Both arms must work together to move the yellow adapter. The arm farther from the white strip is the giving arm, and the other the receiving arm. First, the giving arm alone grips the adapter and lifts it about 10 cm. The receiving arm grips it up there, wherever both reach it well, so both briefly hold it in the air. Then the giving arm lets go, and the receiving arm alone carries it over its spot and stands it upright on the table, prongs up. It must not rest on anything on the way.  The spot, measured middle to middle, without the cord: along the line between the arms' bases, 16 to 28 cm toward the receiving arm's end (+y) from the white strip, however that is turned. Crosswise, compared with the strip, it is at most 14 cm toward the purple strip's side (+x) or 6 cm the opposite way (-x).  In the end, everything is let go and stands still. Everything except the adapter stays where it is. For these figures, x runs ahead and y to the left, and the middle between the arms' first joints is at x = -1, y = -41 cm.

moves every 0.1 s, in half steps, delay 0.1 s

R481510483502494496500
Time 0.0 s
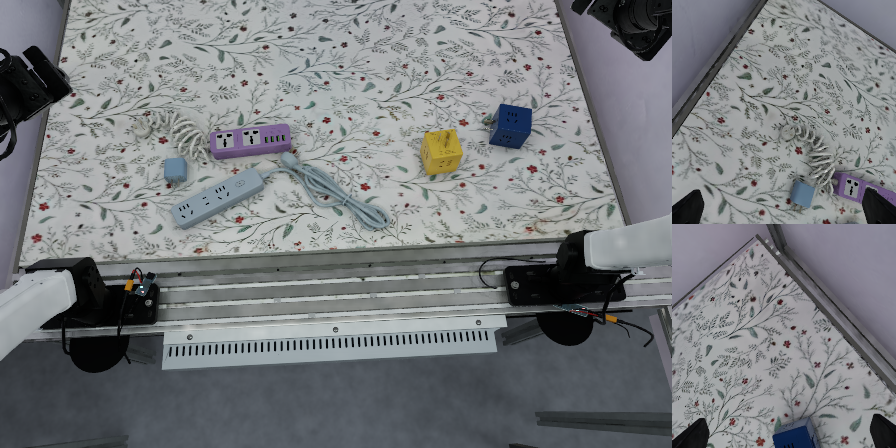C568 R605639393513575564584526452094 L393638358491574567585471544094

R462520466504488494500
R434534440511478489500
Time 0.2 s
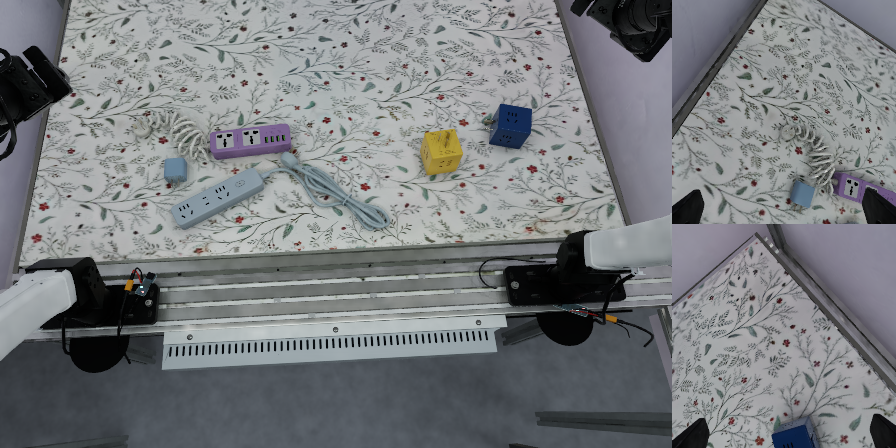C568 R604641391513576563584525452094 L393638358491574567585471544094

R416524429519470483500
R407520422527468480500
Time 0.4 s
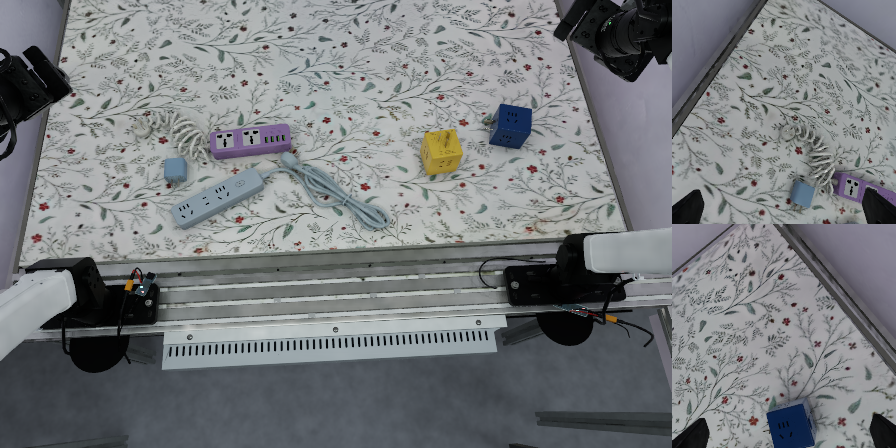C568 R598647385509578562588524458094 L393638358491574567585471544094

R405522422531466478500
R404528424532468476500
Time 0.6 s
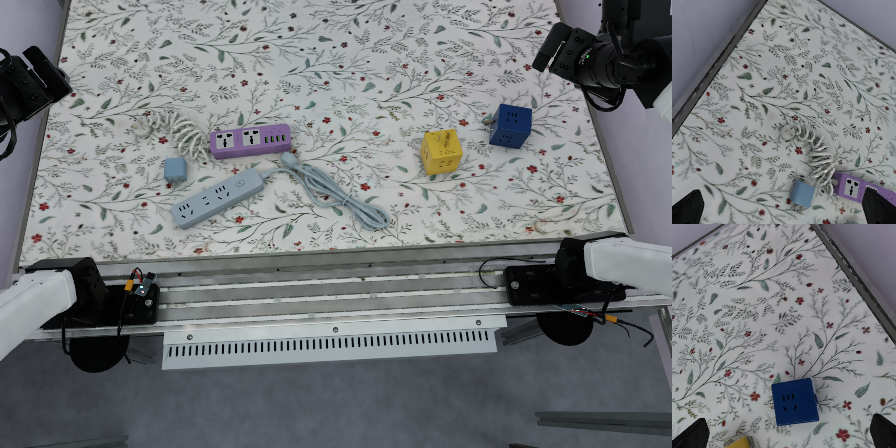C568 R589650377504575566593522470094 L393638358491574567585471544094

R406534424529470478500
R410534426529476480500
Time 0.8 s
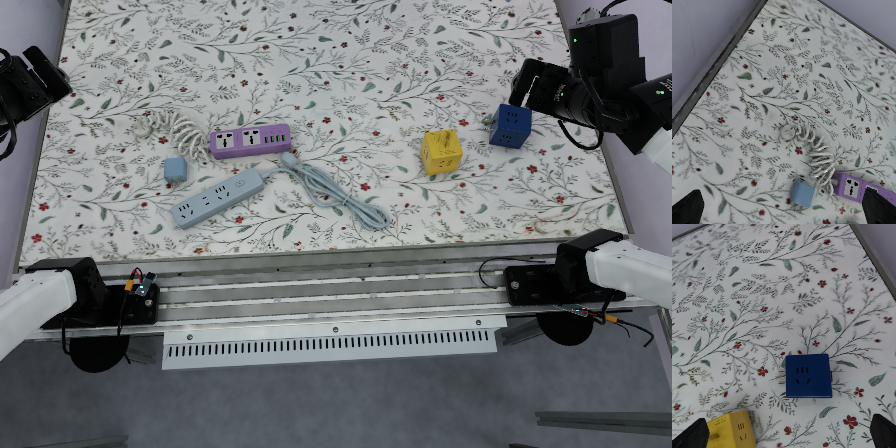C568 R580654368499572570597517485094 L393638358491574567585471544094

R414538429531480482500
R422546433531486484500
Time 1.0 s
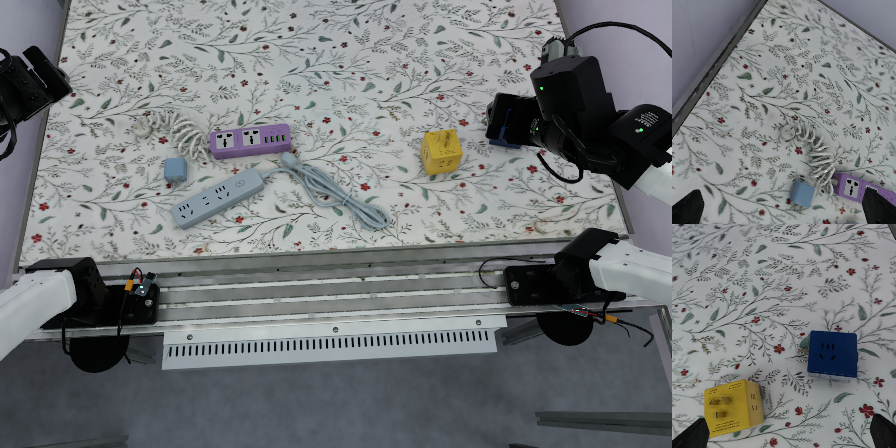C568 R570659360493569572599512499094 L393638358491574567585471544094

R430552438531490486500
R443554452529496492500
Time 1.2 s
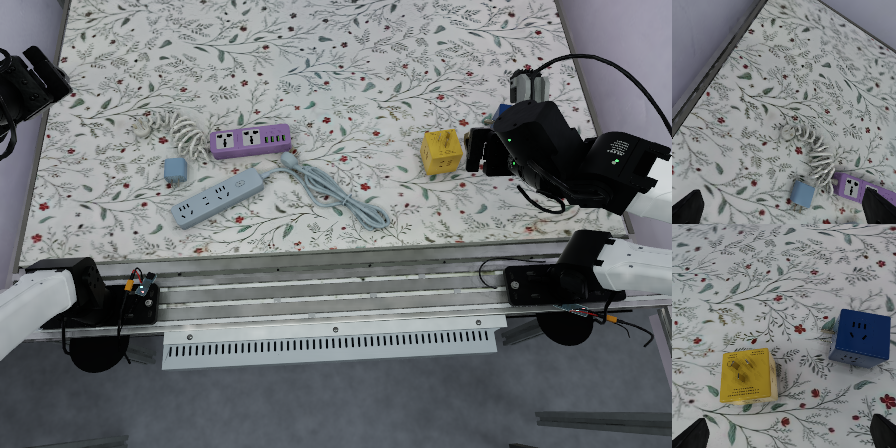C568 R562665352488566574599506510094 L393638358491574567585471544094

R450558463528500496500
R465548480524504501500
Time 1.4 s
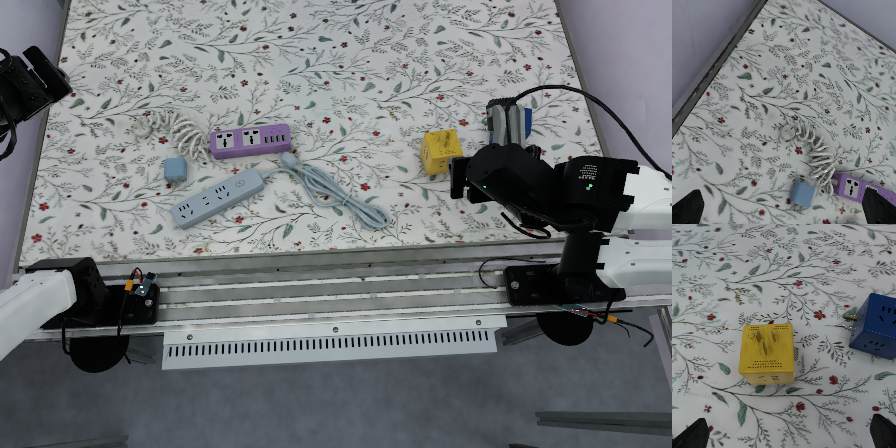C568 R557671347486565575598501517094 L393638358491574567585471544094

R471532490524506505500
R482504503519508511500
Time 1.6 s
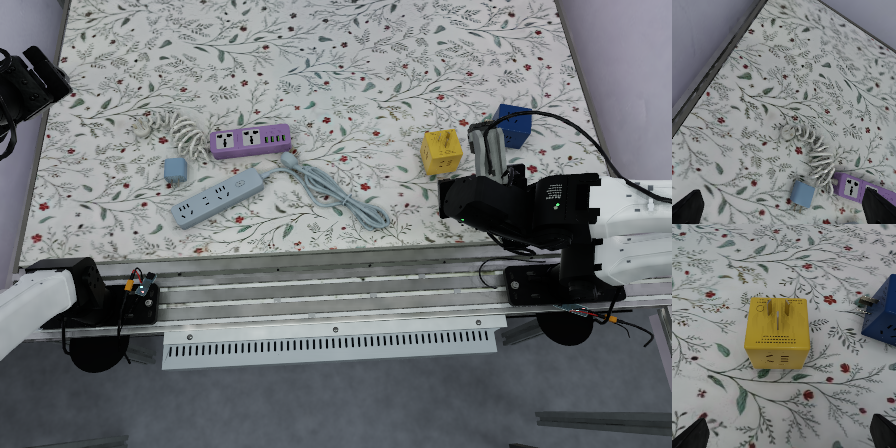C568 R554678343488564576598495520094 L393638358491574567585471544094

R489486511519510513500
R497482514515510511500
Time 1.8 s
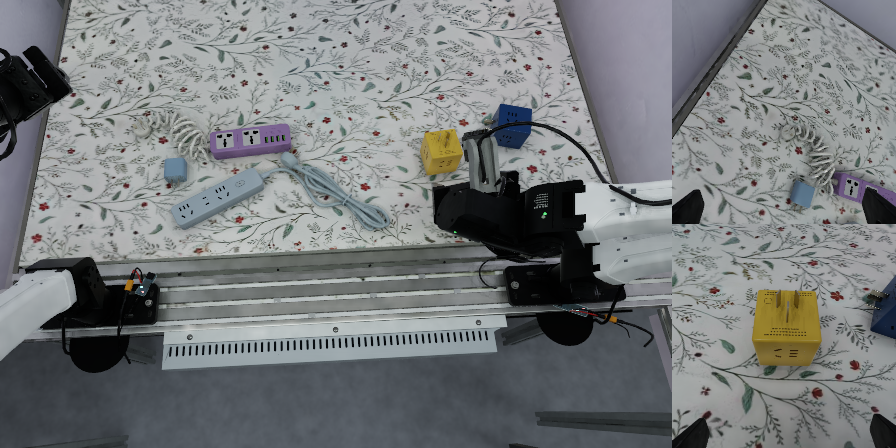C568 R553679343487562577598496520094 L393638358491574567585471544094

R501484512514508507500
R503486510512506505500
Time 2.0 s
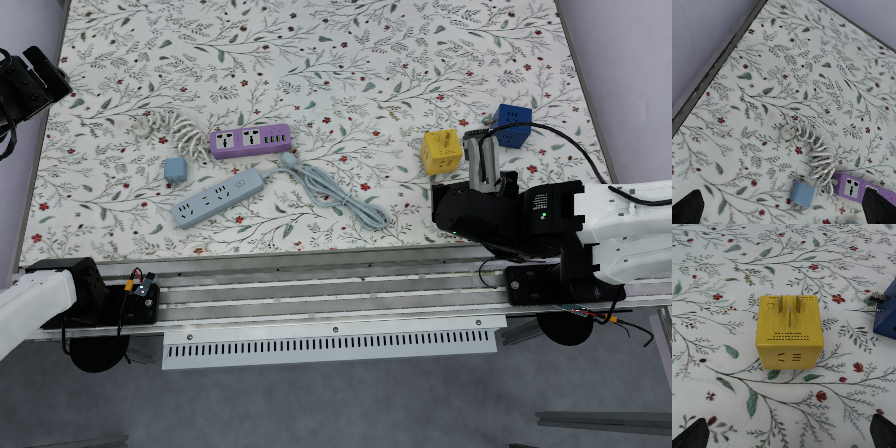C568 R552679343486561578598499518094 L393638358491574567585471544094

R506488508512506503500
R504490508510504501500
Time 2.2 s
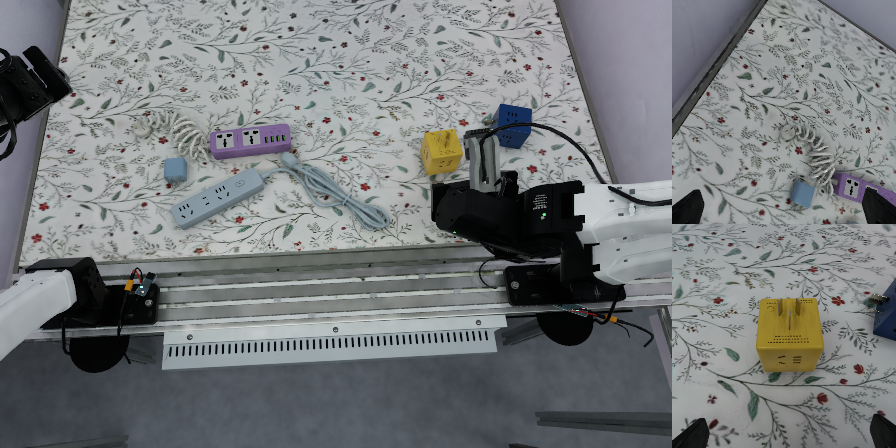C568 R552679343486560579598499518094 L393638358491574567585471544094

R504492506508504500500
R502494504
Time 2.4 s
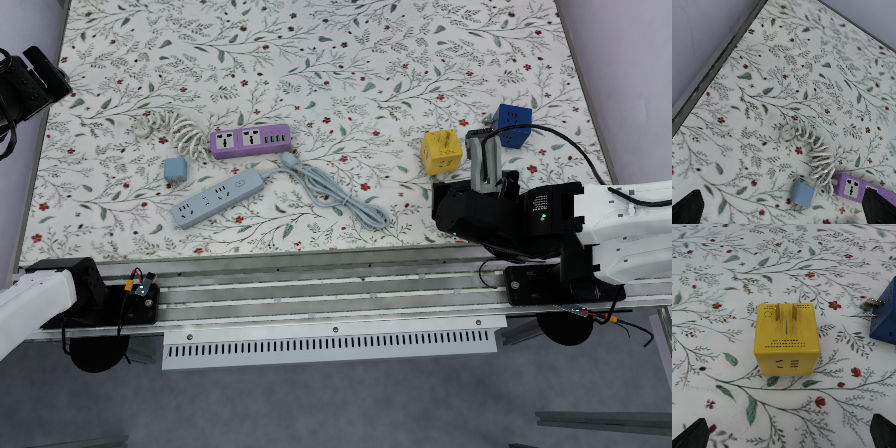C568 R552678344487557581599499516094 L393638358491574567585471544094

hold
hold
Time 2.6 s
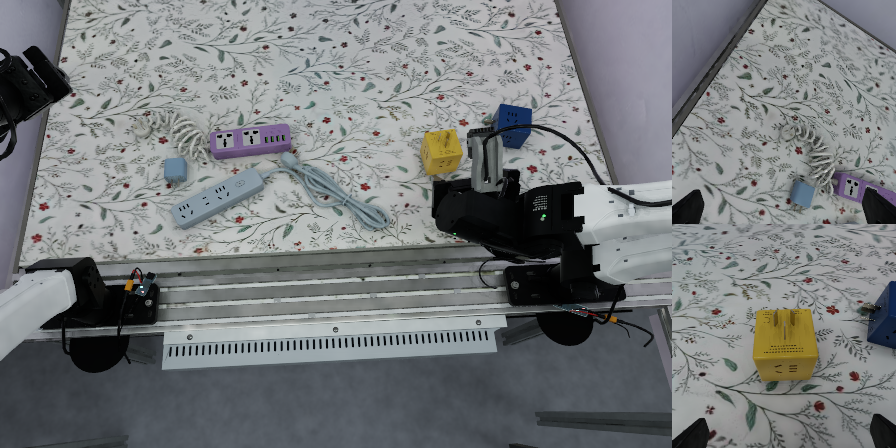C568 R553677344488556582599499515094 L393638358491574567585471544094

hold
hold
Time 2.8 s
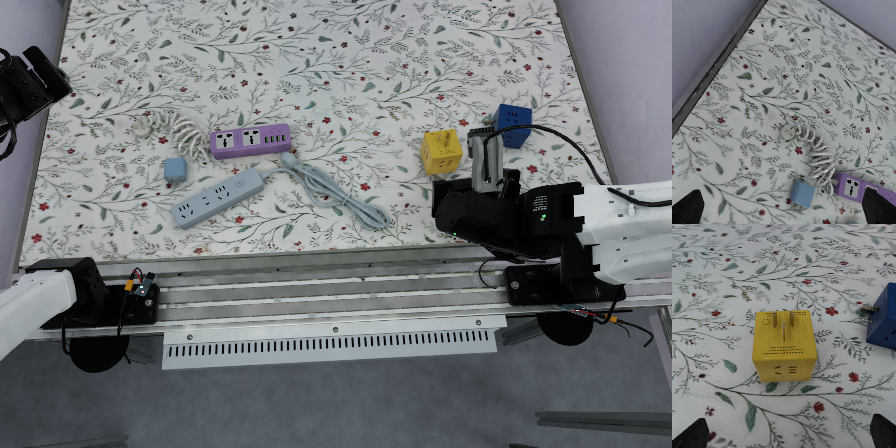C568 R553677345488556582599499515094 L393638358491574567585471544094

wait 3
R495516518498496500500
R492530538498494500500
R489544555498492500500
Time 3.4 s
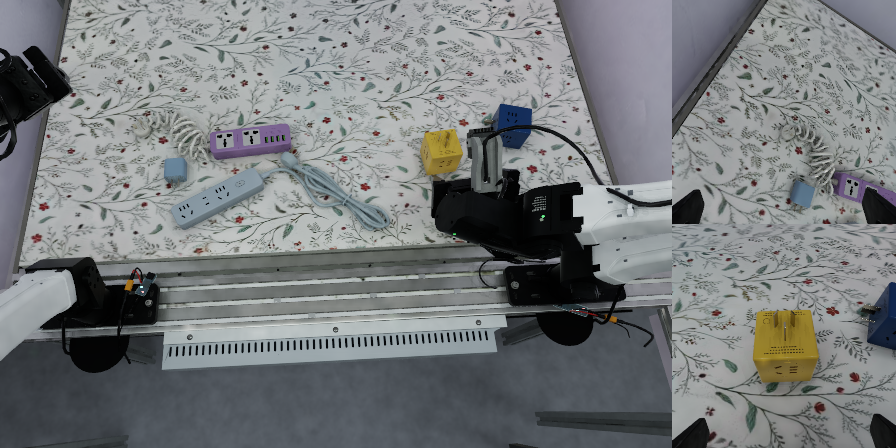C568 R553678345488555582599499515094 L393638358491574567585471544094

R480548565496490502500
R464544564498486506500
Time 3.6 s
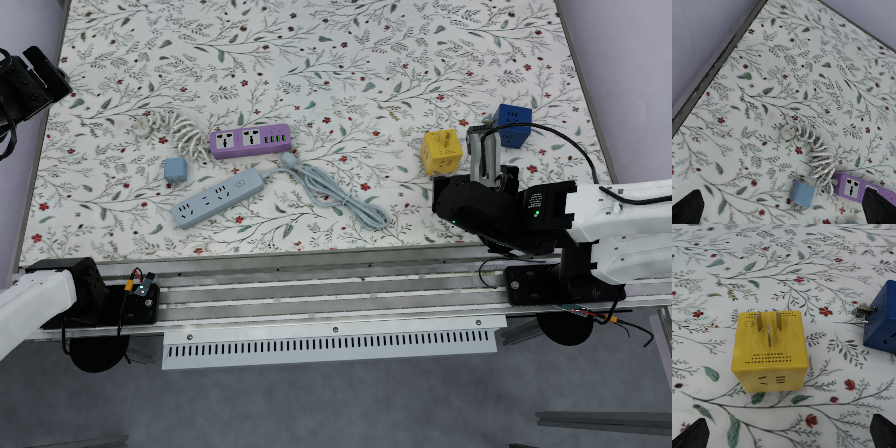C568 R555682350492556582599496513094 L393638358491574567585471544094

R454538565500486508500
R453526555501484510500
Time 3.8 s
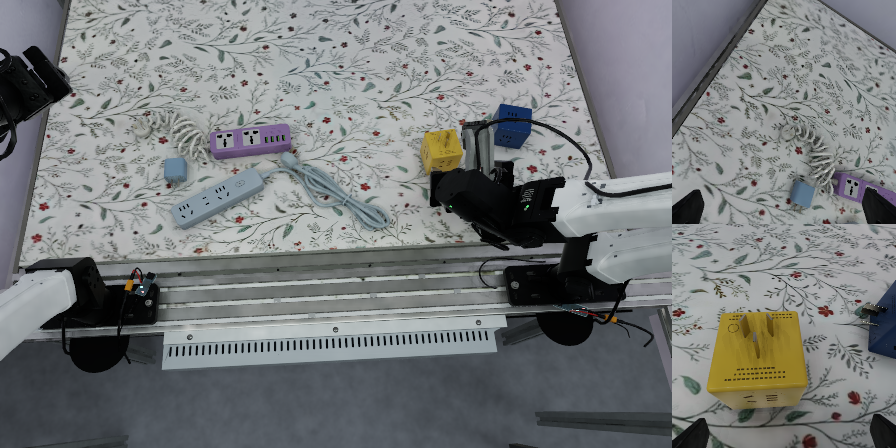C568 R555687354493557582599495512094 L393638358491574566585471544094

R455516549501486512500
R462500532503486514500
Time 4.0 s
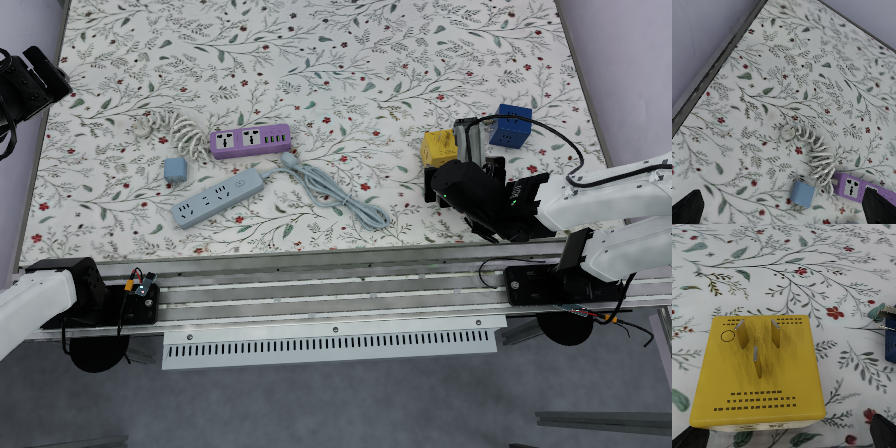C568 R554691358493558581599494513094 L393638358491574566585471544094

R469492520503488512500
R475490511501490510500
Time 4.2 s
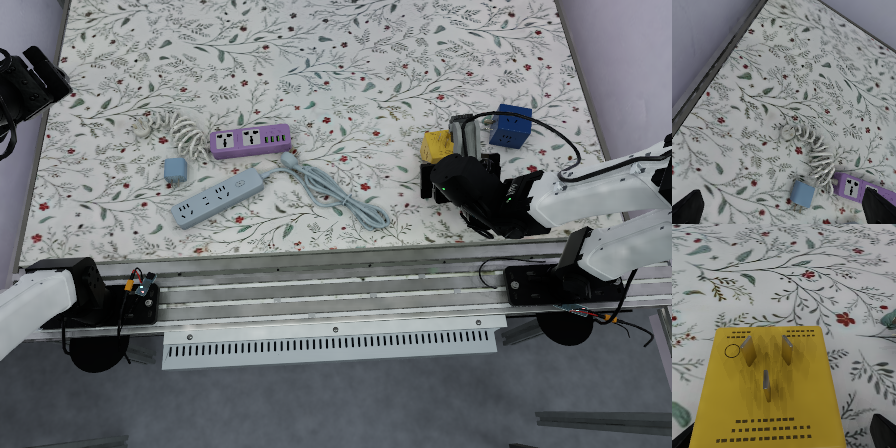C568 R552692360490557581599496515094 L393638358491574566585471544094

R482492507500492508500
R486496505500492506500
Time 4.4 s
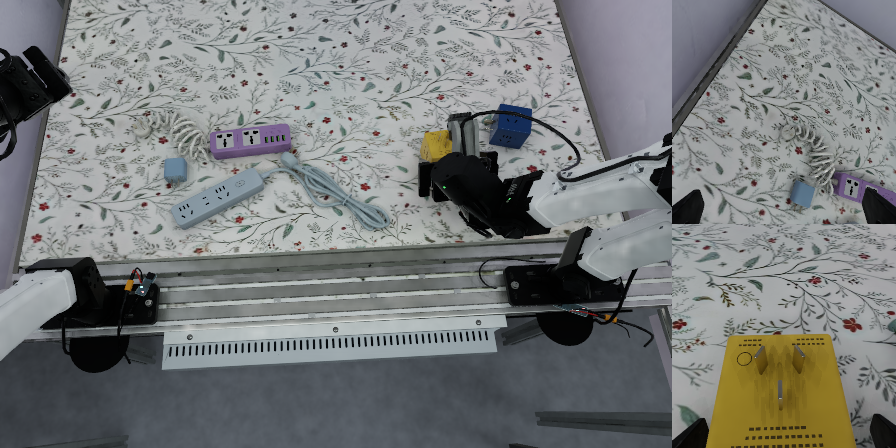C568 R551691361489556582599497516094 L393638358491574566585471544094

R488496505500494506500
R490496505500494504500
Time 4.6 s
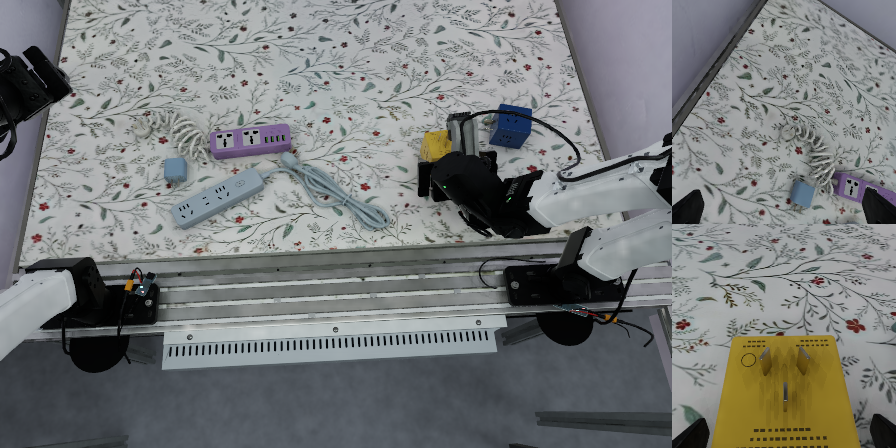C568 R550691361487556582599498517094 L393638358491574566585471544094

R494498502
hold
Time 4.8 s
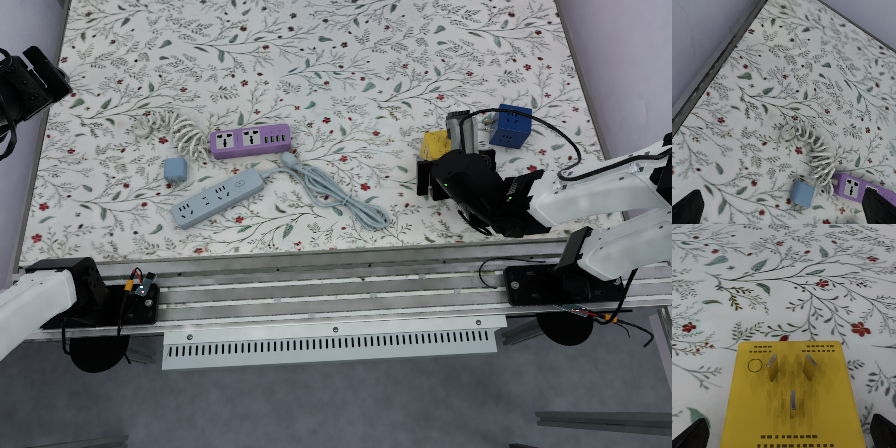C568 R549691361485556581598499518094 L393638358491574566585471544094

hold
hold
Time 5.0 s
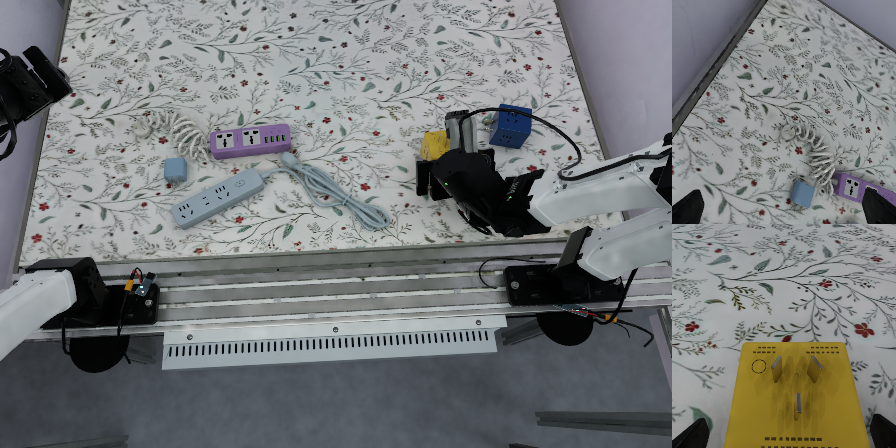C568 R549691361484556581598499519094 L393638358491574566585471544094

R502500500500502500460
R502500500500502500460
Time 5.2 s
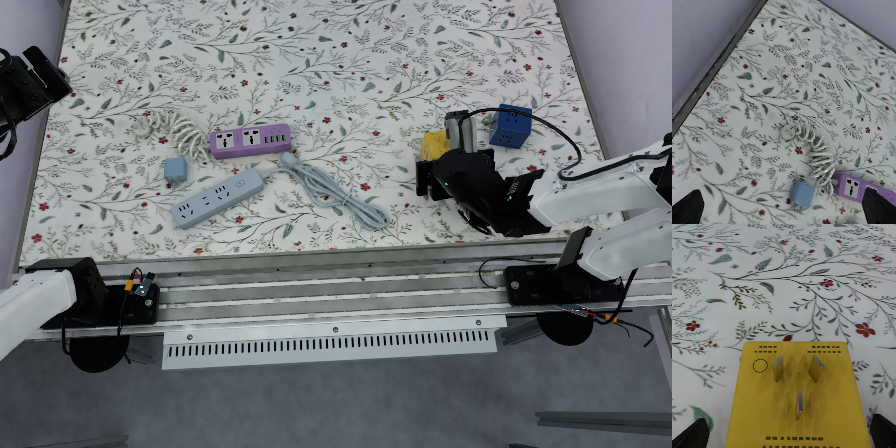C568 R549691361484557581598499520087 L393638358491574566585471544094

R502500500500502500460
R502498500500502500460
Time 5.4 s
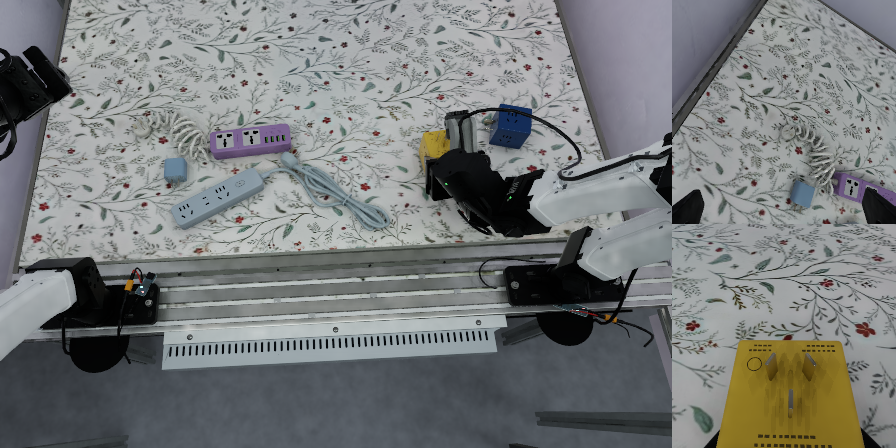C568 R549691361484557581598499520059 L393638358491574566585471544094

R502498500500502500460
R502498500500502500460
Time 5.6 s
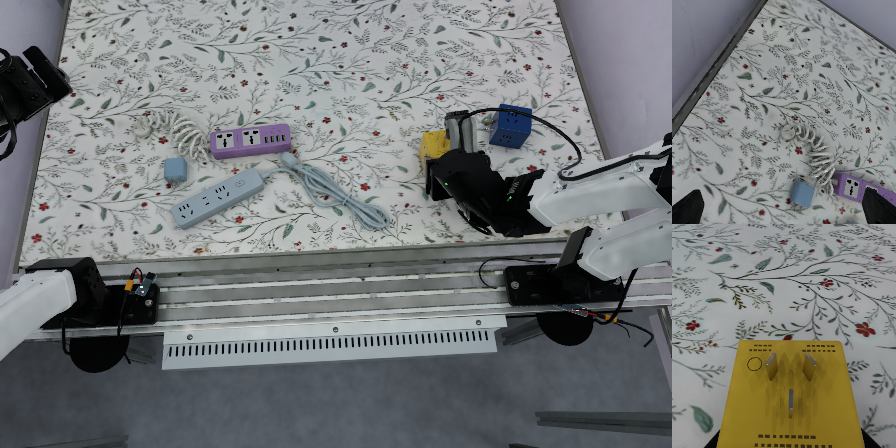C568 R549691361484557581598499520059 L393638358491574566585471544094

hold
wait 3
R502468500 L520506503490494493500
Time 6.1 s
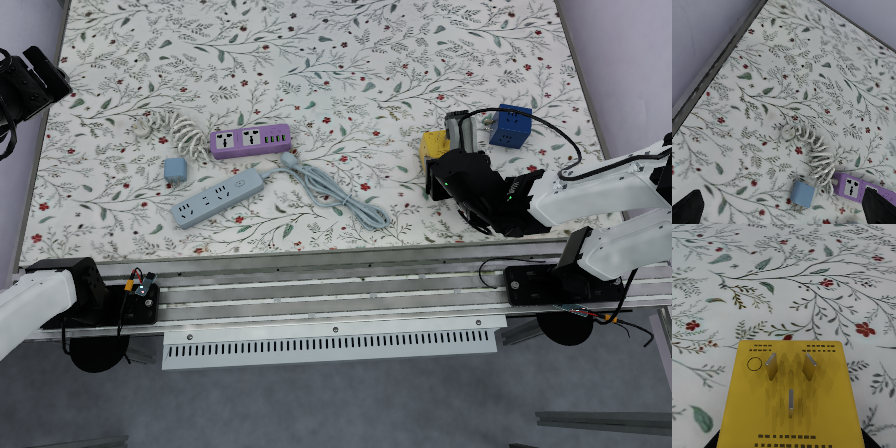C568 R549691361484557581598499520059 L393638358491574566585471544094

R502438502 L540512506481490487500
R494398504500498500490 L567518512467482476500
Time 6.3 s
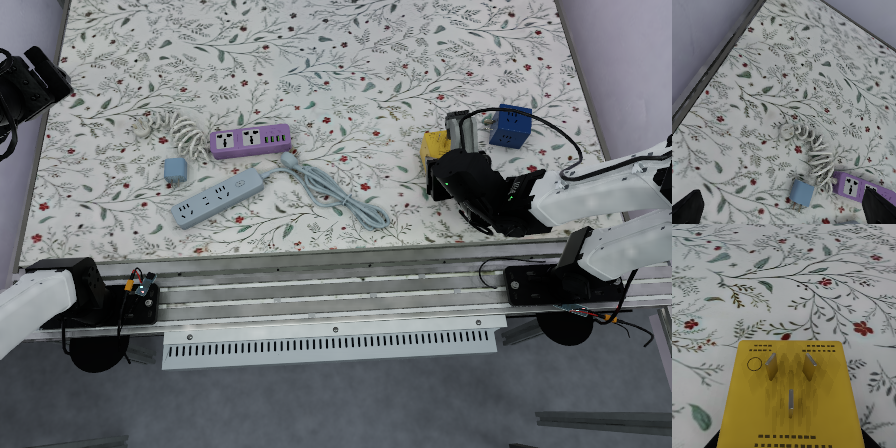C568 R550690361485557580598498519059 L394639357492576565584470545094

R480368507 L577512517460472470500
R448378505500484500490 L583510517456462465500
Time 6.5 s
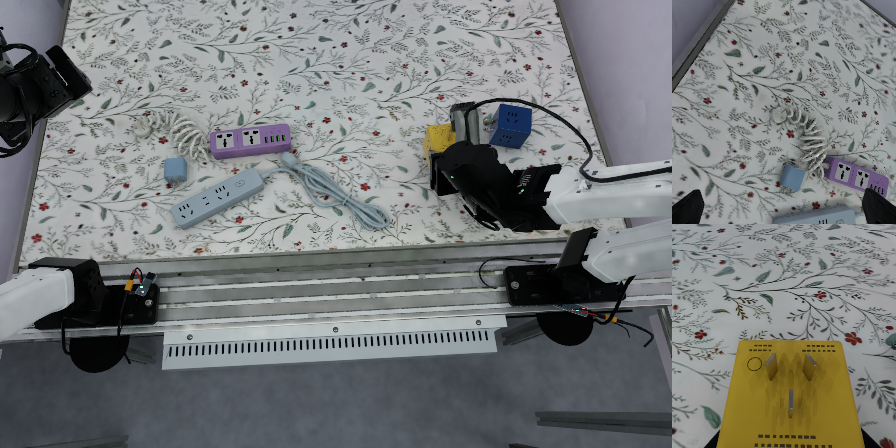C568 R549681361484556581598500519059 L401642359497582557583470548094

R422406501496472494490 L587514511452456463500
R386454497495456490490 L590514505450454463500
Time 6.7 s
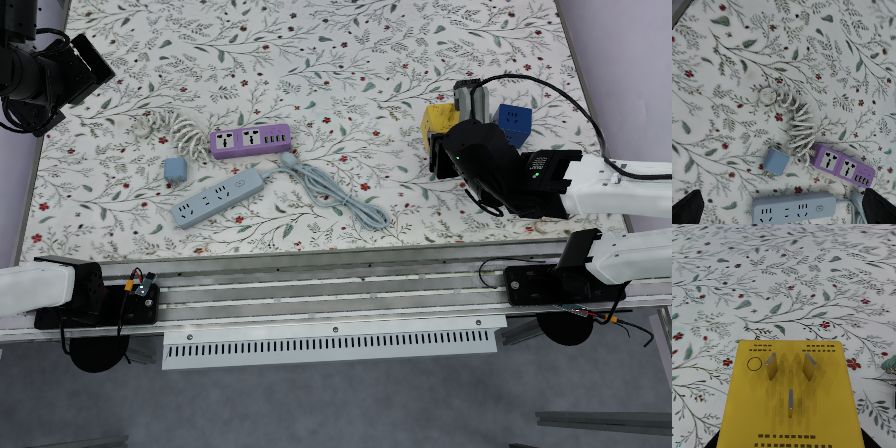C568 R546670363481554582598503520059 L408644362500589546577471556094

R356482493495444490490 L596518502446456461500
R332496492498434492490 L602520500444458459500
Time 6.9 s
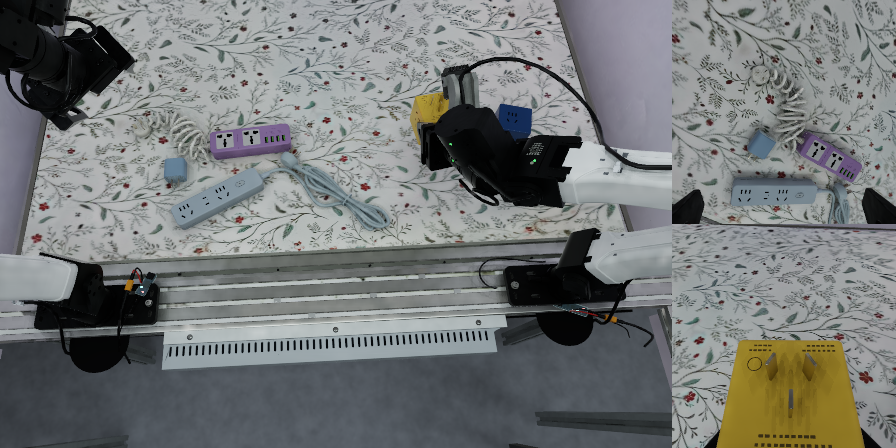C568 R539667363477556580596501528059 L415645364503593535570473566094

R318488493500430500490 L606520498443458456500
R306470498505428510490 L610518497441460456500
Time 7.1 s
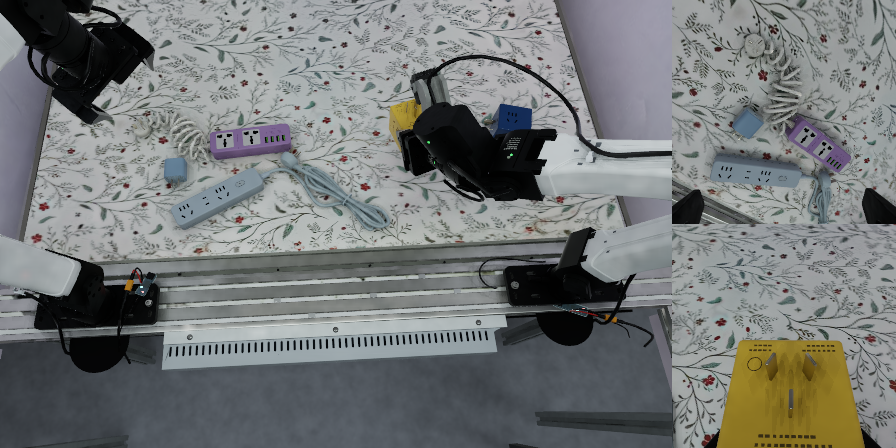C568 R530670362470561574592496540059 L422648366509597523561476575094

R298458500507428516490 L612516497441460456500
R294454500509428519490 L609512495442464458500
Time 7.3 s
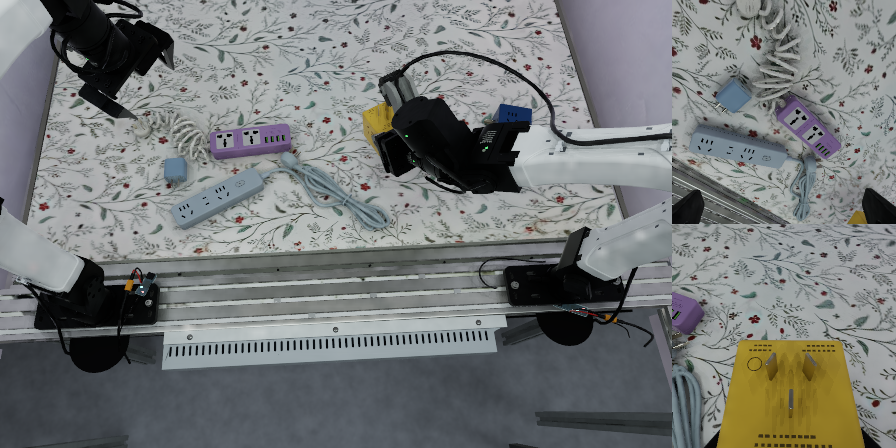C568 R519671363461563567585496553059 L430650367517598512552481583094

R294454496507426518490 L605510492444466459500
R294456492507426516490 L587502489452472465500
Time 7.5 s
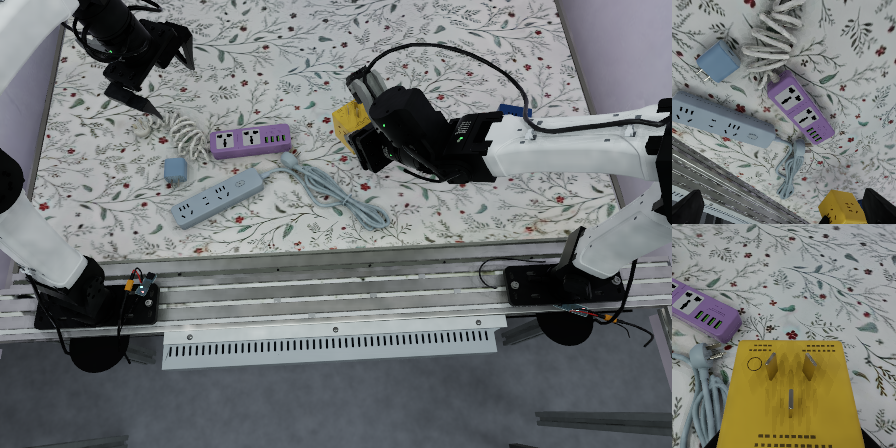C568 R507671364452563561577497564059 L437653369525597501544488589094

R298456488507424516490 L573496488460476470500
R306458486507426516490 L547490485471484480500
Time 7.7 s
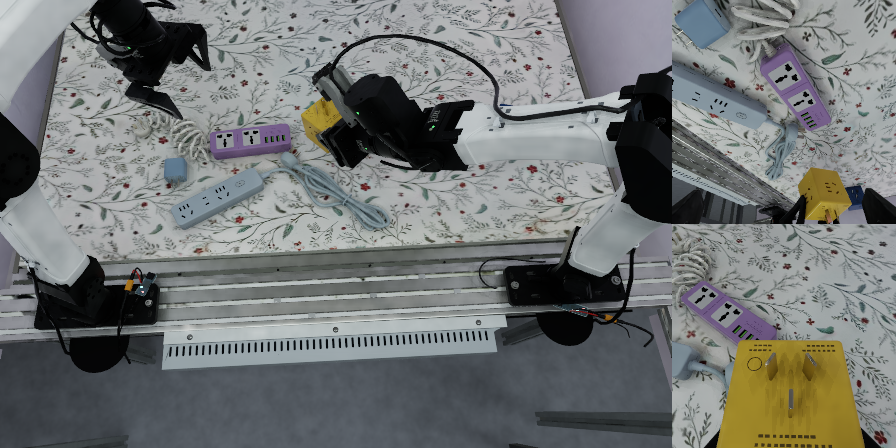C568 R494670365443563552567499574059 L443654370533594493537494593094

R317462481507428514490 L529486484481490487500
R349468477505436512490 L517484483489494491500
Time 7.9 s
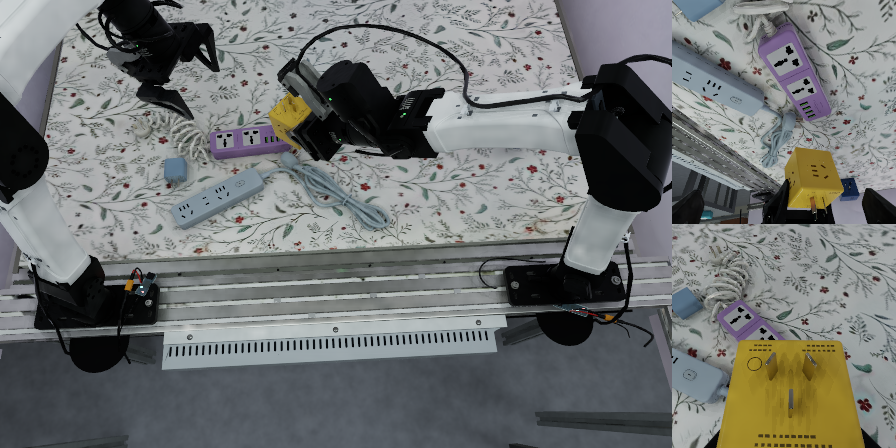C568 R481669366434561544555500583059 L446655370537592489534497594094

R379474475505446510490 L513484485490496495500
R422480471504460508490 L511486487492498496500
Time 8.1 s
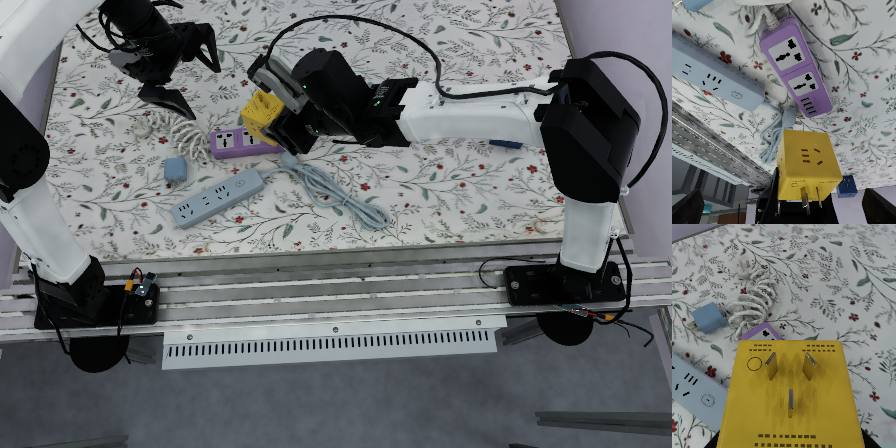C568 R470668366429560536545500589059 L447655370538592489533498595094

R450480473504470508490 L509486487492498496500
R465480476504478508490 L509490489494498498500
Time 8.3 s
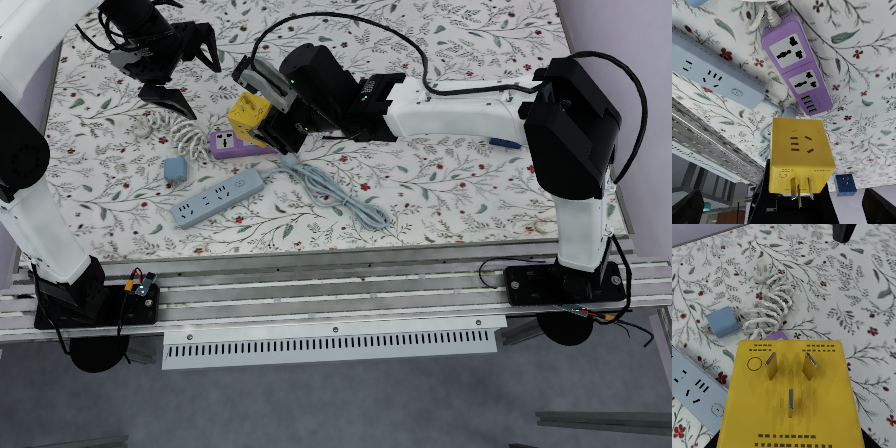C568 R466668366427561531539500592059 L447654369539591488532499595094

R469476480503482510490 L504494492
R469474484505486510490 L502498494
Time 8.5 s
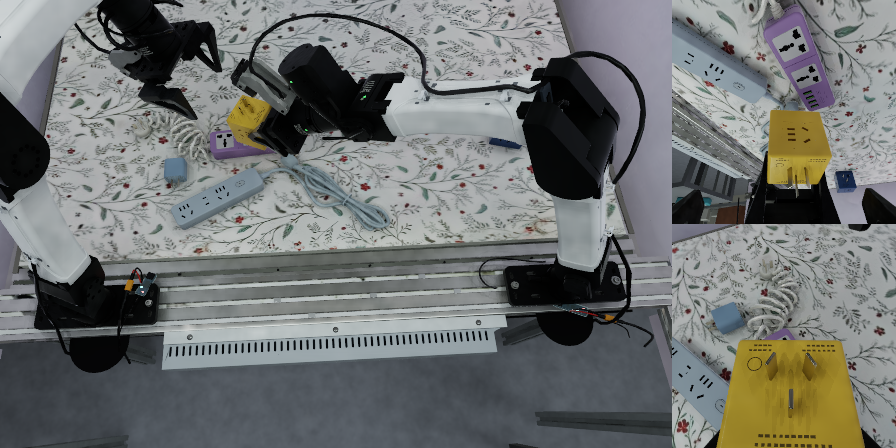C568 R466669365427561529537501593059 L448653368540591487532500595094

R469472486505486512490
R471474488505488510490
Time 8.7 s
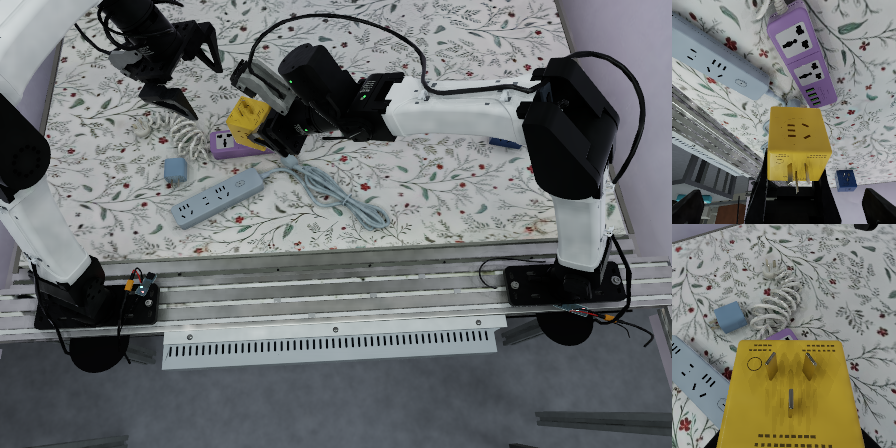C568 R466668364426561528536501593059 L448653368540591486531501595094

R477480491503492510490
R484486495504496508490 L498502502
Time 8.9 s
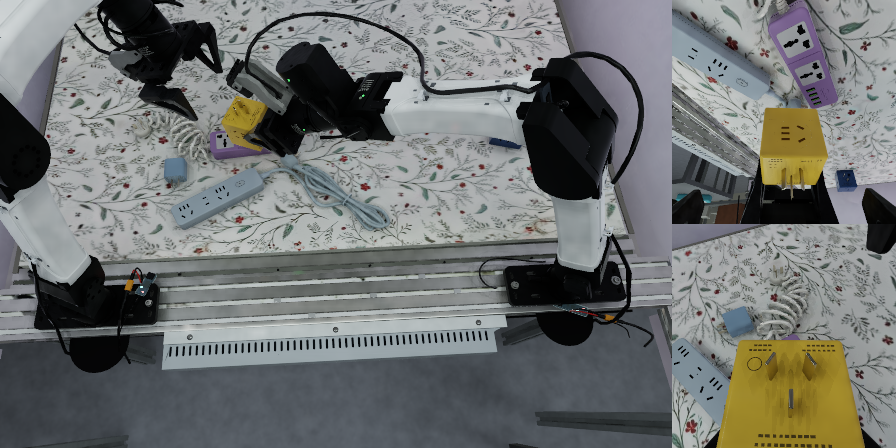C568 R464667363424560526533501595059 L448653368540591486531501595094

R490490501502498506490 L500502502
R496494504
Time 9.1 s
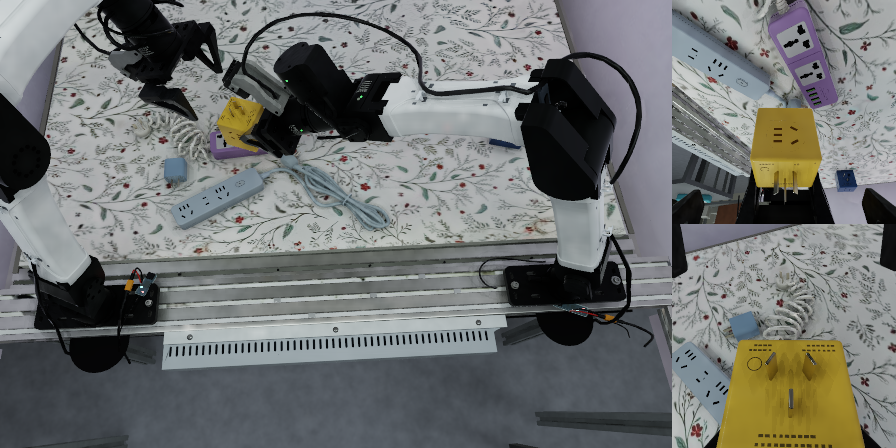C568 R463666362423558525531501595059 L448653368540591486531501595094

R500498504
R502500504
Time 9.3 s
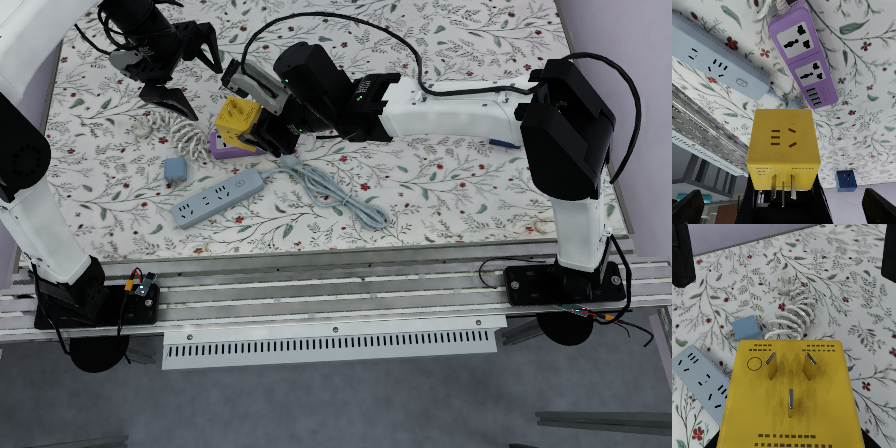C568 R462666362422557525530501595059 L448653368540591486531501595094

R504500504
R504500504
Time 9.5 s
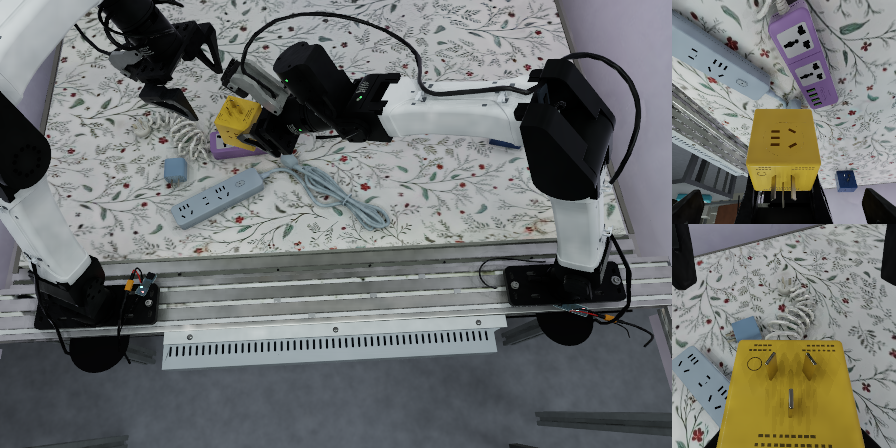C568 R462665362422557525530501595059 L448653368540591486531501595094

R504502504
R504502504
R504502504
hold
L512520497
L525540491
L537560484
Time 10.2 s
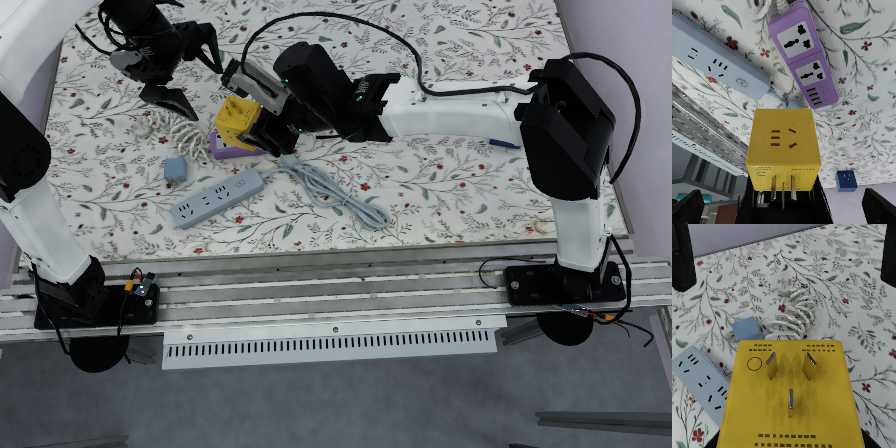C568 R462665362421557525530501595059 L449654367540591485531501595094

L541566484
L536550494506498498500
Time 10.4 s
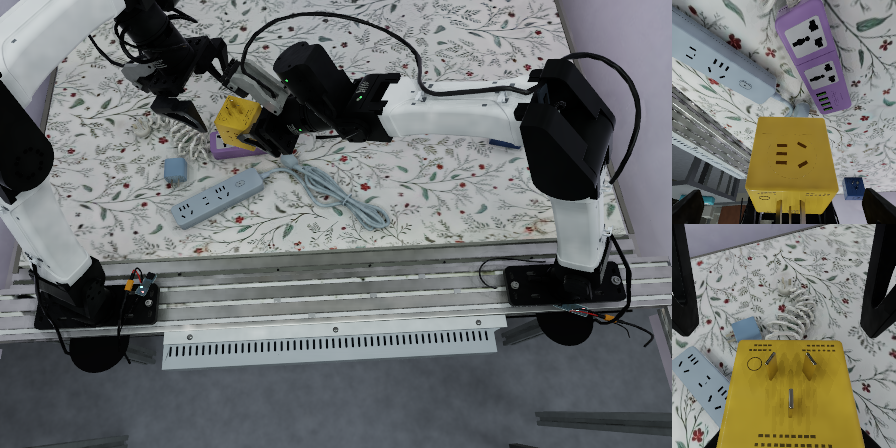C568 R462665362421557525530501595059 L452660365538591482533505594094

L530536502508498496500
L517516509510496497500
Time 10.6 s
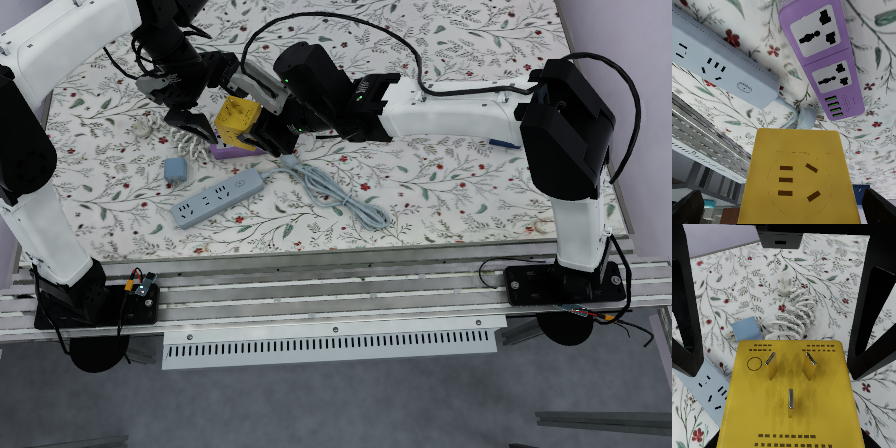C568 R462665362421557525530501595059 L455664363538591481533506594094

L508506508508496496500
L502498506506496496500
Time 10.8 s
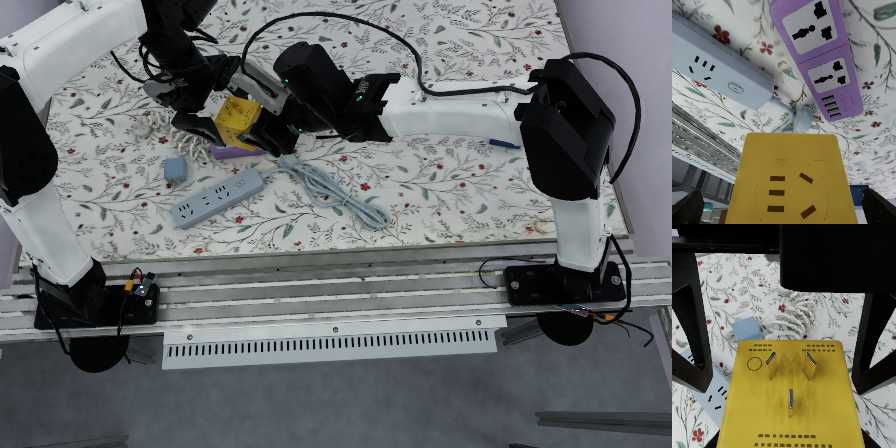C568 R462665362421557525530501595059 L456666364539591483533504594094

L498496502
L496496498
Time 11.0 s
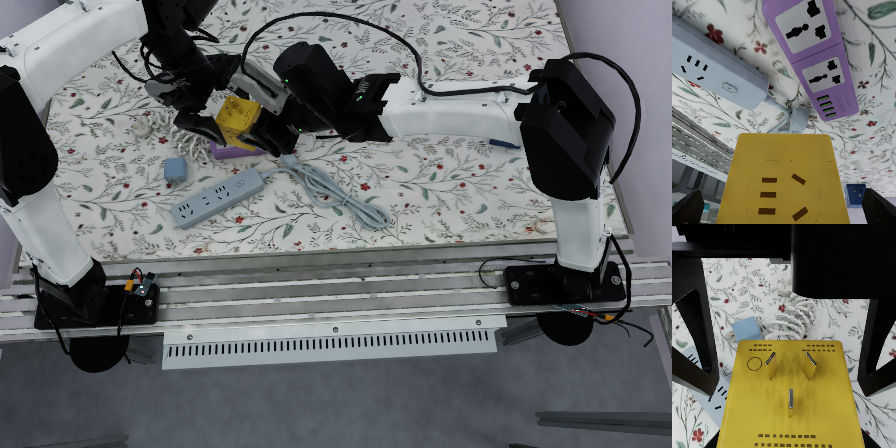C568 R462665362421557525530501595059 L457666365539591484532503595094

L496496498
L496494498
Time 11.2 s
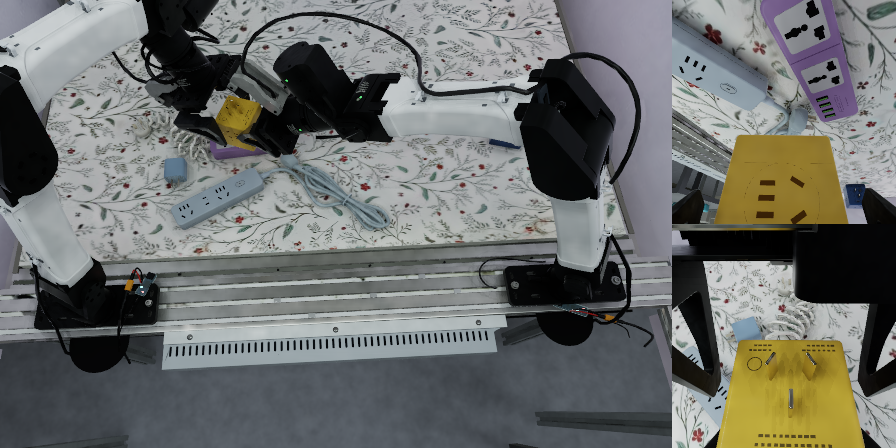C568 R462665362421557525530501595059 L457667365539591484532503595094

L498488500
L498488500
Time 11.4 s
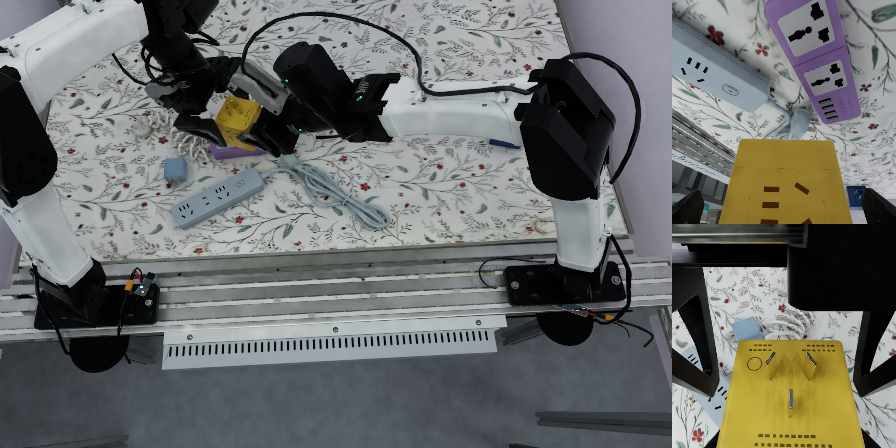C568 R462665362421557525530501595059 L457667364539591484532503595094

L498494500
hold
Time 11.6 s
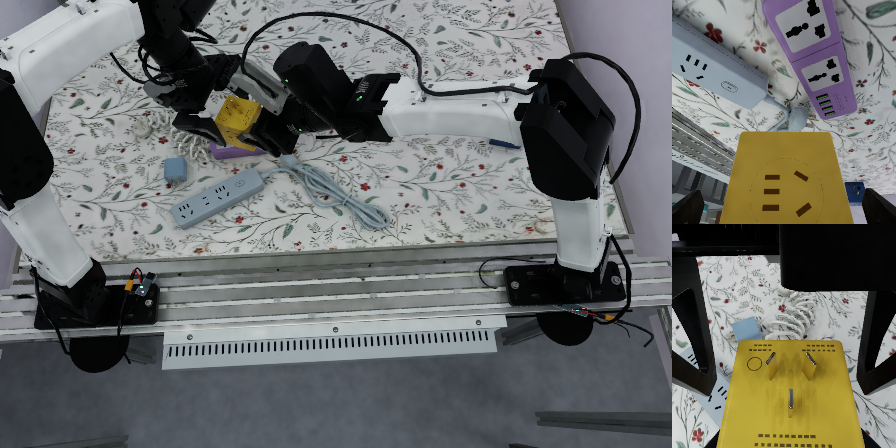C568 R462665362421557525530501595059 L457665364540590486532501595094

L498504500
L500506500
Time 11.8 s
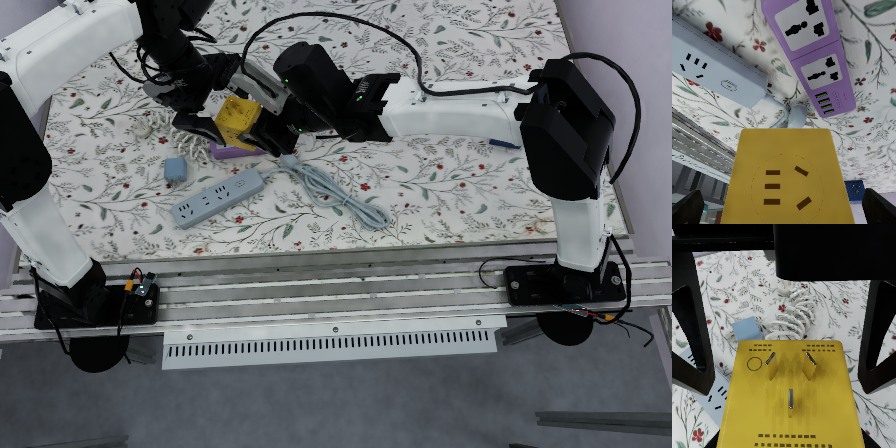C568 R462665362421557525530501595059 L457665364540590486532501595094

L500504500
L500504500
L500504500
L500504500
L500504500
L500504500
hold
L500504500
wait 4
L500504500500502502460
L500502500500502502460
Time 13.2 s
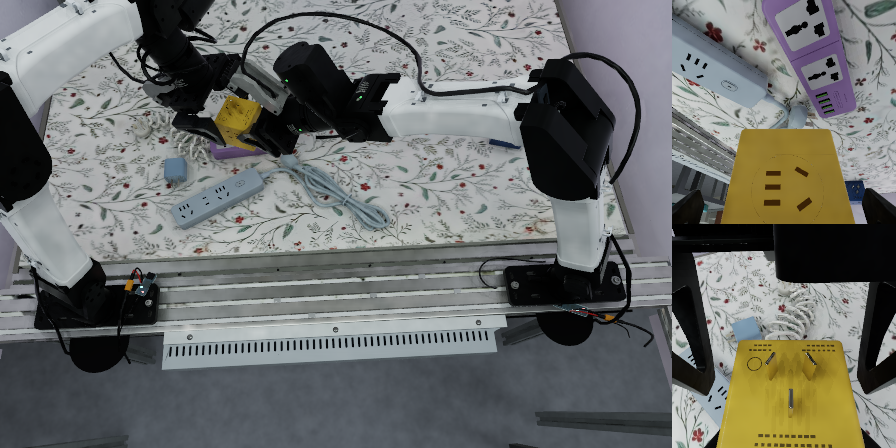C568 R462665362421557525530501595059 L457665364540590486532501595087

L500502500500502502460
L498500500500500502460
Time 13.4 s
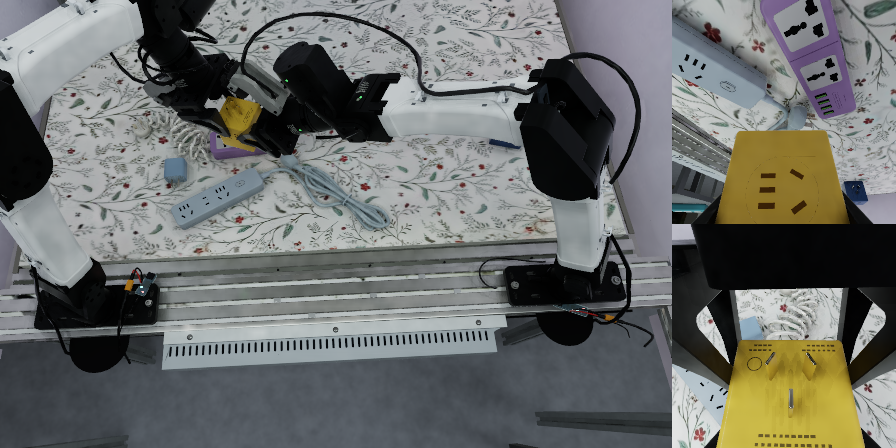C568 R462665362421557524530501595059 L457665364540590486532501595059

L498500502500500500460
L498500502500500502460
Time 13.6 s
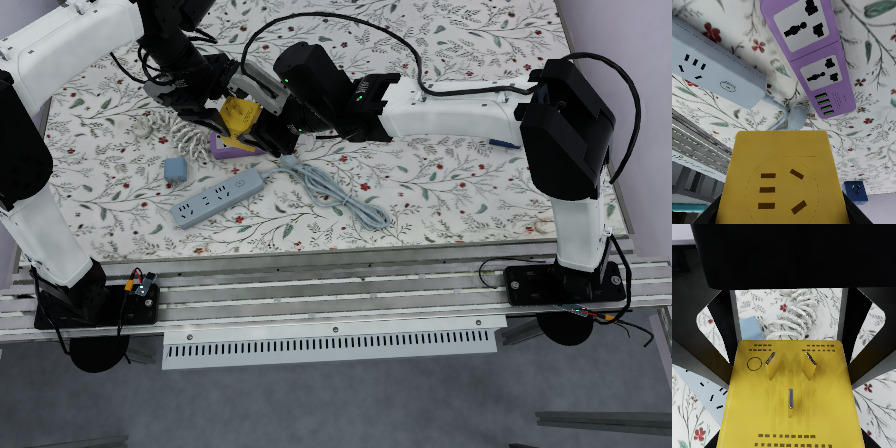C568 R462665362421557524530501595059 L457665364540590486532501595059

hold
hold
hold
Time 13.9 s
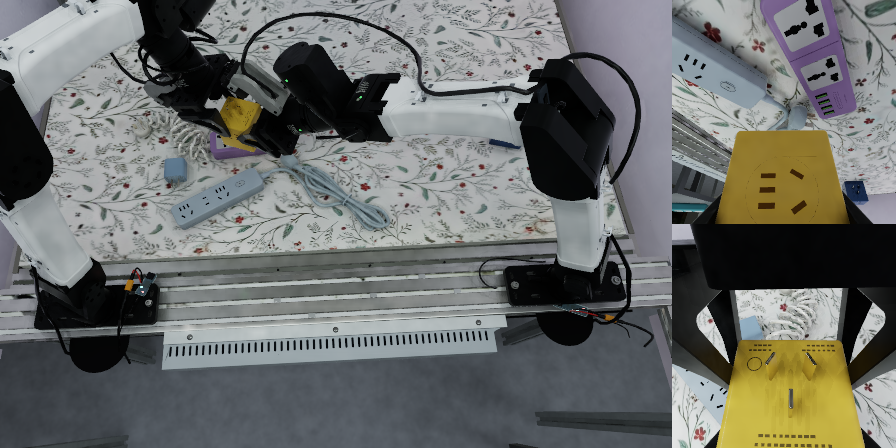C568 R462666362421557524530501595059 L457666364540590485532501595059

hold
hold
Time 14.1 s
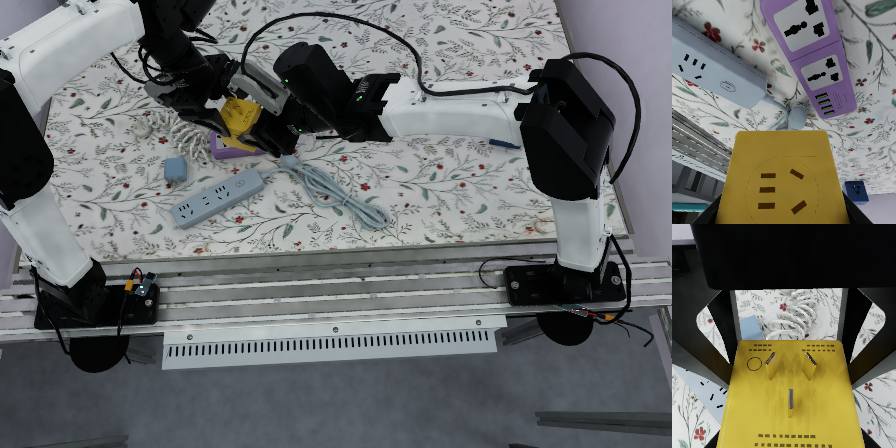C568 R462666362422557524530501595059 L457666364540590485532501595059

R500498500502500500535
R500500500502500500535
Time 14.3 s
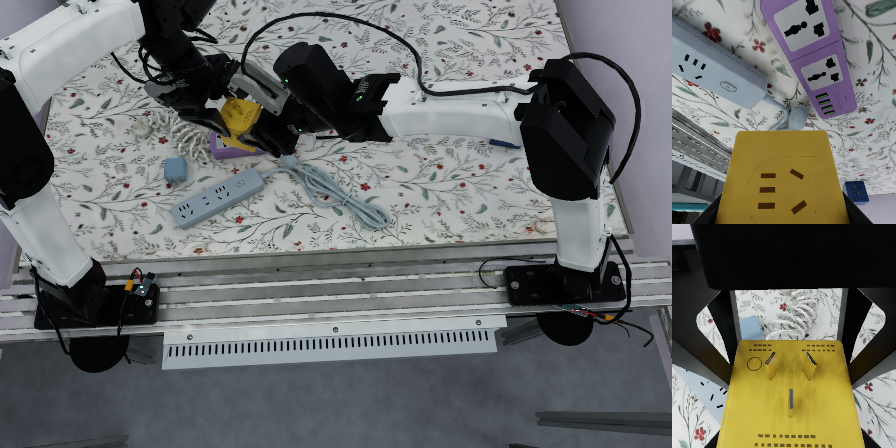C568 R462666362422557524530502595060 L457666364540590485532501595059

R500500500502500500533
L504492500
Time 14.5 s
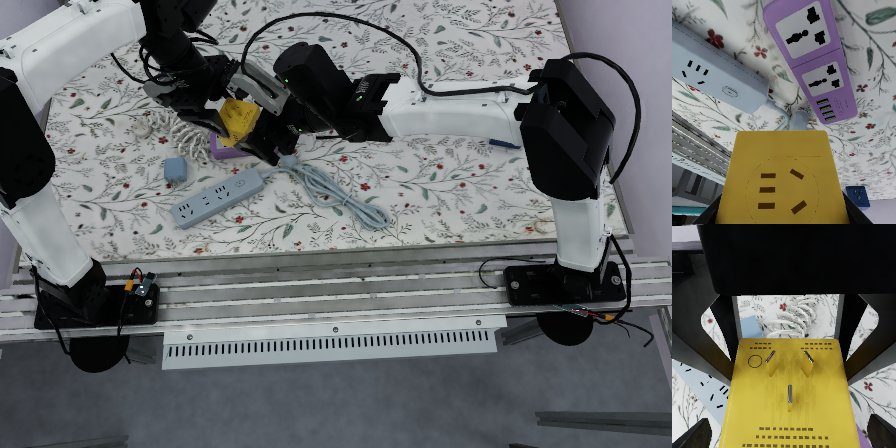C568 R462666362422557524530501595092 L456667365538591485532502595059

L506490500
L506490500
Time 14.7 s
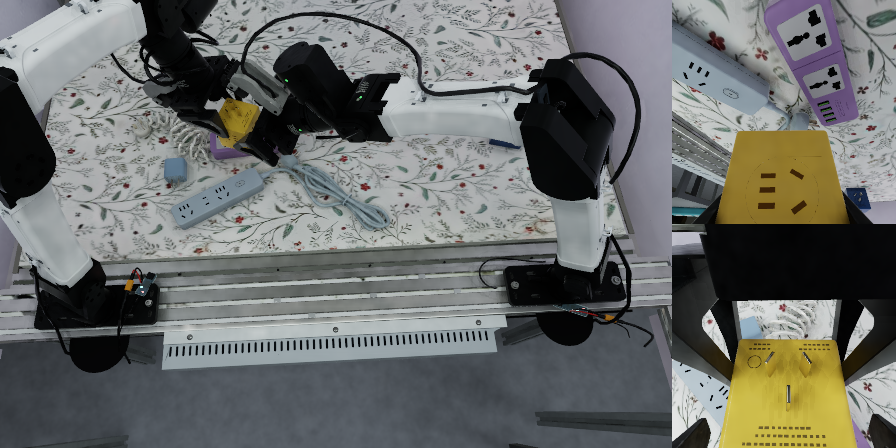C568 R462665362421557524530501595093 L456667365538591485532502595059

L504490500
R518488493 L504492500
R537476488 L504492500
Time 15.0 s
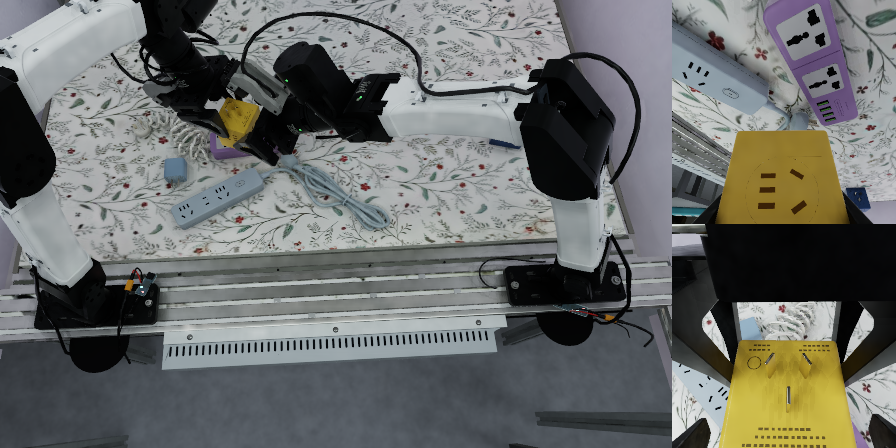C568 R462666362421557525530501595093 L456667365538591485532502595059

R555460481 L474492492502508496490
R563430478 L445492485502514496490
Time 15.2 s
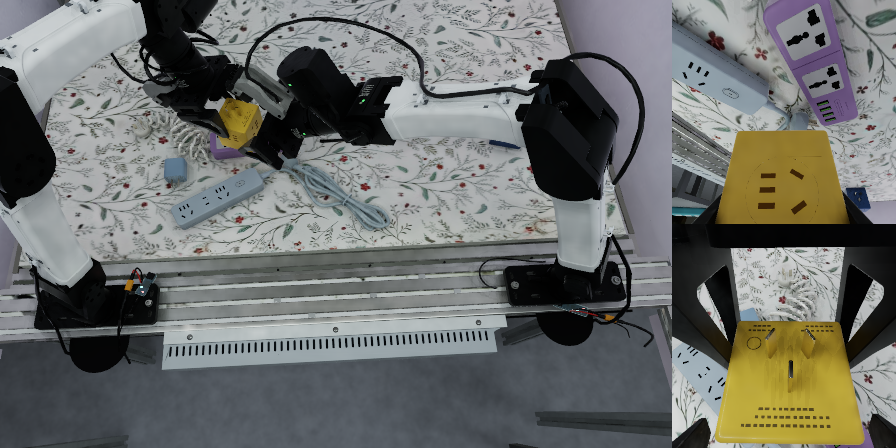C568 R465667361423559524530501595093 L456667365538591485532502595059

R567418478 L398492470500526496490
R571426480 L358494455500536496490
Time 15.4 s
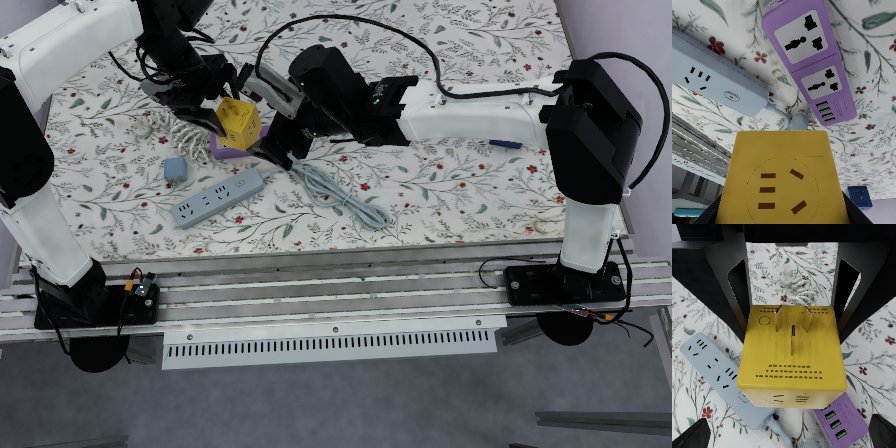C568 R469662359421557525530500595093 L453666365538591485534501594059

R567452484 L337498440498544498490
R559476486494500494500 L334500432496552498490
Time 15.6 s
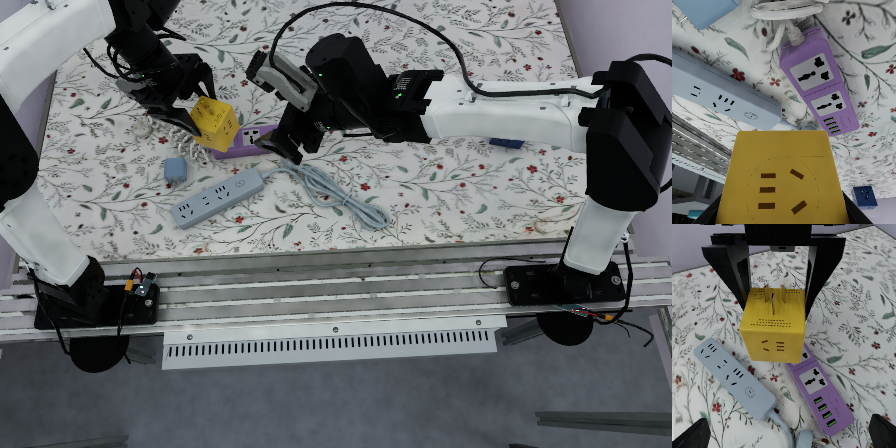C568 R473654358420554526530499595093 L442665364538591484538500592059

R541496490494500492500 L334504426496558500490
R527508492492500492500 L332506424496562502490
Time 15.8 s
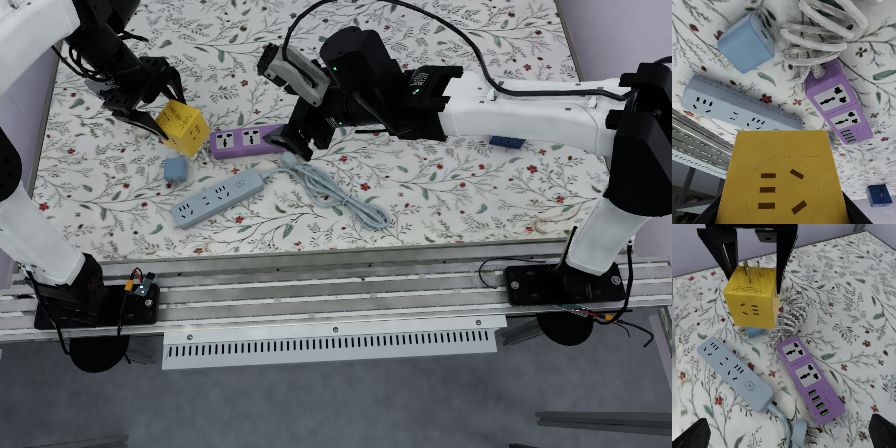C568 R477651357420553527531499595093 L430665362538591482545499589059

R518512493494498492500 L333512420496562502490
R516512495494498494500 L335516418494564502490
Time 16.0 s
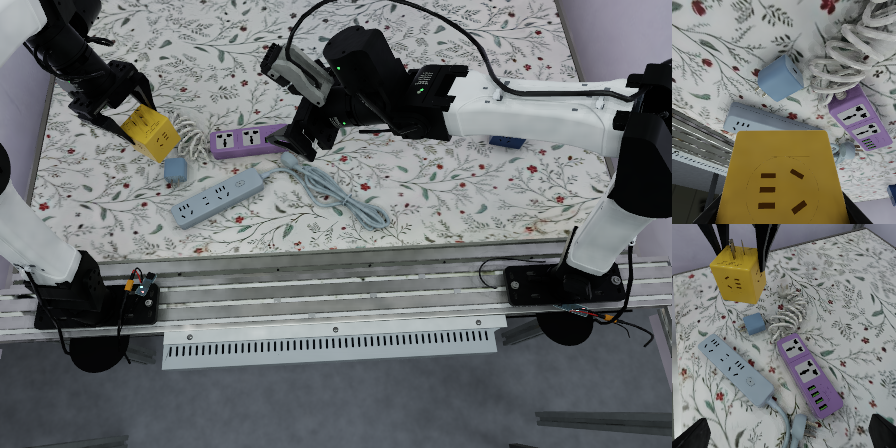C568 R477651357420554527531499595093 L417665359536591479554498584059

R514508497494500494500 L358544423494558502490
R512506497494500496500 L382572431492554502490
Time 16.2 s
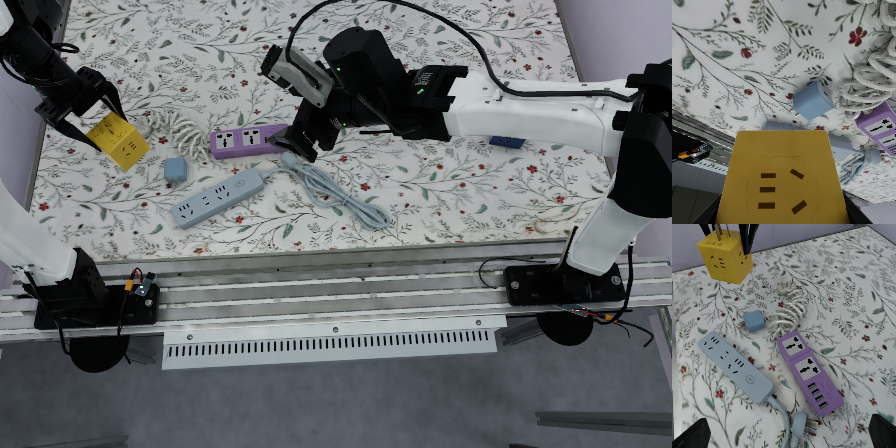C568 R478652357421555527531499595093 L404666356534591477562497579059

R510502497 L425600441490544501490
R506496496 L454616463494534502490
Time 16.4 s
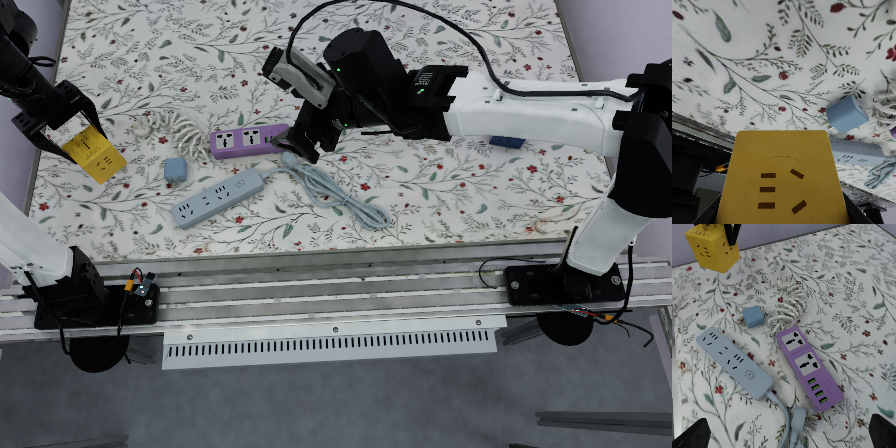C568 R479653357422557526531499595093 L396670351531591472569498573059

R504494496 L475612480496524502490
R500496496 L483600489496516502490
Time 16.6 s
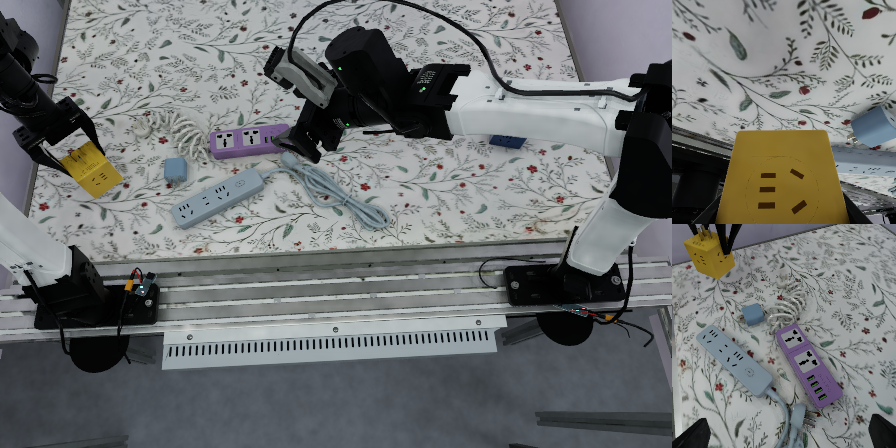C568 R479653357422557526531499595093 L394677349529590469574499568059

L486578493498510502490
L489564489498508502490
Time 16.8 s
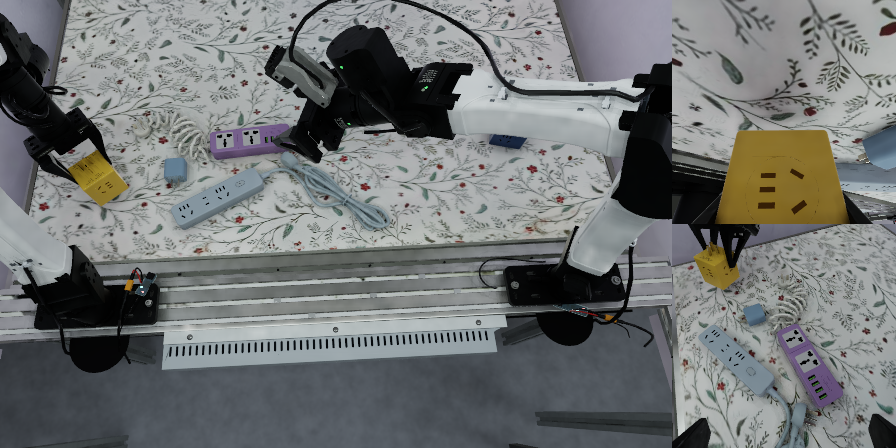C568 R480652356422557525531500595093 L393684349529591469575499566059

L489556485496506502490
L491552479492506502490
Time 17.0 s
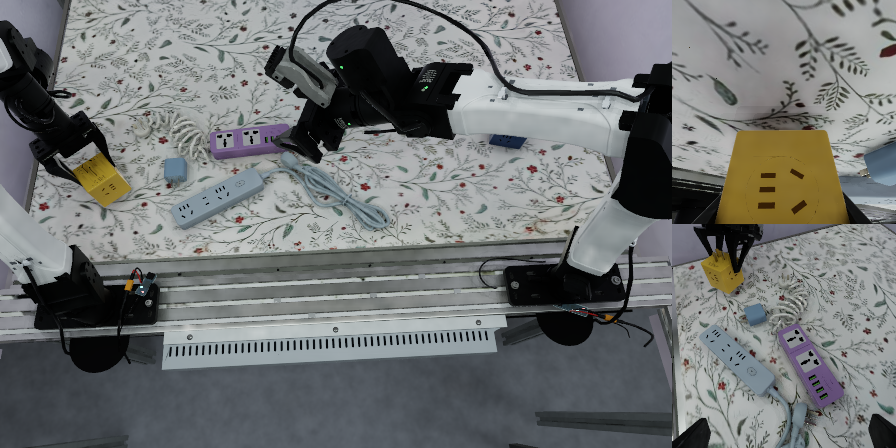C568 R480652356422557525531500595093 L393687350528591470576498565059

L491542477490504501490
L493532476490504501490
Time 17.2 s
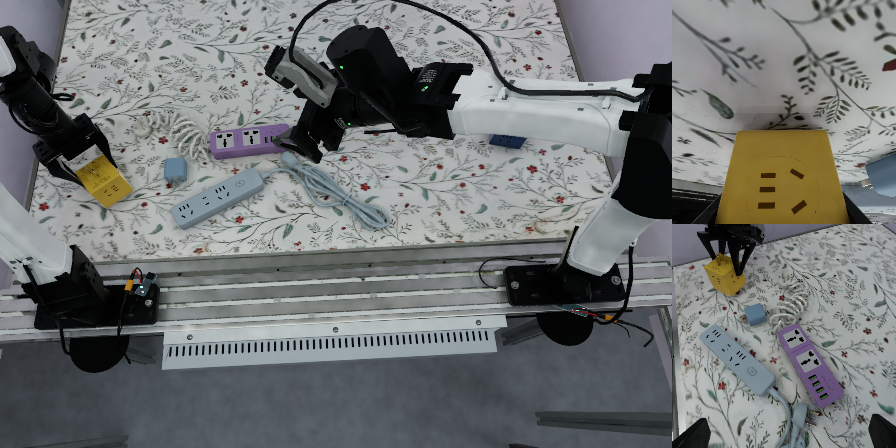C568 R480652356422557525531500595093 L393689351528592471576497565059

L494524474490504499490
L494520472490504499490
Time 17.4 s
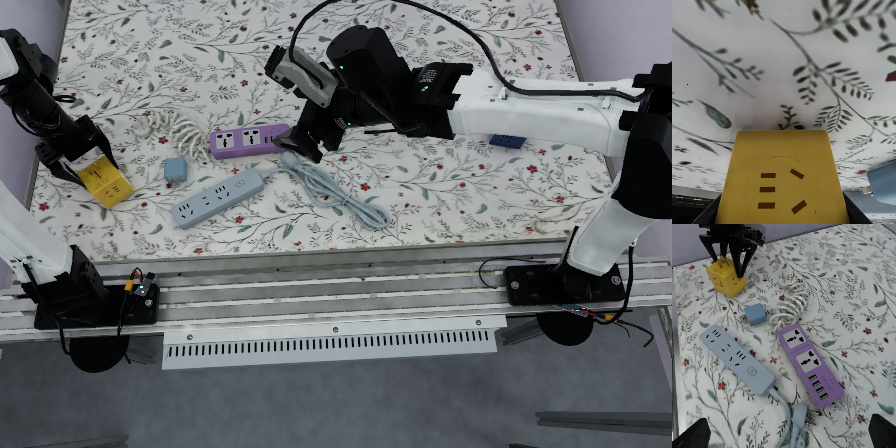C568 R480652356422557525531500595093 L392691351528592471576497565059

L494518470488504499490
L494518470488504499490
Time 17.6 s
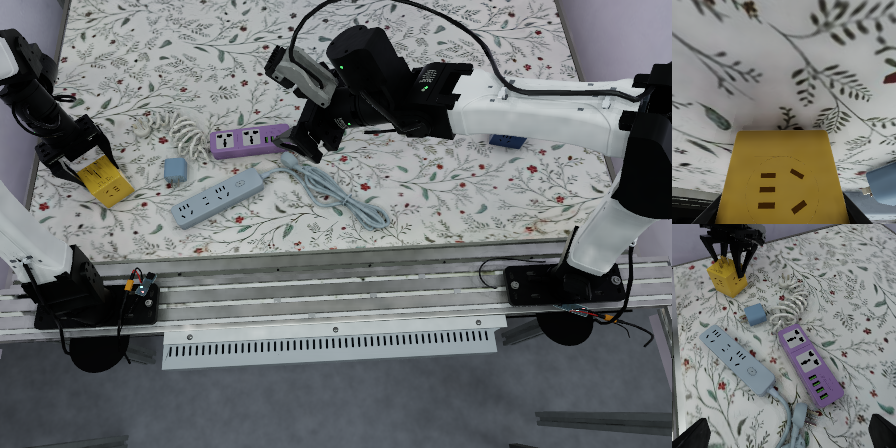C568 R480652356422557525531500595093 L392691351528592472576497565059

L496518472488504499490
L498518472488504501490
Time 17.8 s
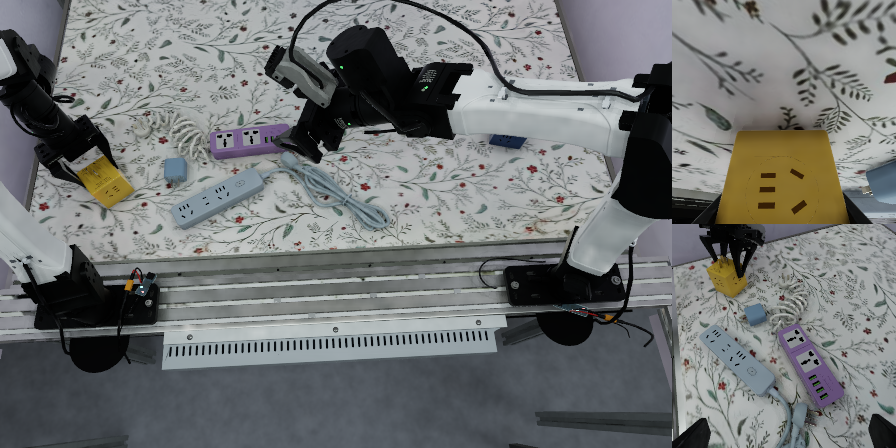C568 R480652356422557525531500595093 L392691351529592472576496565059

L498518472488504501490
L498518474488504501536
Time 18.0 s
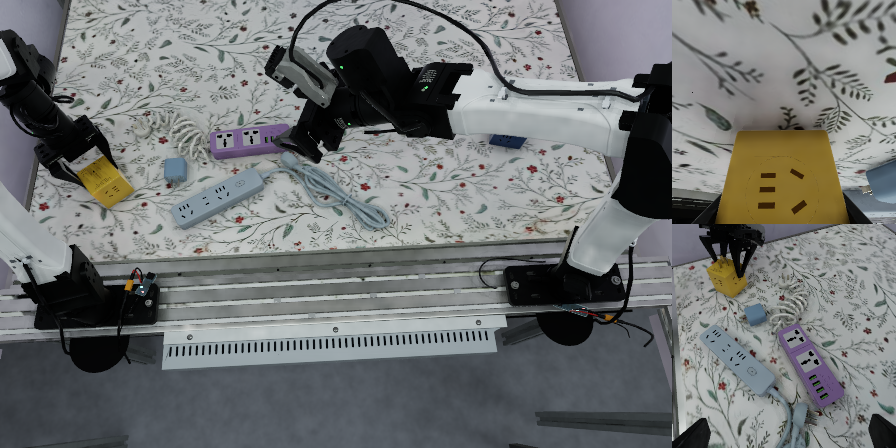C568 R480652356422557525531500595093 L392691351529592472576496565059

L498518472488504501536
L498516474488504501533
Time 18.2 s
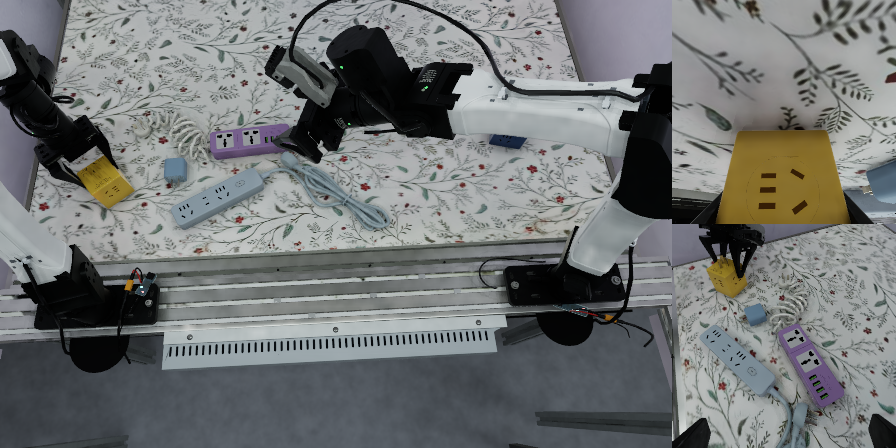C568 R480652356422557525531500595093 L392691350529591471576497565075

L497508486494504502500
L496502494
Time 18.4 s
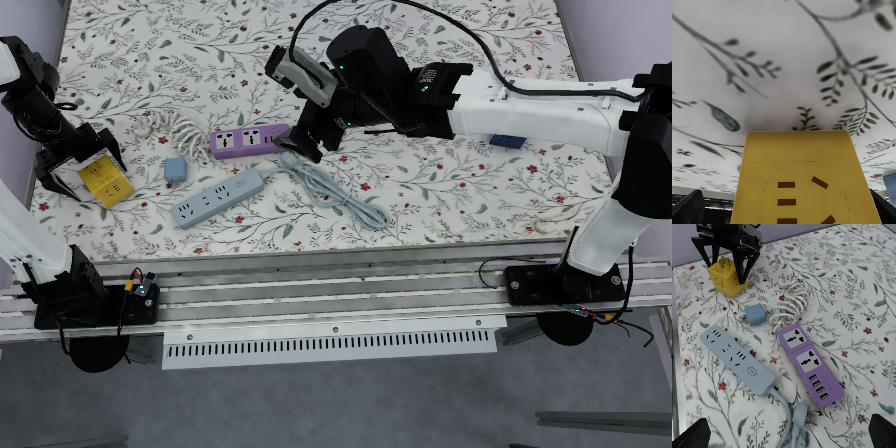C568 R480652356422557525531500595093 L392693348528590468577499564093

L498500496
hold
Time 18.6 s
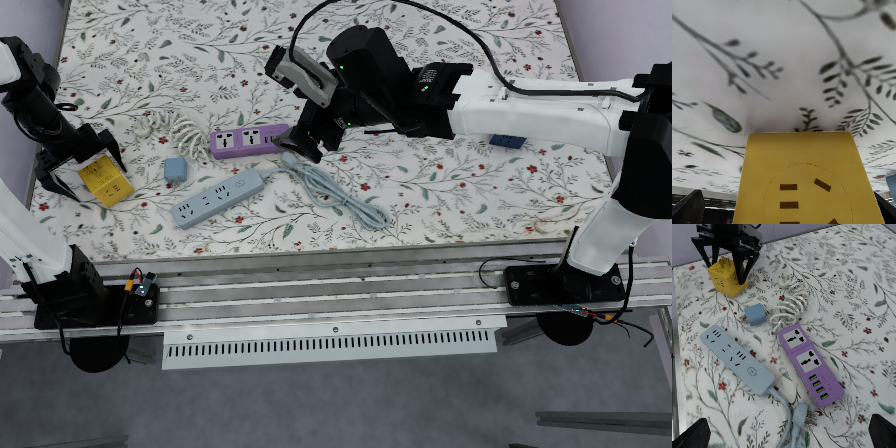C568 R480652356422557525531500595093 L392693348528590467577499564093

L502470500
L502438502
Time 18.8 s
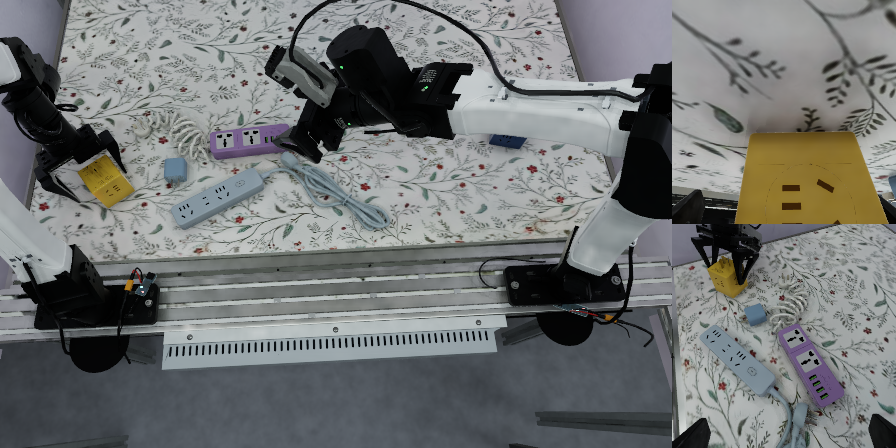C568 R480652356422557525531500595093 L392693348528590467577500563093

L502402506
L501370512
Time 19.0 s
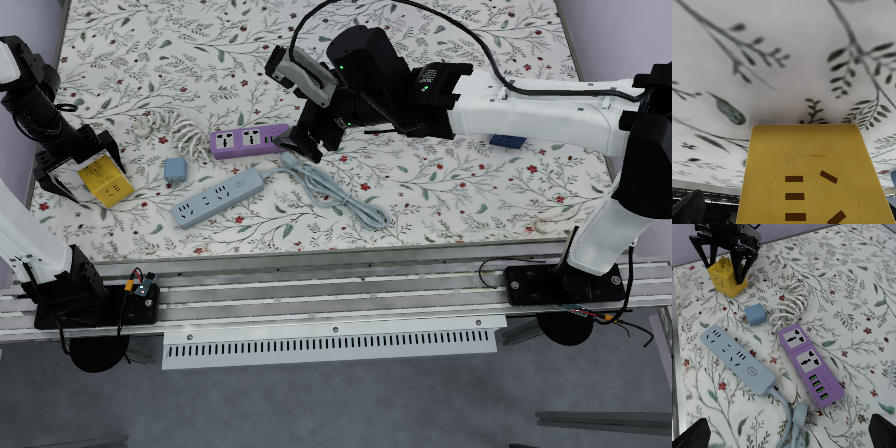C568 R480652356422557525531500595093 L392691347528589465577500563093

L502370508
L506380496
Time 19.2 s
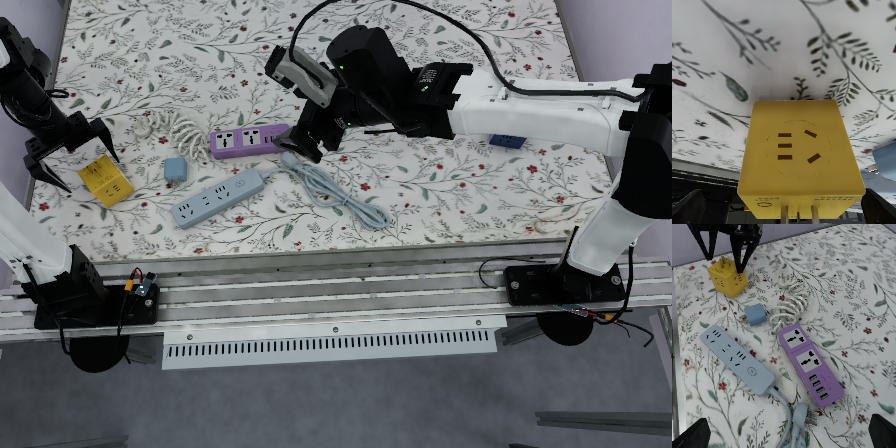C568 R480652356422557525531500595093 L391683350528590467577499563093

L509418487
L509448487
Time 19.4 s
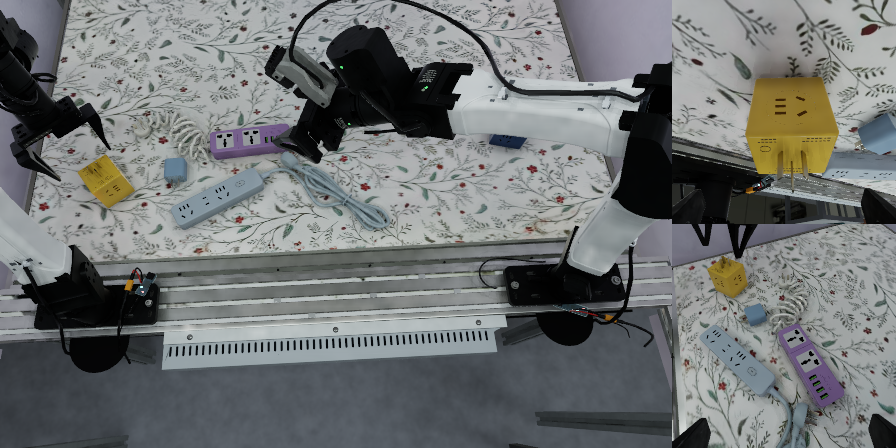C568 R480652356422557525531500595093 L391676350527591468577499563093

L507468490
L504474496
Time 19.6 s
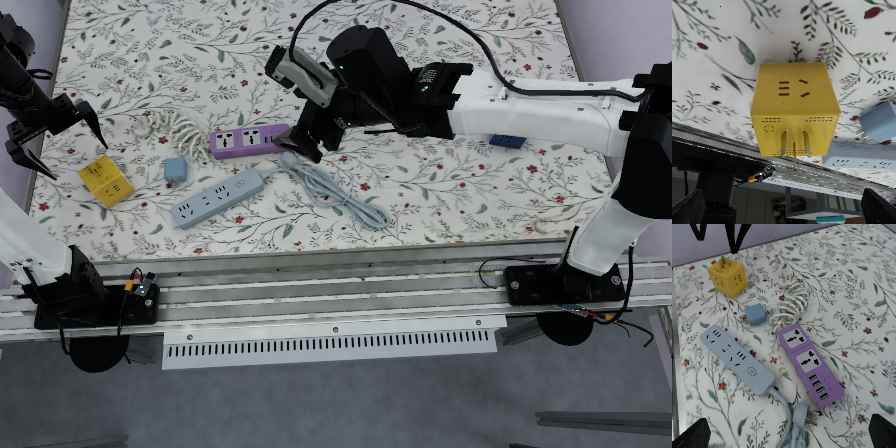C568 R480652356422557525531500595093 L391674349528590466577500563093

L504476500
L504476502
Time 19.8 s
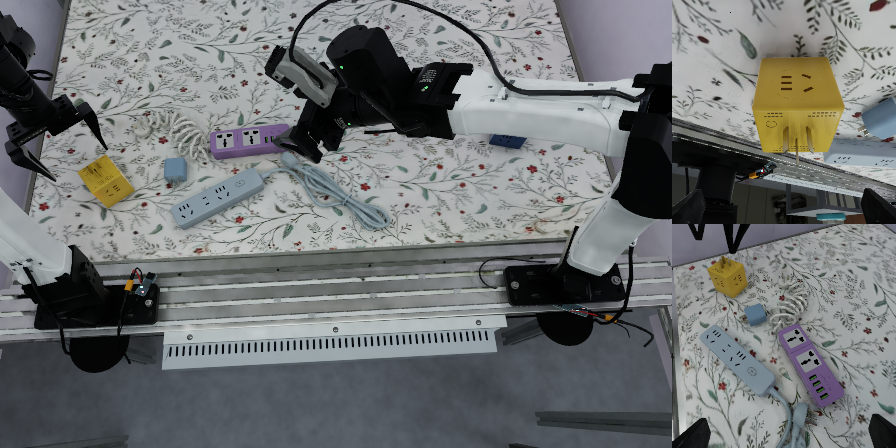C568 R480652356422557525531500595093 L392673348528589465577501563093

L504478504
L502482504
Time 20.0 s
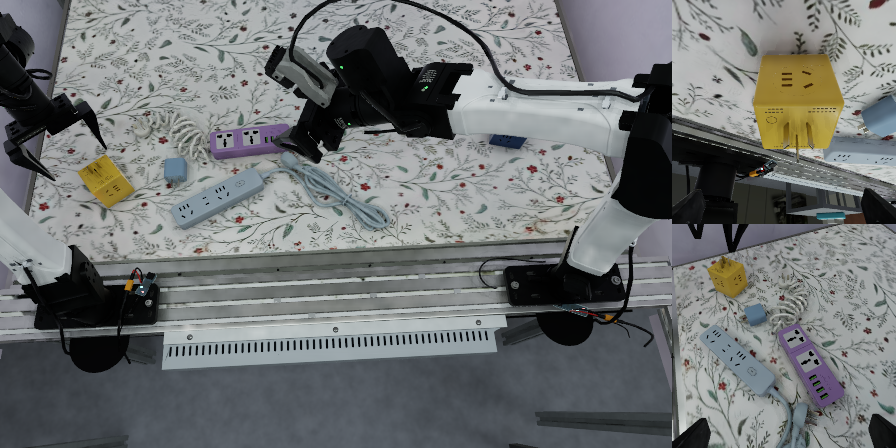C568 R480652356422557525531500595093 L392672348528589465577500563093

L502492502
hold
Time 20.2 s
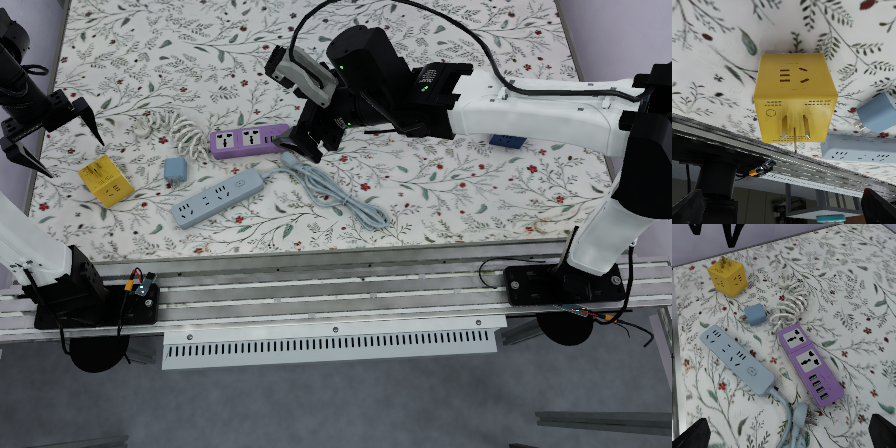C568 R480652356422557525531500595093 L391670349528590467577500563093

hold
hold
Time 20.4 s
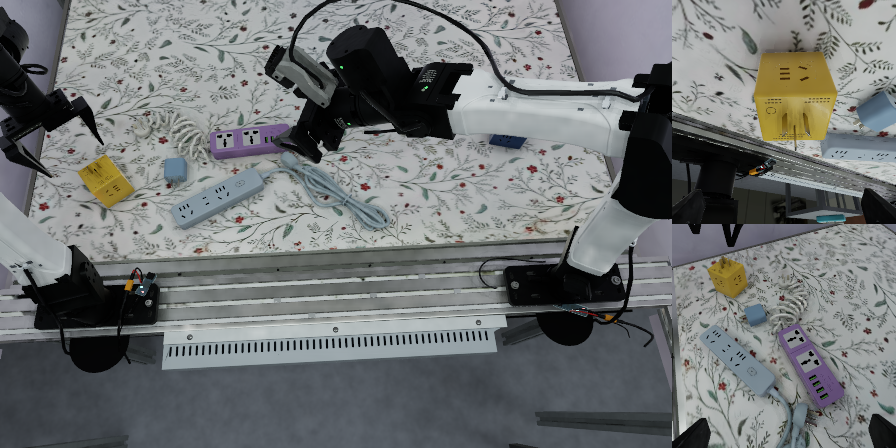C568 R480652356422557525531500595093 L391670349528590467577499563093

hold
hold
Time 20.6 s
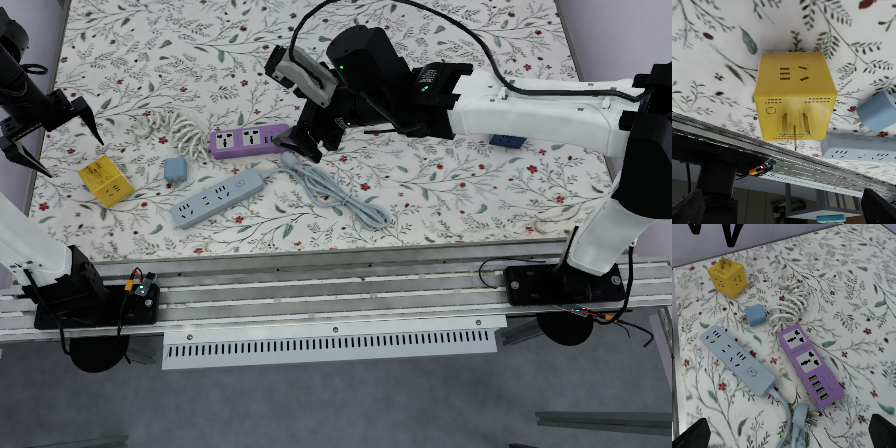C568 R480652356422557525531500595093 L391670349528590467577499563093

hold
hold
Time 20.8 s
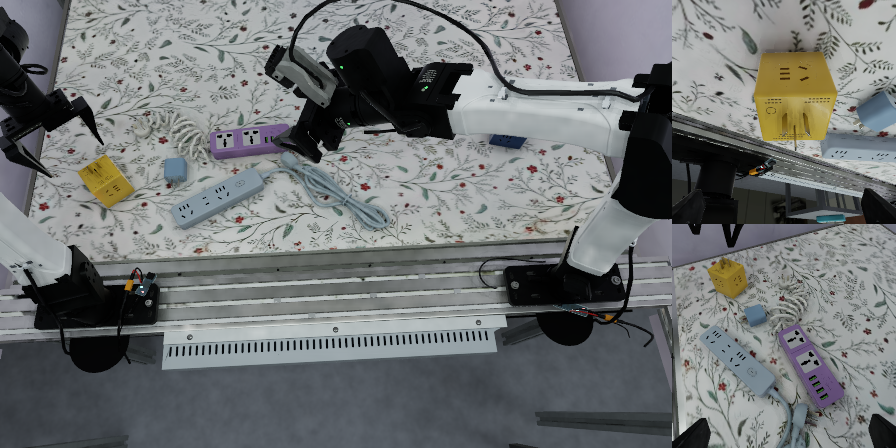C568 R480652356422557525531500595093 L391670349528590467577500563093

hold
hold
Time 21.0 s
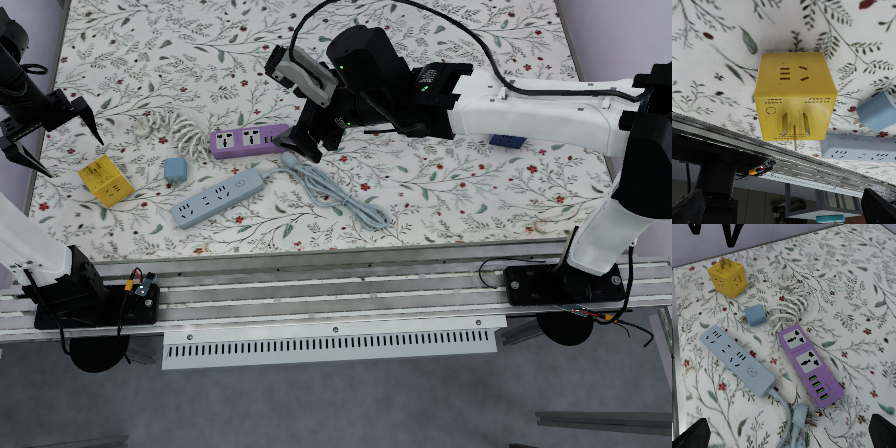C568 R479652356422557525531500595093 L391670349528590467577500563093

hold
hold
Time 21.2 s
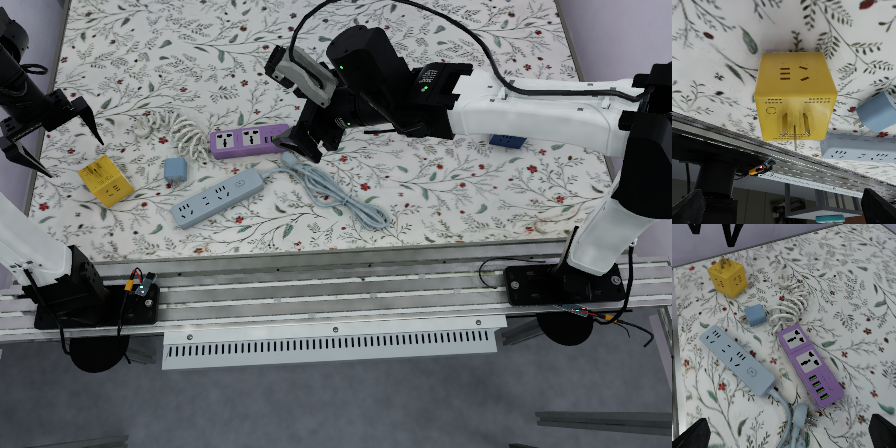C568 R479652356422557525531500595093 L391670349528590467577500564093

hold
hold
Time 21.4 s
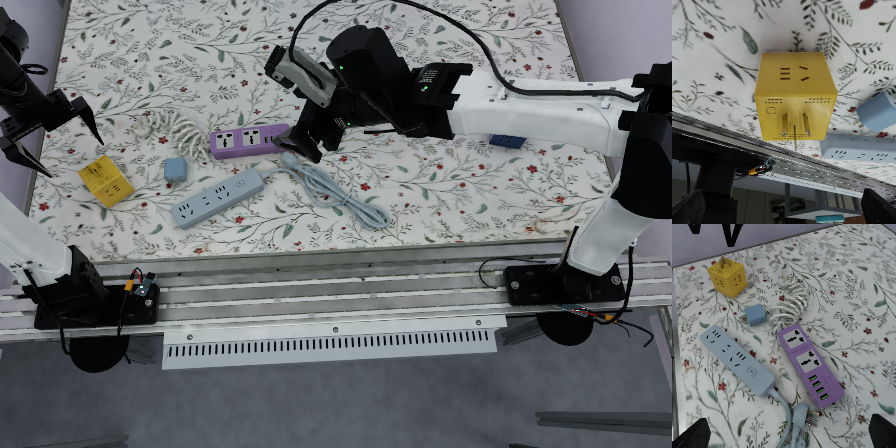C568 R479652356422557525531500595093 L391670349528590467577500564093

hold
hold
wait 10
done
